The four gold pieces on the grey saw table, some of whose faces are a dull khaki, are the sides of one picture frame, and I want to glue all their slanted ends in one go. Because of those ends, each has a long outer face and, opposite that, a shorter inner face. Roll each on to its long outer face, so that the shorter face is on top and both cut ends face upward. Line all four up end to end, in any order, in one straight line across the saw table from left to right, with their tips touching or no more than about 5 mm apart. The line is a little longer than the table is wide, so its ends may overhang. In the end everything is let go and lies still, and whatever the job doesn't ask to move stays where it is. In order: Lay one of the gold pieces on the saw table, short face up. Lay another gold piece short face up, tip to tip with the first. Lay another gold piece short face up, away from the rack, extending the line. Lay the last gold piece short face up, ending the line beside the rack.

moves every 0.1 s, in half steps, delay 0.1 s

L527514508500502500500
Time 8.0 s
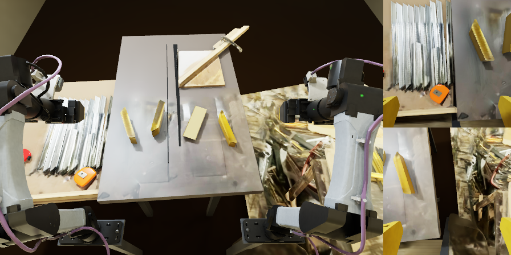C558 R585644349500587549600501499093 L407645346499587549600500502093

L551526516497506500500
L572536521497506500500
L552520517
L547520520503496502500
L550520523503496502500
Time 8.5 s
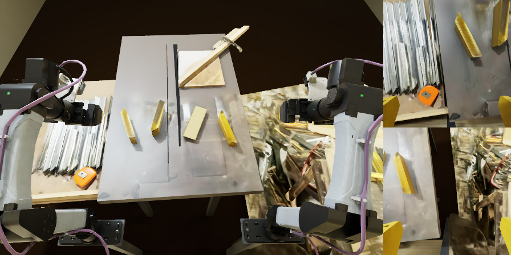C558 R585644349500587549600501499093 L419651348503589545600499495093

L565528526502498504500
L550522523
L545528526500494503500
L548532529500494503500
L564538531499498502500
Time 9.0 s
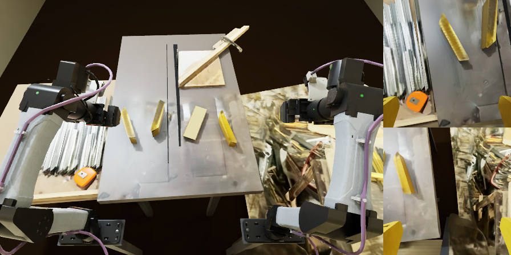C558 R585644349500587549600501499093 L431656351504590544600500491093

L552530527
L550528527500496503500
L554530528500496503500
L567536530500500503500
L552532527
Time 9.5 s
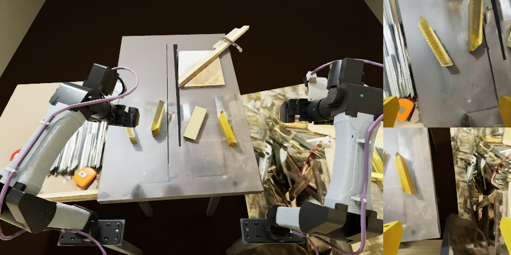C558 R585644349500587549600501499093 L445663355505591542599500487093

L551532526500498503500
L555532526500498503500
L568538529500500503500
L555528526
L554520531503498502500
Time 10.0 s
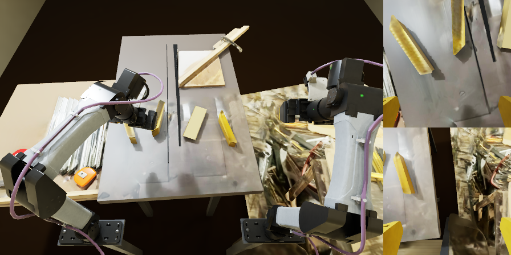C558 R585644349500587549600501499093 L458672359506592538598501482093

L559516534504500501500
L574520538504502501500
L560514533
L559512532504500501500
L562512534506500499500
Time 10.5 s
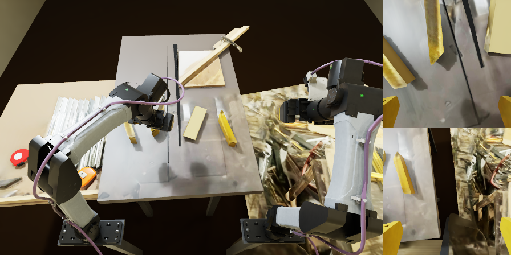C558 R585644349500587549600501499093 L470679362506593535598502479093

L575518536504502501500
L561518528
L561520528502502501500
L562518531
L575522536503502500500
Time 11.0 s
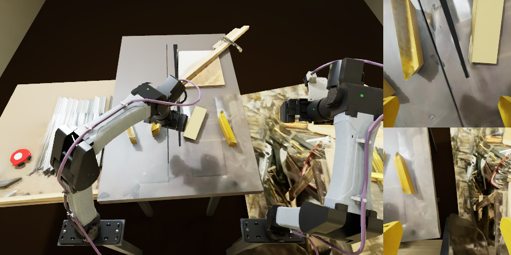C558 R585644349500587549600501499093 L483685366507594534597501475093

L561520526
L559528524500502503500
L561530526500502503500
L568534529499504502500
L552534517
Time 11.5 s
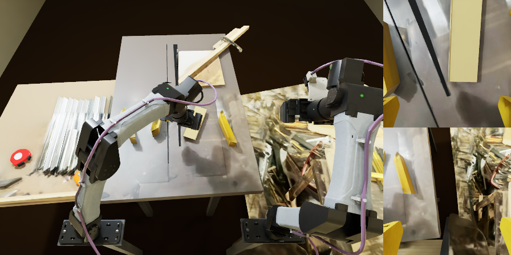C558 R585644349500587549600501499093 L496691372510594533596500471093

L530540510
L512540507498500503500
L507540510
L509542512
L506546509498502503500
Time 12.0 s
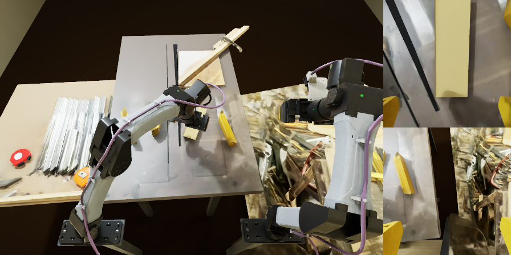C558 R585644349500587549600501499093 L502697374510594533595500470093

L504546505496502505500
L502544504496502505500
L500540503496502505500
L500540503496502505500
L500540503496502505500
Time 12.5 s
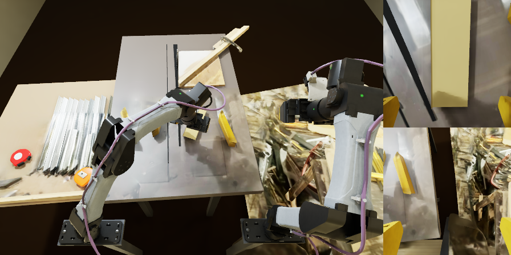C558 R585644349500587549600501499093 L503701376510594533595500470093

L500536500496502505500
L498530499496502505500
L497526498496502505500
L497524498496502505500
L496524495496502505500
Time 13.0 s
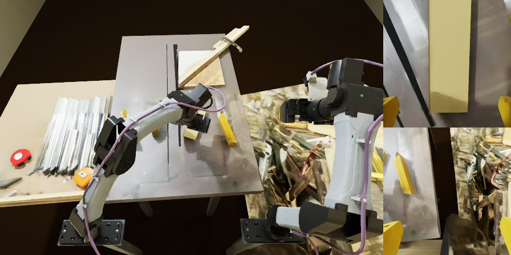C558 R585644349500587549600501499093 L504703376510594533595500470093

L496524495496502505500
L495524496495502506500
L495520496496502505500
L495520496496502505500
L497518498496502505500
L495518496496502505500
L495518496496502505500
L496520495496502505500
L496520495496502505500
L496518495496502505500
L495518496496502505500
L495518496496502505500
L495518496496502505500
L495518496496502505500
L495518496496502505500
L495518496496502505500
L497516498496502505500
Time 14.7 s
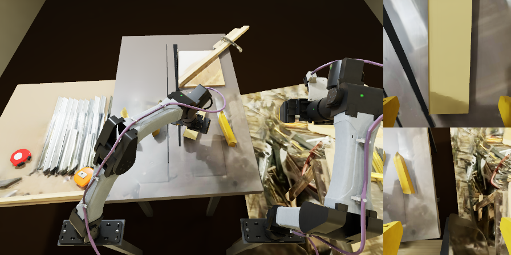C558 R585644349500587549600501499093 L504704376510594533595501470093

L498510496
L498504496
hold
L497496498
L498496499
R475510516499496514500 L501524506
R452520534498490529500 L505554514499502502500
R455520534498490529500 L505554514
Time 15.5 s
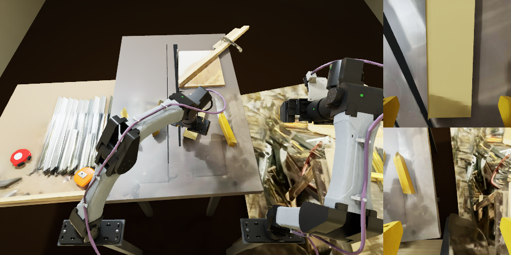C558 R584645349498588548600502499093 L504708376509594532595502469093

R439524542500488537500 L506552512
R428524546500486543500 L509536512502504497500
R436516539502488537500 L511516516504502495500
R429518544502488541500 L511520516504502495500
R424518548502488544500 L508528516
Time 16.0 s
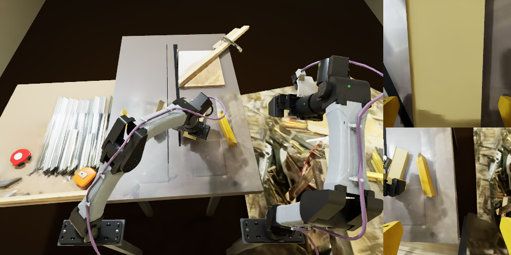C558 R576650356479587545598521505093 L504718377508595530594503467093

R434514538503488540500 L508522513
R430516543500488543500 L504514511
R425516546502486547500 L499514504
R433510540503488540500 L496514502
R429514542500486543500 L496514502497500500460
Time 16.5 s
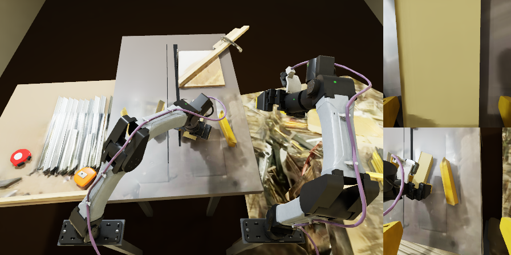C558 R565655364459581542591541510093 L506719379510594532594501467093

R424512545502486547500 L494514501497500500460
R434508538502488541500 L493514500498500503469
R428512539499486544500 L491514498496500502487
R425510544501484548500 L491514498496500502487
R434506535502486541500 L491514498496500502488
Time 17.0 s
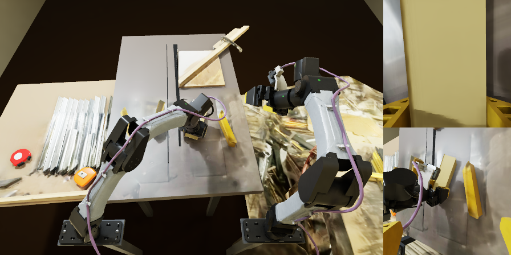C558 R555660372441571539580558515093 L507719379511594533594501466057

R430510537499484544500 L491514498
R424506541501484548500 L491514498
R435502534502486541500 L491514498
R432508534500484543500 L490484493497498498490
R431504536501484546500 L488454486498498493490
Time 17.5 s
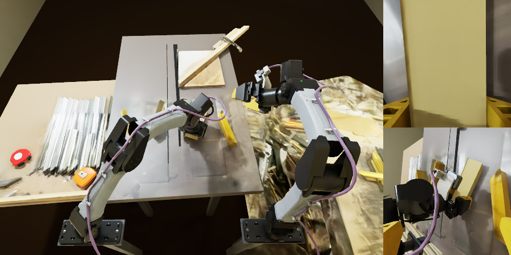C558 R545665379425557534565574518093 L507719379511594533594501466057

R437502530502486541500 L486446485497498490490
R432508534499484544500 L486434485500494477490
R426504539500482550500 L494422488502492464490
R439498532502484544500 L500424493505492464490
R432502527501482546500 L513412502508490453490
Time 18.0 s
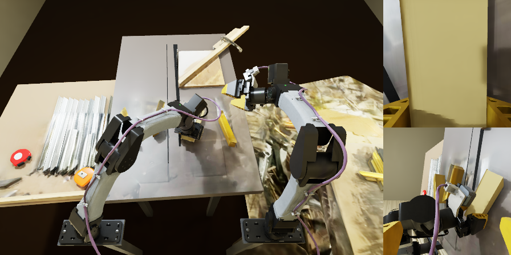C558 R534670387413539529546586520093 L502718375515595529594495467056

R425494526501480548500 L523402510514490445490
R436490519504482541500 L526402512514492451490
R427490510503480542500 L528392516516490445490
R422484504504480545500 L533382522518490439490
R434480501507482538500 L530388517518490446490
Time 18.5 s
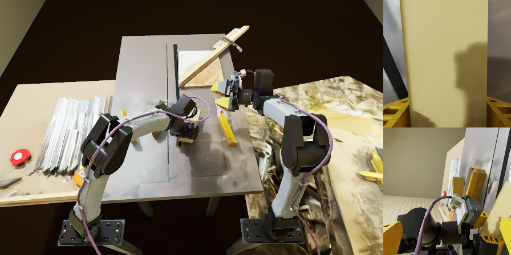C558 R522673393405519523524595520093 L501716373531591528593477472056

R428478489506480539500 L529380522520490443490
R424470481508480543500 L530376523521490438490
R440470480508482536500 L528386519520492447490
R462476477506486525500 L529380522520490443490
R488470483508492513500 L529372522522490437490
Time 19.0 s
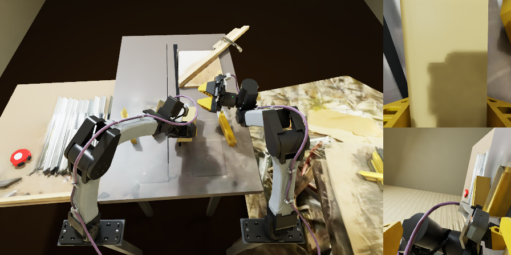C558 R508675393401497515500598520093 L500711372548582531587457478056

R500472487508496509500 L524368515523490430490
R500486490506498505500 L521360518524490425490
R500492493 L523352522526490422490
R500498493 L524346521526490422490
R500500493 L527356520527494438490
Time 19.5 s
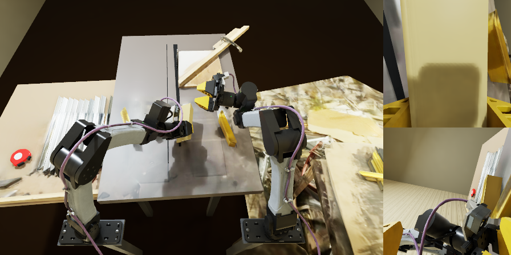C558 R506671391401492513495597523093 L498706371566565537573434485056

R500502493 L526354519528496436490
R500502493 L520350517528494433490
R500502493 L512350511527492428490
R500502493 L507344510528492426490
R499502492 L513350512528496439490
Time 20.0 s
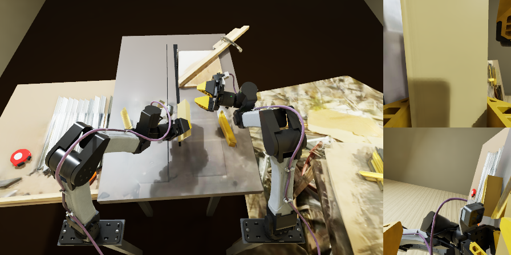C558 R506670391401492513495597523093 L499700371578544544554416489056

R499502494 L515360514530498453490
R499502494 L512366511529498454490
L505376504526498452490
L502382501524498451490
L503392502523498460490
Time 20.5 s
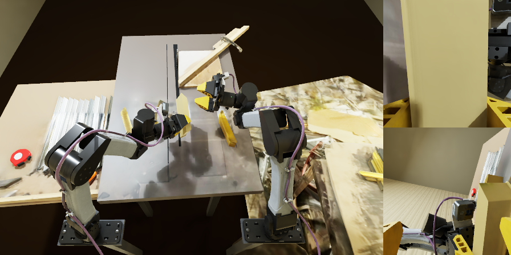C558 R506671391401491512494597524093 L499691372583525549535407487056

L503398502522498461490
L502408501520498463490
L498416499519498462490
L498418499517496460490
L497420500516496465490
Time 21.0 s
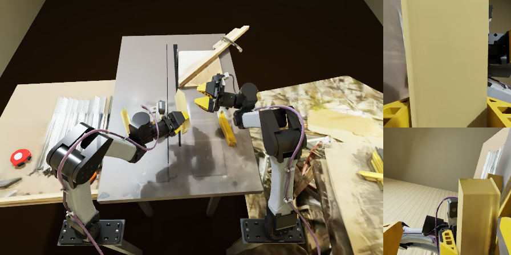C558 R506671390401491512494597524093 L499684372585510552521403485056

L499420502519498472490
L500426500518498479490
L500432500516498482490
L500440500515498484490
L500442503515498486490
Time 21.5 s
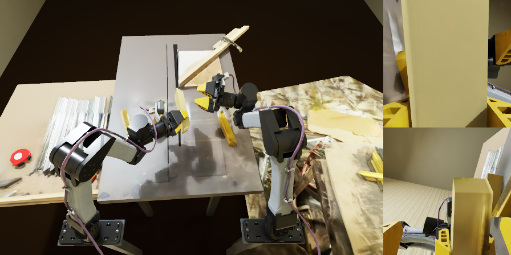C558 R506671390401491512494597524093 L498681371585503552514402484056

L500444503515498486490
L500444503515498486490
L500444503515498486490
L502446501515498486490
L502446501514498488490
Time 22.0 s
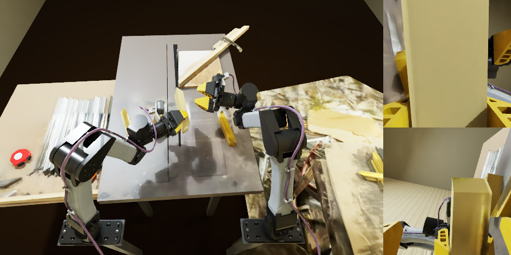C558 R506671390401491512494597524093 L498681371585502552513402483056

L500446503514498488490
L500446503514498488490
L500446503514498488490
L502446501514498488490
L500446503514498488490
L500448503514498488490
L500450503514498488490
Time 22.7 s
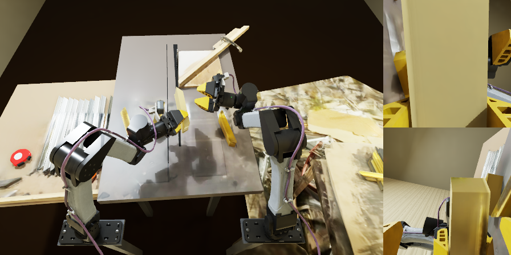C558 R506671390401491512494597524093 L498680371585501552512402483056

L500450503513498490490
L500452503513498490490
L500454503510498490490
L500454503510498490490
L500454503512498491490
L500454503512498491490
L500454503512498491490
L500454503512498491490
R479508494 L500454503512498491490
R457516488 L500454503512498491490
R444520485 L500456503512498491490
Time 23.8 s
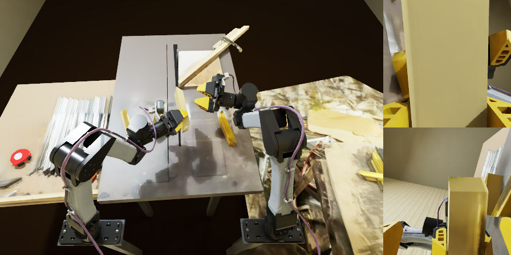C558 R506671390401492511494597523093 L498680371585500552511402482056

R440522487 L502458501512498491490
R450522497 L502462501510498493490
R473522510500508500500 L500466500508500493490
R480524513498510499500 L499470502506500495490
R480522513498510499500 L500472500506500495490
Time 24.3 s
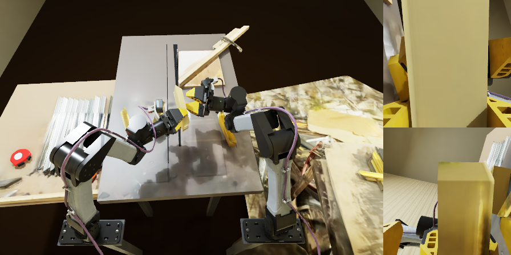C558 R496673385401491508493597523093 L498678372585498553510402480056

R477520508500508500500 L503472500506500495490
R475522506498508499500 L503472500506500495490
R477522508498508499500 L500472500506500495490
R478522509500508497500 L500474500505500496490
R480522507498508499500 L500474500507500498490
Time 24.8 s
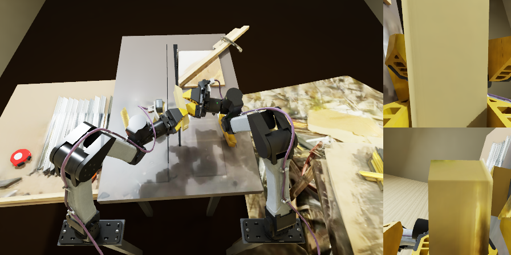C558 R493674385401491509493597524093 L498678372584497553509402480056

R483522510498506499500 L503474500507500498490
R489522512497506498500 L503474500507500498490
R493518512498506499500 L503474500505500496490
R495512514500508497500 L500474500507500498490
R496512512500508497500 L500474500507500498490
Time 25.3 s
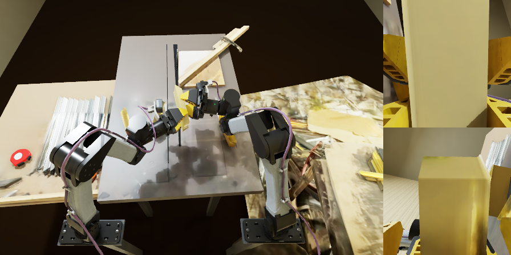C558 R491675384401491509493597524093 L498678372584497553509402480056

R496512512498508499500 L500474500505500496490
R494512511498506499500 L503474500505500496490
R494510511498506499500 L503474500507500498490
R494510511498506499500 L500474500507500498490
R494510511498506499500 L500474500505500496490
R494510511498506499500 L500474500505500496490
R494510511498506499500 L503474500507500498490
R496512509 L503474500507500498490
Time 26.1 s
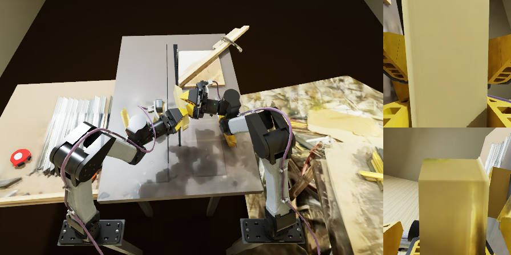C558 R491675385401491510494597524093 L498678372584497553509402480056

R495510506 L503474500507500498490
R496508505 L500474500505500496490
R498504503 L500474500505500496490
L500476500505500496490
L500476500505500496490
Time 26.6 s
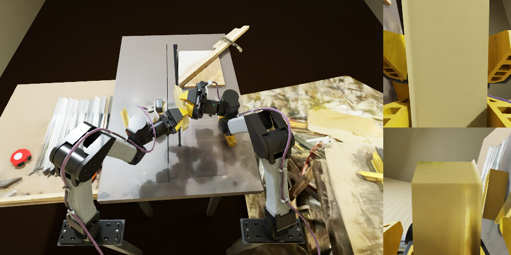C558 R491676386401491512494597524093 L498678372584497554509402480056

L500476500505500496490
L500476500505500496490
L501476498505500496490
L503478500505500496490
L502482501
L500488503
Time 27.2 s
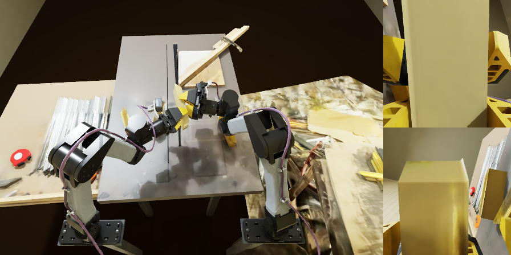C558 R491677386401492512495597523093 L498676372584496554508403479056

L500488503
L502490501
R497486500 L502488501
R493476500 L502488501
R491470498 L500488503
R491464498 L500490503
R496462499506500502460 L502488501
R498460499508500503460 L502490501
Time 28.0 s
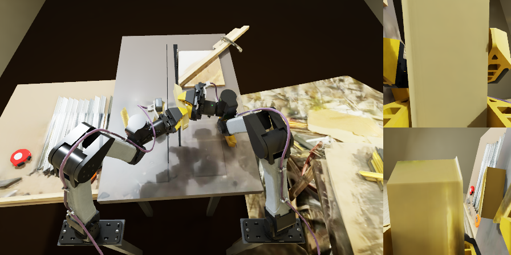C558 R489677386401493512496598521084 L498676372584497554509402480056

R501468498504500501468 L503480500508502499490
R502478497502500501485 L502474497512504497490
R502478497502500501486 L504474495512504497490
R502476497502500501486 L505474496512504497490
R502476497 L505474496512504497539
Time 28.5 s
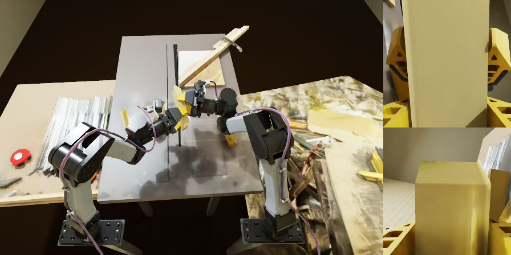C558 R489676386401492512495597523057 L497678373583499555510402483056

R502478497 L505474496512504497539
R502476497 L505478496510504497525
R504472495 L505488496506504499500
R504470495506500502490 L504496495
R504470495506500502490 L504502495
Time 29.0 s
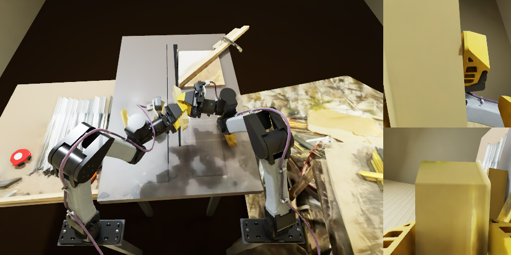C558 R489677386401493512496598521057 L497674373583494555507403478093

R529470502512500497490 L474504491498502506487
R552470507517500490490 L445504484496502512487
R562470507518498489490 L437500478496504512492
R577474508526498479490 L432498477493502522500
R581480506533498470490 L441508478485502534500
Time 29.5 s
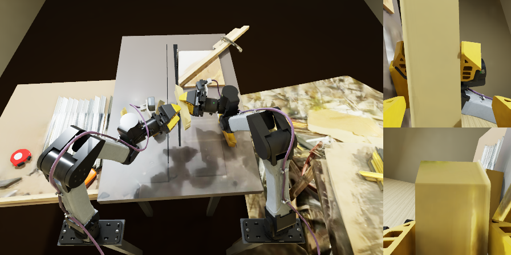C558 R492677387401497513500597525057 L490672372583496556510403479081

R570480483539490464490 L444546478468502546500
R559474464546482462490 L442580481455500554500
R546480449548478463490 L441598488448498559500
R537492438546478462490 L442596491446498559500
R525504426543476462490 L440586490448500559500
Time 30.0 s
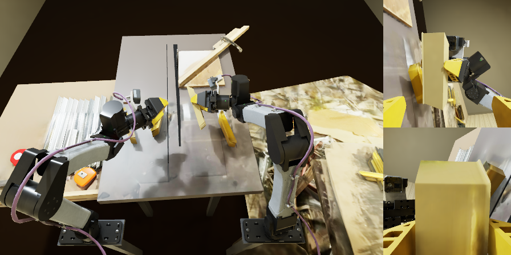C558 R504680388403520513523587543057 L478667372578516560531406486080

R517504428542476461490 L434584488448500556500
R509500432543476462490 L432588487448498556500
R505494434545476464490 L431588486448498556500
R497490430544474465490 L429586484448496556500
R498490433544472465490 L427588488447496558500
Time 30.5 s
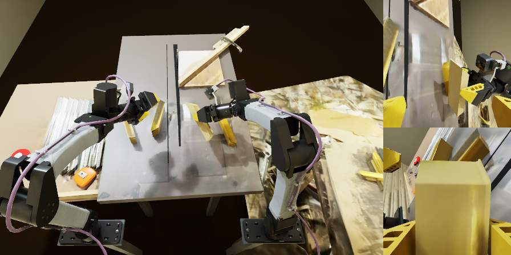C558 R506689377410543507538568563057 L467669375567547558556417502080

R500496433541472466490 L425598486444494558500
R505504434538470466490 L423602482441494558500
R506508432534470465490 L421598478442494557500
R506510432531470466490 L420590477444494555500
R506510429530468467490 L418586476444494555500
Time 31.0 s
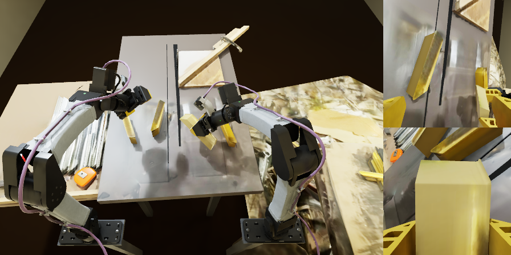C558 R505694367423563504538541583057 L456673380546573551577439518080

R507510430528468466490 L416584475444494555500
R508510433527466468490 L418586473444492555500
R506510435525466466490 L418586469441492556500
R508512436522466467490 L425594466441492556500
R511514436522464467490 L432600464441492556500
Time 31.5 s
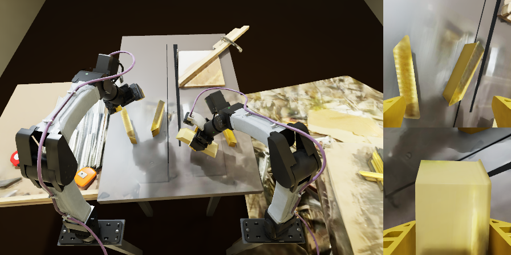C558 R503701356440580500525519595057 L445679385519590540589467532080

R513516442518466469490 L447618458446494549500
R516516449516468472490 L459622454452496541500
R514510461511474478490 L472612454459498532500
R514516465510474477490 L482586454463498522500
R515522466507476478490 L485572454468498516500
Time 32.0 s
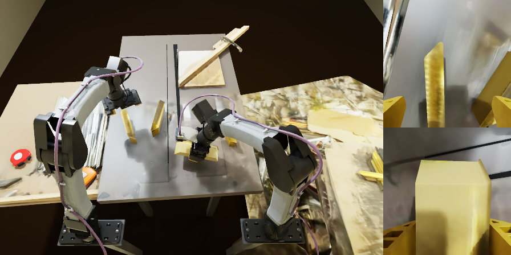C558 R502706349456590500506503600057 L438690387498596528592491539080

R514528468504476478490 L485562454469498512500
R512530474500484483490 L488560453470500510500
R513530480496492489490 L489560454470500510500
R510524483495498494490 L489560454470500510500
R510522483494500498490 L489560454470498510500
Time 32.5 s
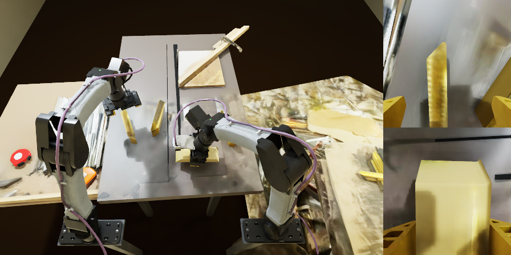C558 R503711346466594500494498600057 L437691387496596527592493539080

R510524480494500498490 L489560454468498509500
R506524482494500501490 L490560453468500509500
R500518487 L490560453468500509500
R497510490 L490560453468500509500
R497506490 L490560453468500509500
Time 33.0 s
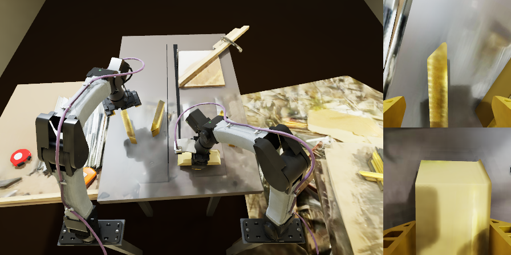C558 R504714344469595498494500600057 L437691387496596527592493540080

R499504492 L490560453468500509500
R500504490 L490560453468498509500
R500502490 L490560453468500509500
R500502490 L490560453468500509500
R500502490 L490560453468500509500
R500502490 L490560453468500509500
R500502490 L490560453468500509500
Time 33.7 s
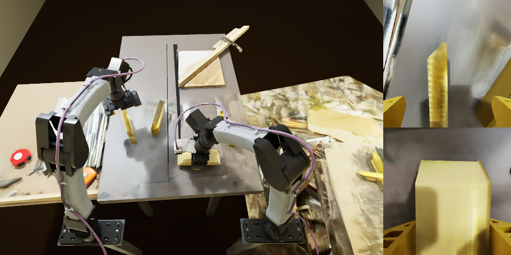C558 R504715344469595499494499600057 L437692387496596527592493540080

R499502492 L491554456471500508500
R498498493 L493536460478500506500
R495494496 L494514471486500505500
R495494496 L496504479490498503500
R495494496 L496502482492498501500
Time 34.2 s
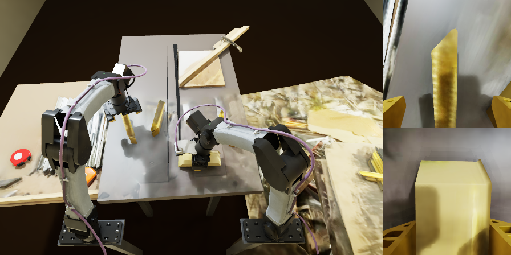C558 R505716343469595498494500600057 L436698383493598518592499540080

R495494496 L496502482492500501500
R495494496 L498502483493500502500
R495494496 L498502483493500502500
R495494496 L498502483492500501500
R495494496 L498502483492498501500
R495494496 L498502483492498501500
R495494496 L498502483493500502500
R497494498 L496502485493500502500
R497494498 L496502485493500502500
R498494499 L496502485493500502500
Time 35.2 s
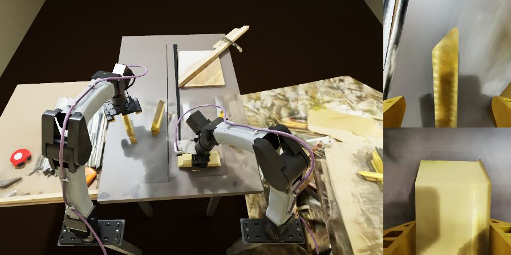C558 R504716343468595497493501600057 L436698383493598517592500540080

R499494502 L496502485493498502500
R499494502 L498502483494498501500
R499494502 L498502486494500501500
R499494502 L498500486494500501500
R499494502 L498498489
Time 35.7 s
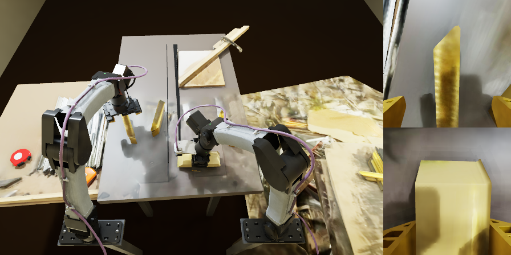C558 R504716343468595497493501600057 L436699383492598517592501540080

R499494502 L498498489
R499494502500500500536 L498526493
R499494502500500500536 L498552496
R499494502500500500524 L497576500
R500494503 L497586510498502499500
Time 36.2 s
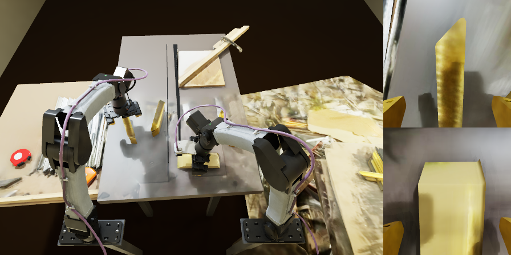C558 R504716343468595497493501600092 L436703381492599514592502540080

R499494502 L498556516503502500460
R500494503 L500526517506502499460
R500496503 L500502517507502498460
R500494503 L498498513506502499469
R500494503 L498498509504502498479
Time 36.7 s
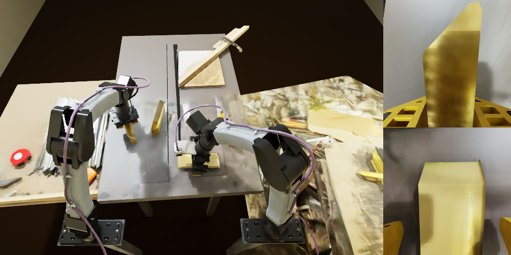C558 R504716343468595496493501600092 L436712381491599513592503540030

R500494503 L498498506503502500484
R500494503 L498498506503502500484
R500494503 L498498506503502500484
R500448503500502500487 L498464503503510502490
R498402503502502501487 L500432500505520506490
R506386509502518501493 L502410497509534512490
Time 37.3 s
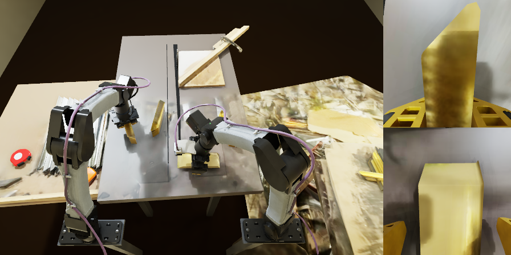C558 R504713343467594497493501600083 L436712381491599513592503538028

R518396509500534500500 L505390496514544515490
R545438514494548495500 L512382487517552518490
R562472524490554490500 L517380480518554519490
R573486542491560488500 L523396470517556520490
R576486555496562489500 L526416455514554521490
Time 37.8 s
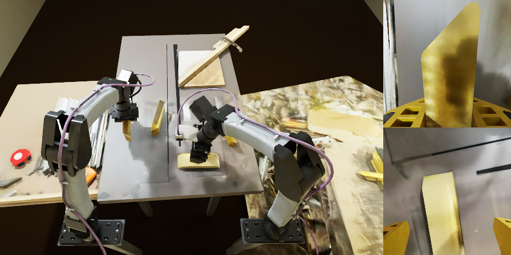C558 R505697347463593504513501599080 L438700380487597521599510512027

R574480558500560490500 L530442443510554523490
R571476558503560492500 L532458441510554523490
R570476560503560492500 L534464445514554521490
R572476561503560492500 L535464454518552519490
R573478562503560492500 L539462462522552517490
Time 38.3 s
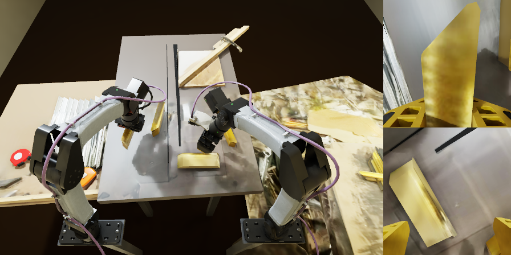C558 R517694357468594513546503589080 L445695366483595528595523478027

R574478561503560492500 L542462467524552518490
R576480559502560491500 L542464467522552517490
R573482560502560491500 L541464466524552515490
R574488561502560491500 L540466467524550515490
R576496559500560490500 L541468466524550515490
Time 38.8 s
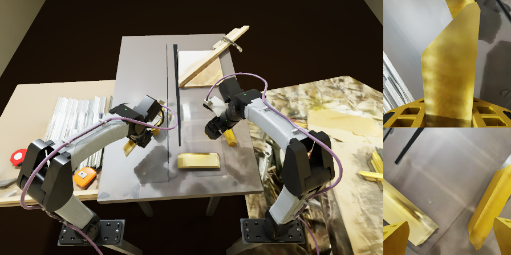C558 R528689367473593524573504568080 L454695355484591539578536449027

R572518557496562489500 L542476467524550515490
R567536558494562488500 L541486468522550514490
R550572547493554490500 L532498477522548514490
R533592540496546489500 L527508488522544511490
R521586536500534490500 L522502501521536506490
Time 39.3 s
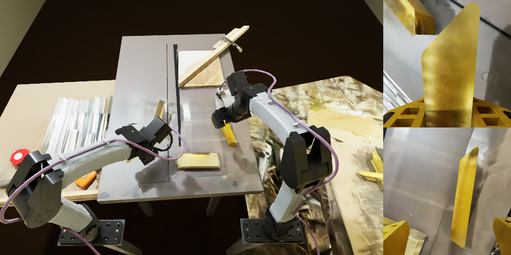C558 R537691375482594529591505541080 L460698345488587548552547428027

R520566527503524490500 L520508510522538504490
R516542525504516491500 L521514516524542505490
R517526520504510491500 L520520517522542504490
R517526518504508491500 L521518518520538503490
R516526515503506490500 L525508526521524496490
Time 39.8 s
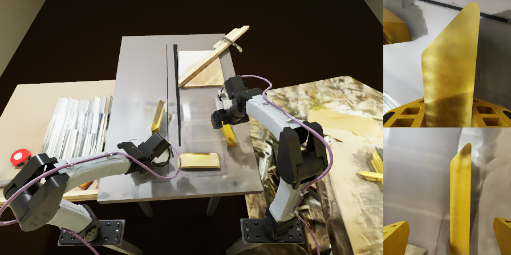C558 R538698378485594530595505532080 L460709342492584553528553420027

R516526512503506490500 L525504526519514492490
R517528510501506488500 L523494522508508489524
R517528510501506488500 L519488514498504489524
R517528510501506488500 L517486508482502484532
R517528510501506488500 L520486503467502480515
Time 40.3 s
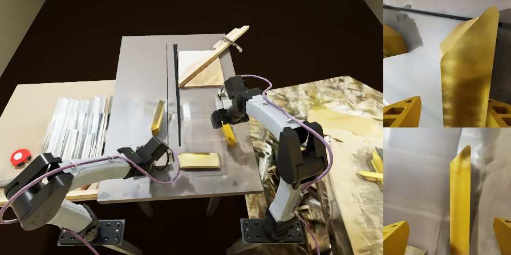C558 R537698378485594530595505531080 L461712344497583556521555419053

R517528510501506488500 L518486499454502478522
R517526508500506490500 L520490487447504478515
R512520504499504494500 L518496476444504478523
R508510503 L516498469441506478515
R502502504 L515496466440506477508
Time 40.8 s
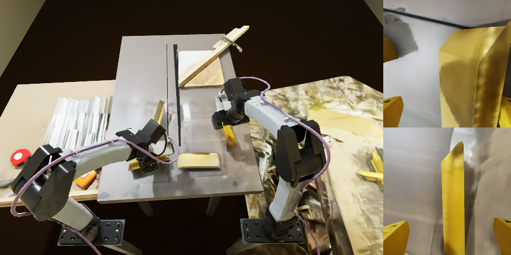C558 R539701379490595531596501529080 L463710345505594534528532409089

L515492466440504477500
L516504469454504481500
L516514469468506486500
L513518472480506490500
L512510481487504490500
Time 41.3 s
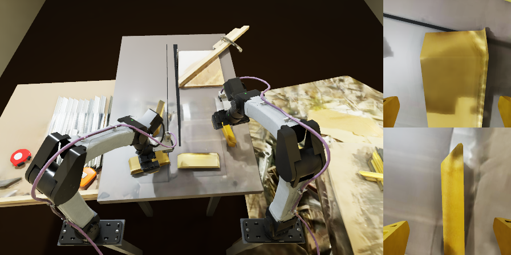C558 R539701379490594531596501529080 L464713343512599511529507405093

L508512486489502492500
L507514488490502493500
L507520488492502494500
L507520488493502492500
L509518492494502491500
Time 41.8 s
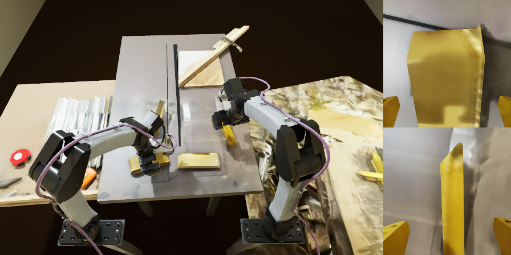C558 R539701379490595531596500529080 L464715342512599507529503404093

L511514496496502492500
L511510496496502492500
L511504496496500492500
L508502493496502492500
L509502492496502492500
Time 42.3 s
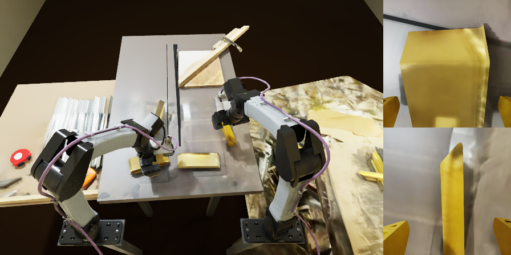C558 R539701379490595531596500529080 L464718342512599507529504404093

L509502492493500492500
L509500492493500492500
L509500492493502492500
L509498494496502492500
L509498494496500492500
L509498494496500492500
L508498493496500492500
L508498493495500494500
L509498492493500492500
L509498492493500492500
L508498493496500492500
L509498494496500492500
L508498493496500492500
L509498492493500492500
L509498492493500492500
L509498492495500494500
L509498494496500492500
L509498494496500492500
L508498493495500494500
L509498492493500492500
L509498492493500492500
R501528506 L505500496498500496460
R500554513 L502500501500500500460
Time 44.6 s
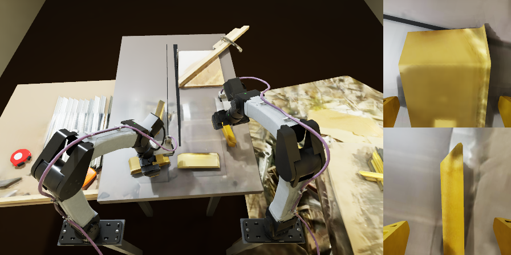C558 R539701379490594531596500529080 L464718342512599507529504404084

R501580516 L500500500500500500472
R501588518498502499500 L500500500500498500485
R501554518503502500460 L500500500498498499485
R501522518506502502460 L500500497498498499485
R504498515508502503460
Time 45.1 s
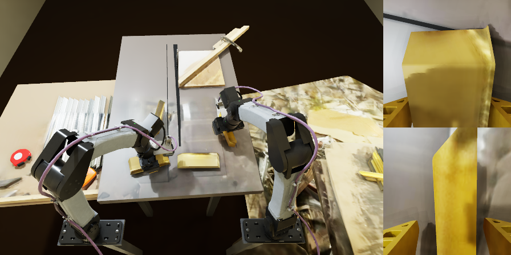C558 R539715381491595528596500529050 L464718342512599508529504404062

R504494511506502502469
R505496504503502500479
R507498500500502500484
R507498500500502500484
R504498501500502500484
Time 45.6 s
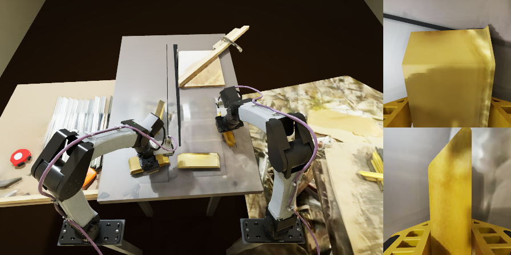C558 R539715382491595531596500529026 L464718342512599508529504404062

R510470487496494505490 L507494498497508498490
R514444475494488508490 L512488497496516499490
R513436472493486510490 L514486498497518498490
R512422457490476517490 L521480498497526498490
R508414443486464525490 L528476499494530498490
R510420430483456532490 L537480498495536496490
R511430418481452536490 L541488496494538495490
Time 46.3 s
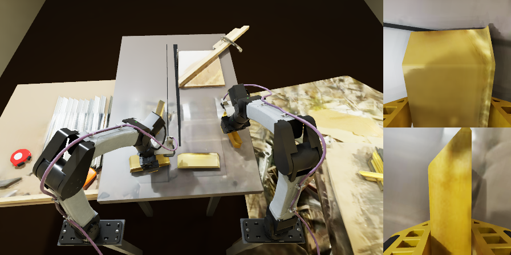C558 R543710377484596523593507535026 L465717343511599507520504402062

R510446407480448537490 L540498490492532497490
R505460396477446538490 L539500492492526497490
R504468388476444539490 L532496494494518495490
R503472382474444541490 L522494491494512495490
R504470381473446542490 L514494491494510495490
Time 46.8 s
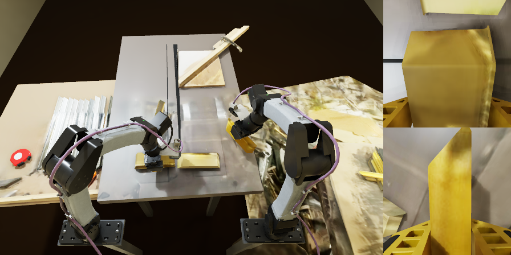C558 R549706366466594505580526555026 L470718343512599504506504400062

R504470381473446542490 L514494491494508495490
R502480384472446544490 L514494491494508495490
R502494384469448544490 L514494491494508495490
R497512398470456540490 L512494491494506495490
R492522411471464536490 L513494492494506495490
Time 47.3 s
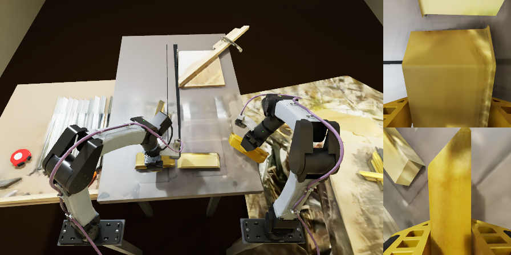C558 R555707351453587483556544570026 L470718343512599504505503400062

R485516434478476529490 L514494491494506495490
R483510450484486525490 L513494492494506495490
R483490462491494518524 L513494492494506495490
R484476471497496510524 L513494492494506495490
R488474479507496500529 L512494491494506495490
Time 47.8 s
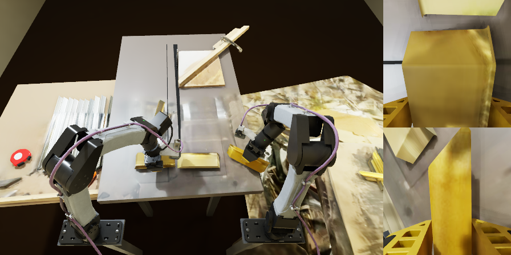C558 R555714344450581470543553573040 L470718343512599504505503400062

R491474486519494492512 L512494491494506495490
R496472492529494482517 L512494491495506496490
R495474496531494476511 L512494491495506496490
R500480500530496473516 L512494491495506496490
R503486500529498472511 L512494491495506496490
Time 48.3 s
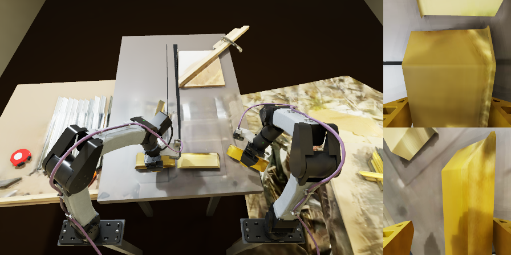C558 R555712344460590481545537581073 L470718343512599504505503400062

R506488502530500470517 L512494491495506496490
R506486502532500471512 L509494494495504496490
R508486506533500470506 L507494498
R510486507534502471500 L504496501
R507498508524502478500 L503496502
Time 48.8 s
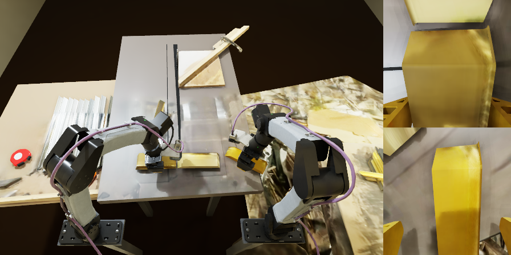C558 R556712345479598499547512587092 L471718342514599501502501400062

R504508505517504488500 L502496504
R502514504508504496500 L502498504
R498508499 L502498504
R497506498 L500498503
R496510495 L500498503
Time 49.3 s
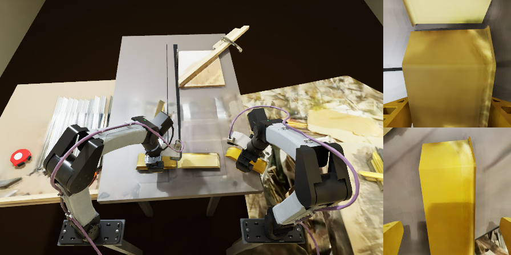C558 R557714346486599507549500587092 L471717341514599501502500400062

R496516489 L500498503
R496520489 L500498503
R496518489 L500498503
R496512489 L500498503
R496506489 L500498503
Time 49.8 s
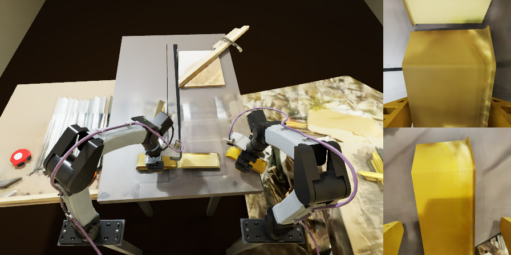C558 R557717347486599508549499587092 L471717341514599501502500400062

R494504488 L500498503
R495504486 L500498503
R496504485 L500498503
R495504484
R495504484
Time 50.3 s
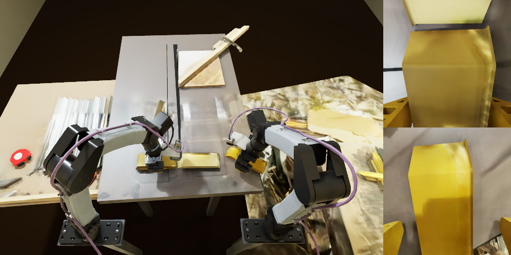C558 R557717347486599509550499587092 L471717341514599501502500400062

R495504484 L500498503
R495504484
R495504484
R496502485
R497500490
R498498493
R498498496
R498498496
R498498496
R498498496
R498498496
R498498496
R498498496
R498498496
R498498496
R498498496
R498498496
R498498496
R498500499500500500460 L503500502
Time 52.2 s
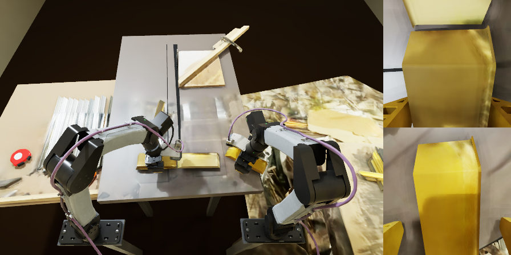C558 R556718346486599508549500587092 L471717342514599501502500400062

R500500503500500500460 L504502501
R500500503501500498461 L503504502
R500500503501500498480 L502504501
R500500503501500498489 L502504501499500502533
R500500503501500498489 L502504501499500502533
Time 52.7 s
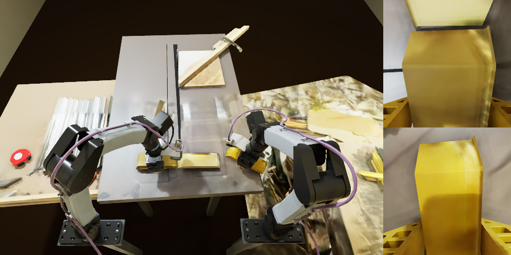C558 R556718346486599508549500587045 L472717342515599501502501400066

R500500503501500498489 L501506498499500502523
L498510493
L498510493
L496512492
R500496503500492500490 L496480492498500503487
R497494500500482500490 L498450493498500503487
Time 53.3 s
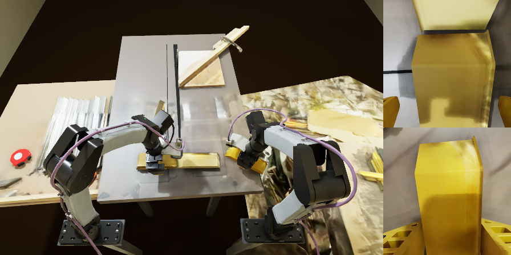C558 R556718346486599508549500587045 L472716343515599502502502400090

R494490501500472500490 L496424492498500503492
R493486500500460500490 L494416495499484502500
R488482499500452500490 L487418490500468500500
R483482500500448503490 L481436506498456499500
R480484497500446503490 L479450522498448499500
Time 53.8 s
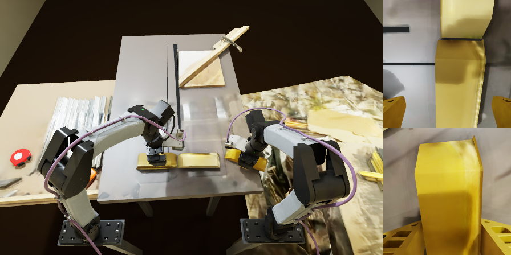C558 R556717346486599506535499594045 L474704345517598505509503400080

R479492494498444503490 L477462540500444500500
R478498493498442503490 L474468551501442498500
R476504492498452503490 L474476555500442500500
R473506492499462504490 L472486557500442500500
R481502496499476504490 L474494558499442502500
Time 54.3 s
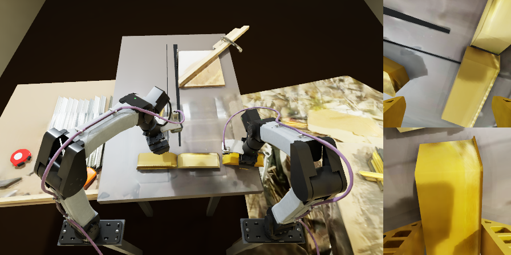C558 R553717344486599501506500600045 L473694354520597514539505408080

R487500498499484504490 L474500558498440503500
R492498501499490504490 L476498562499440502500
R493498502499492504490 L476496562499440502500
R493498502499494504490 L473494562500440500500
R493498502499494504490 L473494562500440500500
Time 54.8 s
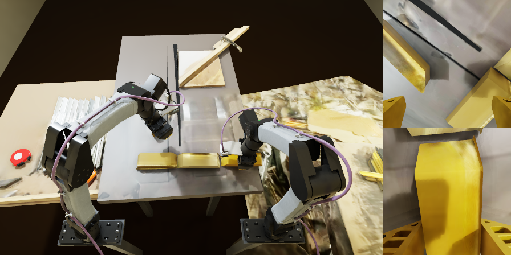C558 R551717344486599500500500600045 L472690366519596521567503426080

R493496502499494504490 L473496562500440500500
R493496502499494504490 L473498562499440502500
R493498502499494504490 L472502564499440502500
R492498501499494504490 L471506566499440502500
R493496502499494504490 L471524558499438502500
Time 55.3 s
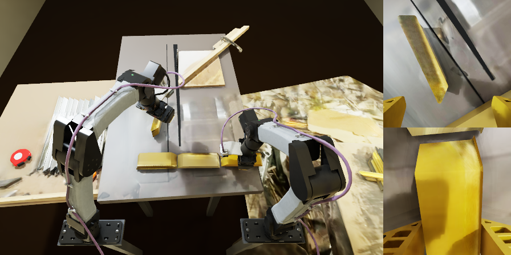C558 R551717344486599500500500600045 L471686379515595528587501451080

R493496502499494504490 L472538551499440502500
R493498502499494504490 L475540534499454504500
R493498502499494504490 L480542527502466504500
R493498502499494504490 L484538525505474504500
R493496502499494504490 L486540525505480504500
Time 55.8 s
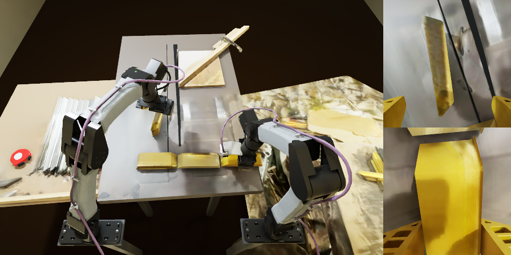C558 R551717344486599500500500600045 L470689385508595530597499475080

R493496502499494504490 L486548522502482504500
R493496502499496504490 L485554516501484506500
R493496502 L485556516501486506500
R493496502 L484554515500488507500
R495496504 L485550516502488507500
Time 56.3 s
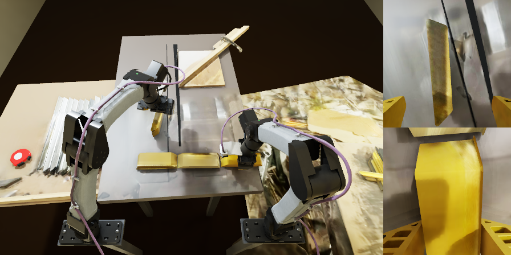C558 R551717344486599499499501600045 L470692387508595531598498481080

R495496504 L485548516502488507500
R495496504 L485542514502490507500
R495496504 L486536512501492506500
R495496504 L484534511500492507500
R495496504 L484534508500492507500
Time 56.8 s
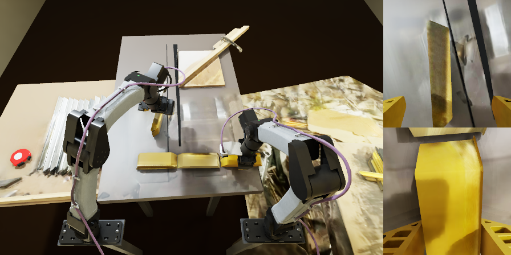C558 R551717344485599499498501600045 L470694388507594532599498483080

R496496502 L484534508500492507500
R497496500 L484532508500492507500
L484532508500494507500
L484532508500494507500
L484532508500494507500
L484532508500494507500
L484532508500494507500
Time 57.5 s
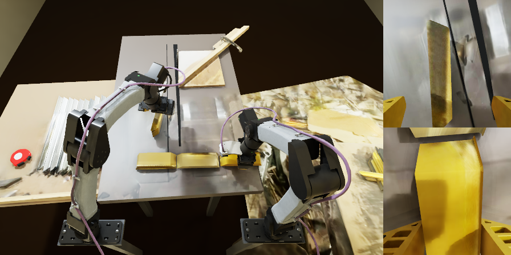C558 R550717344485599499498500600045 L470695388507594532599498484080

L484532508500494507500
L485530506500494507500
L489520504501496506500
L495508504
L498500503
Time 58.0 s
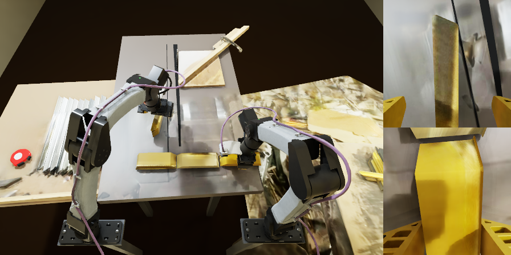C558 R550717344484599499497501600045 L468699388504595532599501485080

hold
hold
hold
hold
hold
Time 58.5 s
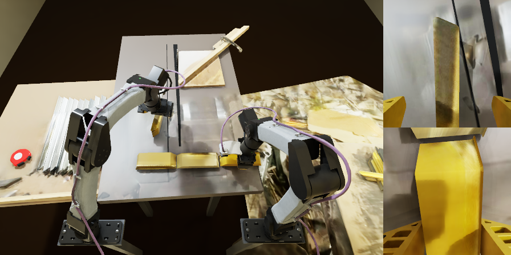C558 R550717344484599499497501600045 L468699389503595532599501486080

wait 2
L500496500
R500502500 L501524508
R500504500 L502552517
L504576525
L504592531
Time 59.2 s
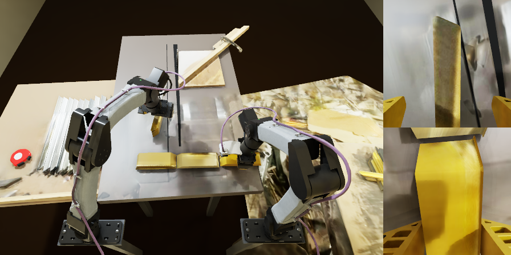C558 R550717344484599499497501600045 L468703390503594533599502486080

R500504500500500500540 L504566525500502500460
R500504500500500500540 L504532518501502498460
R500504500500500500534 L503504512504502498460
R500504500500500500510 L504496511504504498469
R500504500500500500505 L504498505501504498479
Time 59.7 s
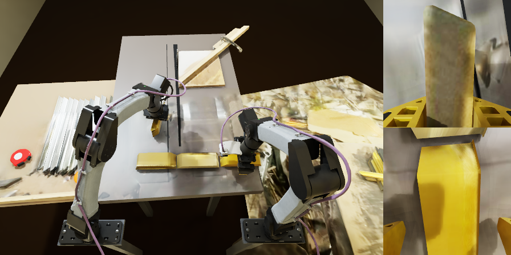C558 R550717344484599499497501600090 L468713392502595532599502487030

L502498504501504498483
L502498504501502498483
L502498504501502498483
R500466500 L496464489498510493490
R500430500 L489428472494518491490
R500402497502500504500 L476418449490528483490
R502386491503500510500 L467410428488536479490
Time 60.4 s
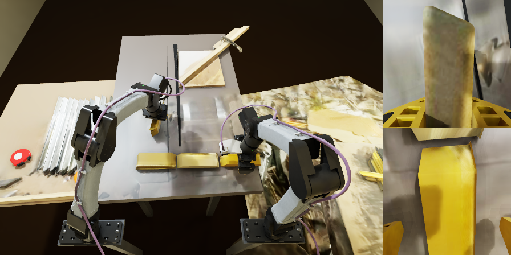C558 R550713345484599498497501600092 L467712392504595530599500485028

R504404481500500510500 L474420431491534478490
R510412463496500509500 L477440428491538476490
R517416450494500511500 L479462422488544473490
R516422452494500511500 L481472426488540476490
R512440464498500509500 L478468426490542473490
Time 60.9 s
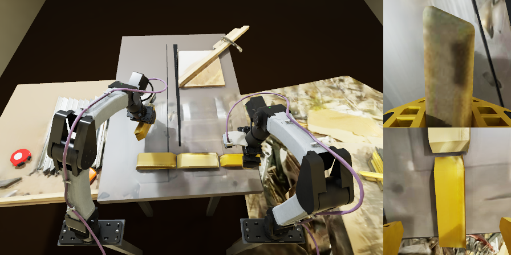C558 R550698343478598499497500600092 L457704380517596521595489472028

R505464476 L478462423492544471490
R503482482 L484460428493542472490
R504484488 L482460424493542470490
R504484491 L481464418491544468490
R503484492 L486468419492540471490
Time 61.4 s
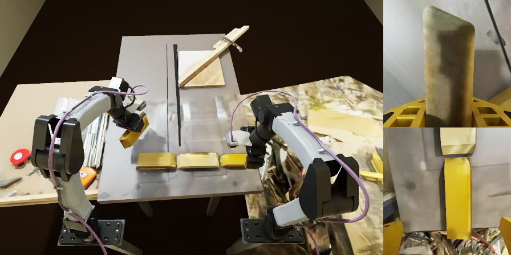C558 R551694340476597498496501600092 L448704369531595510587476458028

R503484492 L482466417490542470490
R503484492 L482464411490544467490
R503484492 L485464416491540468490
R503484492 L481464408490542467490
R505484494 L482462404488544466490
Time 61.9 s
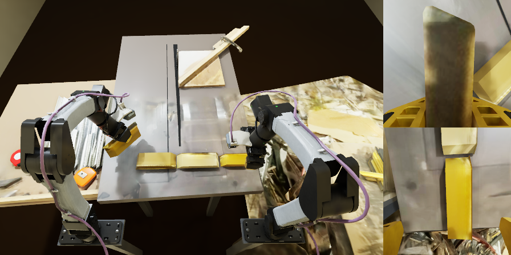C558 R551693340475597498496502600092 L438704358541591497576464445028

R502486497 L488462413488540466490
R503492500 L486472409486540465490
R500496503 L486486405483542462490
R500496503 L493490410482536464490
R500496503 L502504424481530468490
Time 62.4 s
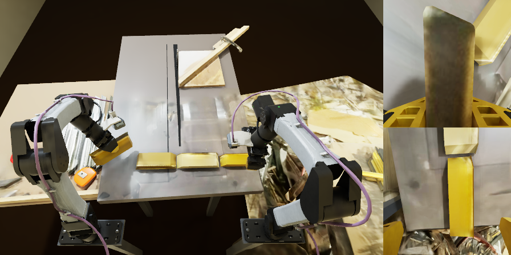C558 R551692339475597498497501600092 L429704347549586484559454433028

R500496503 L511514438483526470490
R500496503 L517516450485518474490
R500496503 L517516460487512478490
R500496503 L519498472494508485523
R500496503 L518488483502506491523
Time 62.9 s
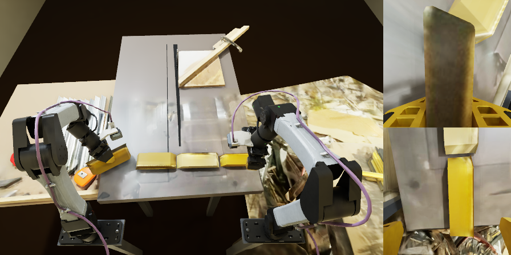C558 R551692339475597498497501600092 L427710339552581473547446430031

L516482489512506501528
L512480491520508510512
L508476496527508520517
L507474500531508526512
L505480504530506527517
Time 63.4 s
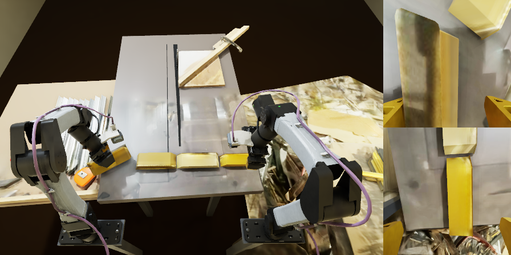C558 R551692339475597498497501600092 L427711339545587481549458423069

L502486504530504527511
L501488506528502529517
L499488504530502530511
L498486509530500530506
L497486510533500530500
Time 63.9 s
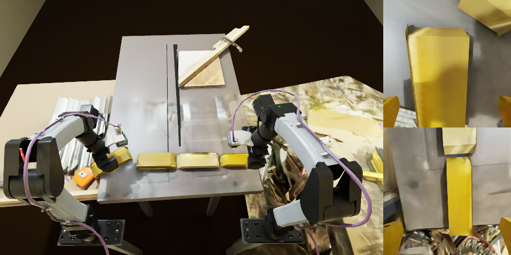C558 R551691339475597499497501600092 L426711340525597497551484416093

L500500510523498520500
L501512508514498511500
L502520507508498503500
L505512504
L509512502
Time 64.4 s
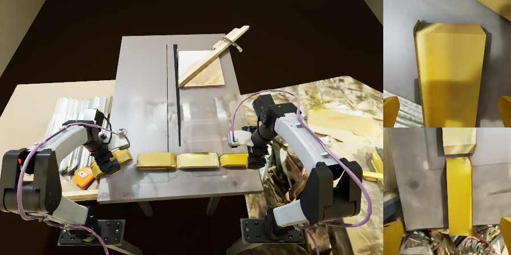C558 R551691339475597499497501600092 L425713341513599509553501415093

L511512498
L512518497
L513520492495504496500
L512520494495504496500
L512516494
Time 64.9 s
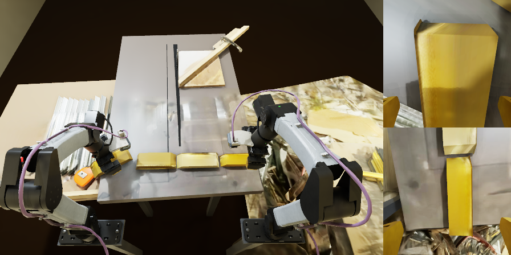C558 R551691339475597499497501600092 L425716342513599511554502416093

L512510494
L513504492
L512502491
L513502490495504496500
L513502490495504496500
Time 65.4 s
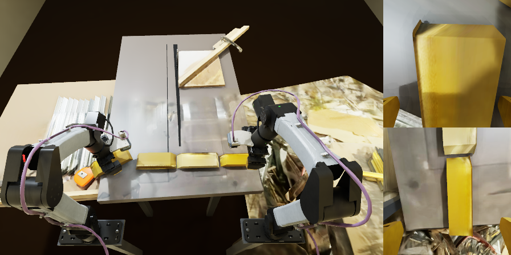C558 R551691339475597499497501600092 L425718342512599511554503416093

L511502488495502496500
L511502488495502496500
L512502487495502496500
L513502490495504496500
L513500490495504496500
L513500490496504495500
L513500490495504496500
L513500490495504496500
L513500490495504496500
L511500488495504496500
L511500488495504496500
L510500490495502496500
L510500490495502496500
L510500490495502496500
L510500490495502496500
L508500489495502496500
L508500489495502496500
L507500490495502496500
L507500490
L507500490
L504500495498500499460
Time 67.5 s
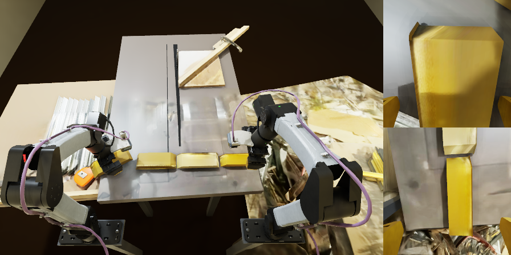C558 R551691339475597499497501600092 L425718342512599511553503415093

L501500498500500500460
L504496498500514500472
L506490495498528499489
L509486494498542499489
L513482492497550498489
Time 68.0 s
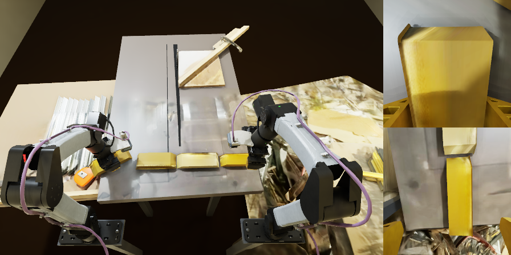C558 R551691339475597499497501600092 L425718342513599511549503413058

L519480492497554498490
L522478494497556498490
L525482494496558495490
L525488494496558495490
L524494491496548495490
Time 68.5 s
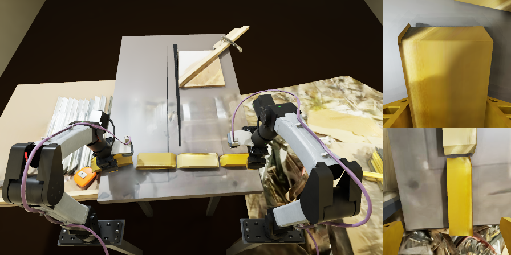C558 R551691339475597499497501600092 L427717341513599505523502403058

L524496491498536493490
L525496494498526493490
L520496493498518493490
L516496495498514493490
L512494494496510495490
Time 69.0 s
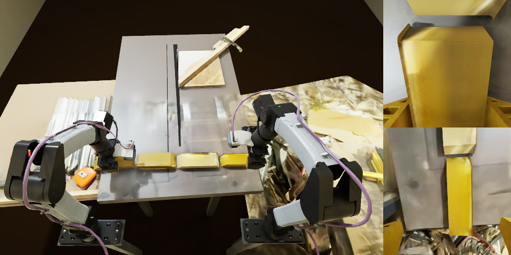C558 R551691339475597499497501600092 L429718340514599503507502400058

L511494496496508495490
L511494496496508495490
L511494496496508495490
L509494494496508495490
L511494496496508495490
L511494496496508495490
L509494494496508495490
L511494496496508495490
L511494496496508495490
L509494494496508495490
L509494494496506495490
L511494496496506495490
L509494494496506495490
L509494494496506495490
L511494496496506495490
L509494494496506495490
L509494494496506495490
L509494494496506495490
L511494496496506495490
L511494496496506495490
L508494496496506495490
L508494496498506496490
L508494496498506496490
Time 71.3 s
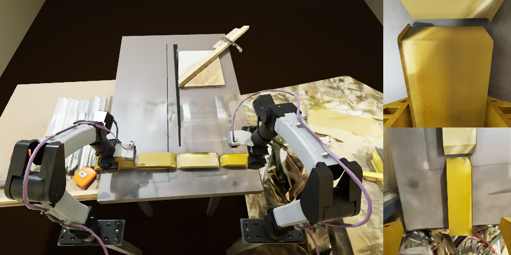C558 R551691339475597499497501600092 L430718340515599503505502400058

L508492496497506498490
L511490496497506500490
L508490496
L507492498
L501492498
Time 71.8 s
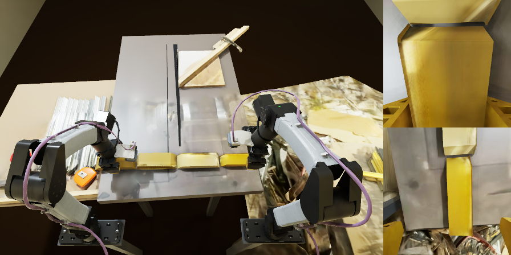C558 R551691339475597499497501600092 L431718340515599502503502400058

L501492498
L501492498
L501492498
L501492498
L500492500
L502492501
L500496503
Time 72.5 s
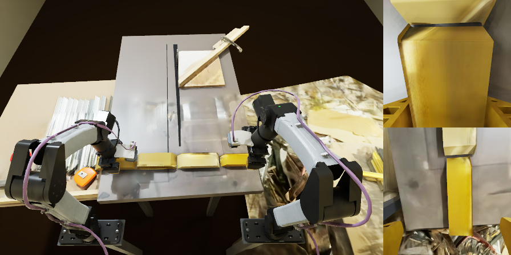C558 R551691339475597499497501600092 L431717339515599501503500400058

L500496503
L500496503
L500496503
L500498503
L499498504
L499498504
L499498504
L499498504
L499498504
L499498504
L499498504
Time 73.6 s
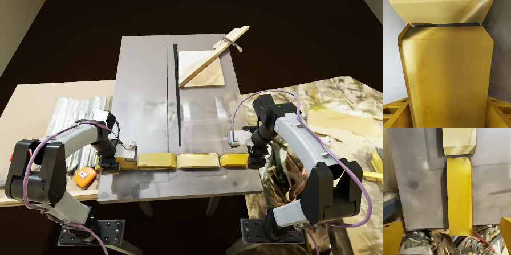C558 R551691339475597499497501600092 L431717339515599500502500400058

L500498503
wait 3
L500502503
L500506503
L499506502
L500504503
L500504503500500500537
L500504503500500500537
L500504503500500500524
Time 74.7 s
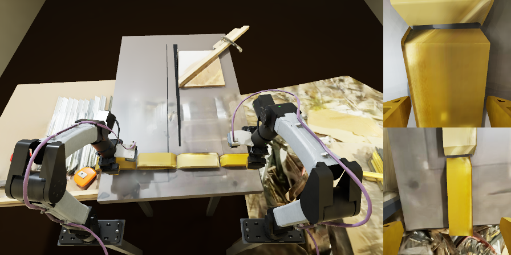C558 R551691339475597499497501600092 L431717339515599500502500400081

hold
hold
hold
L500466503
L500430503
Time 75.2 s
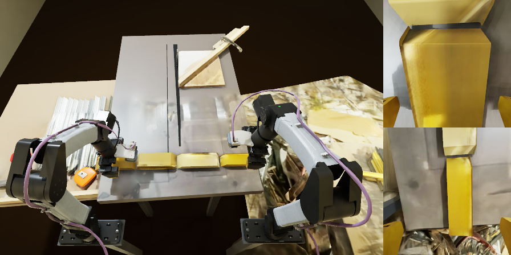C558 R551691339475597499497501600092 L431717340515599500502499400093

L500400497502500494500
L499384482501500488500
L498384453497500480500
L495390434492500477500
L498426436490500483500
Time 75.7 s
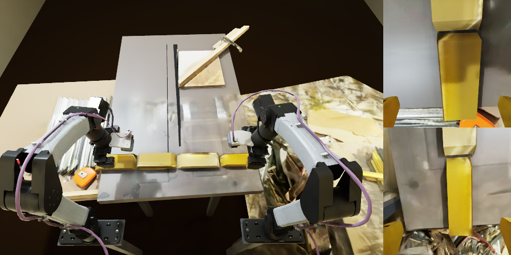C558 R551691339475597499497501600092 L431700342519598505502505400093

L504458451490502487500
L508484466492502491500
L505490476495500494500
L505490484498498493500
L504490485499498494500
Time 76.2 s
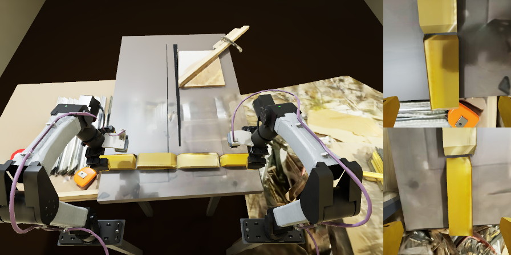C558 R551691339475597499497501600092 L430693337523597501501501400093

L504490488499498494500
L504490488
L502490487
L502490487
L504490488
L504490488
L504490488
L504490488
L504490488
L503492490
L502494491
L500498493
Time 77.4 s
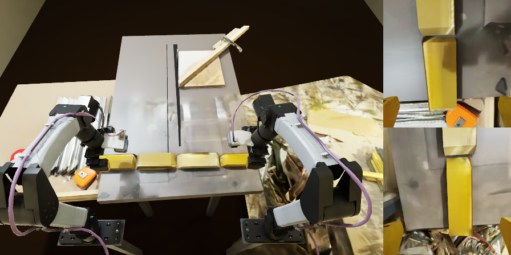C558 R551691339475597499497501600092 L431692336525597501501501400093

L499502494
L499502494
L498502496
L501502496
L501502496
L501502496
L501502496
L501502496
L501502496
L501502496
L500502497
L500504497
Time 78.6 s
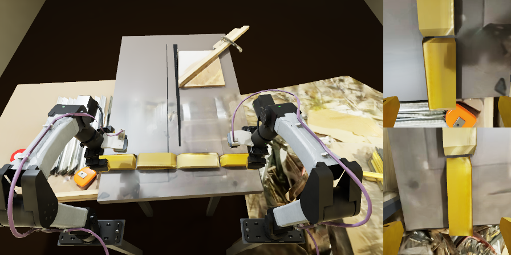C558 R551691339475597499497501600092 L431692336526597502502501400093

L500504497
L500504497
L500504497
L500504497
L500504497
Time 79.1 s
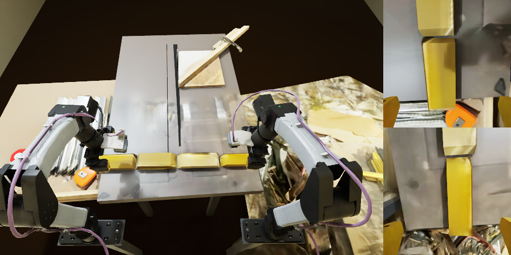C558 R551691339475597499497501600092 L431692335526597502502501400093

done
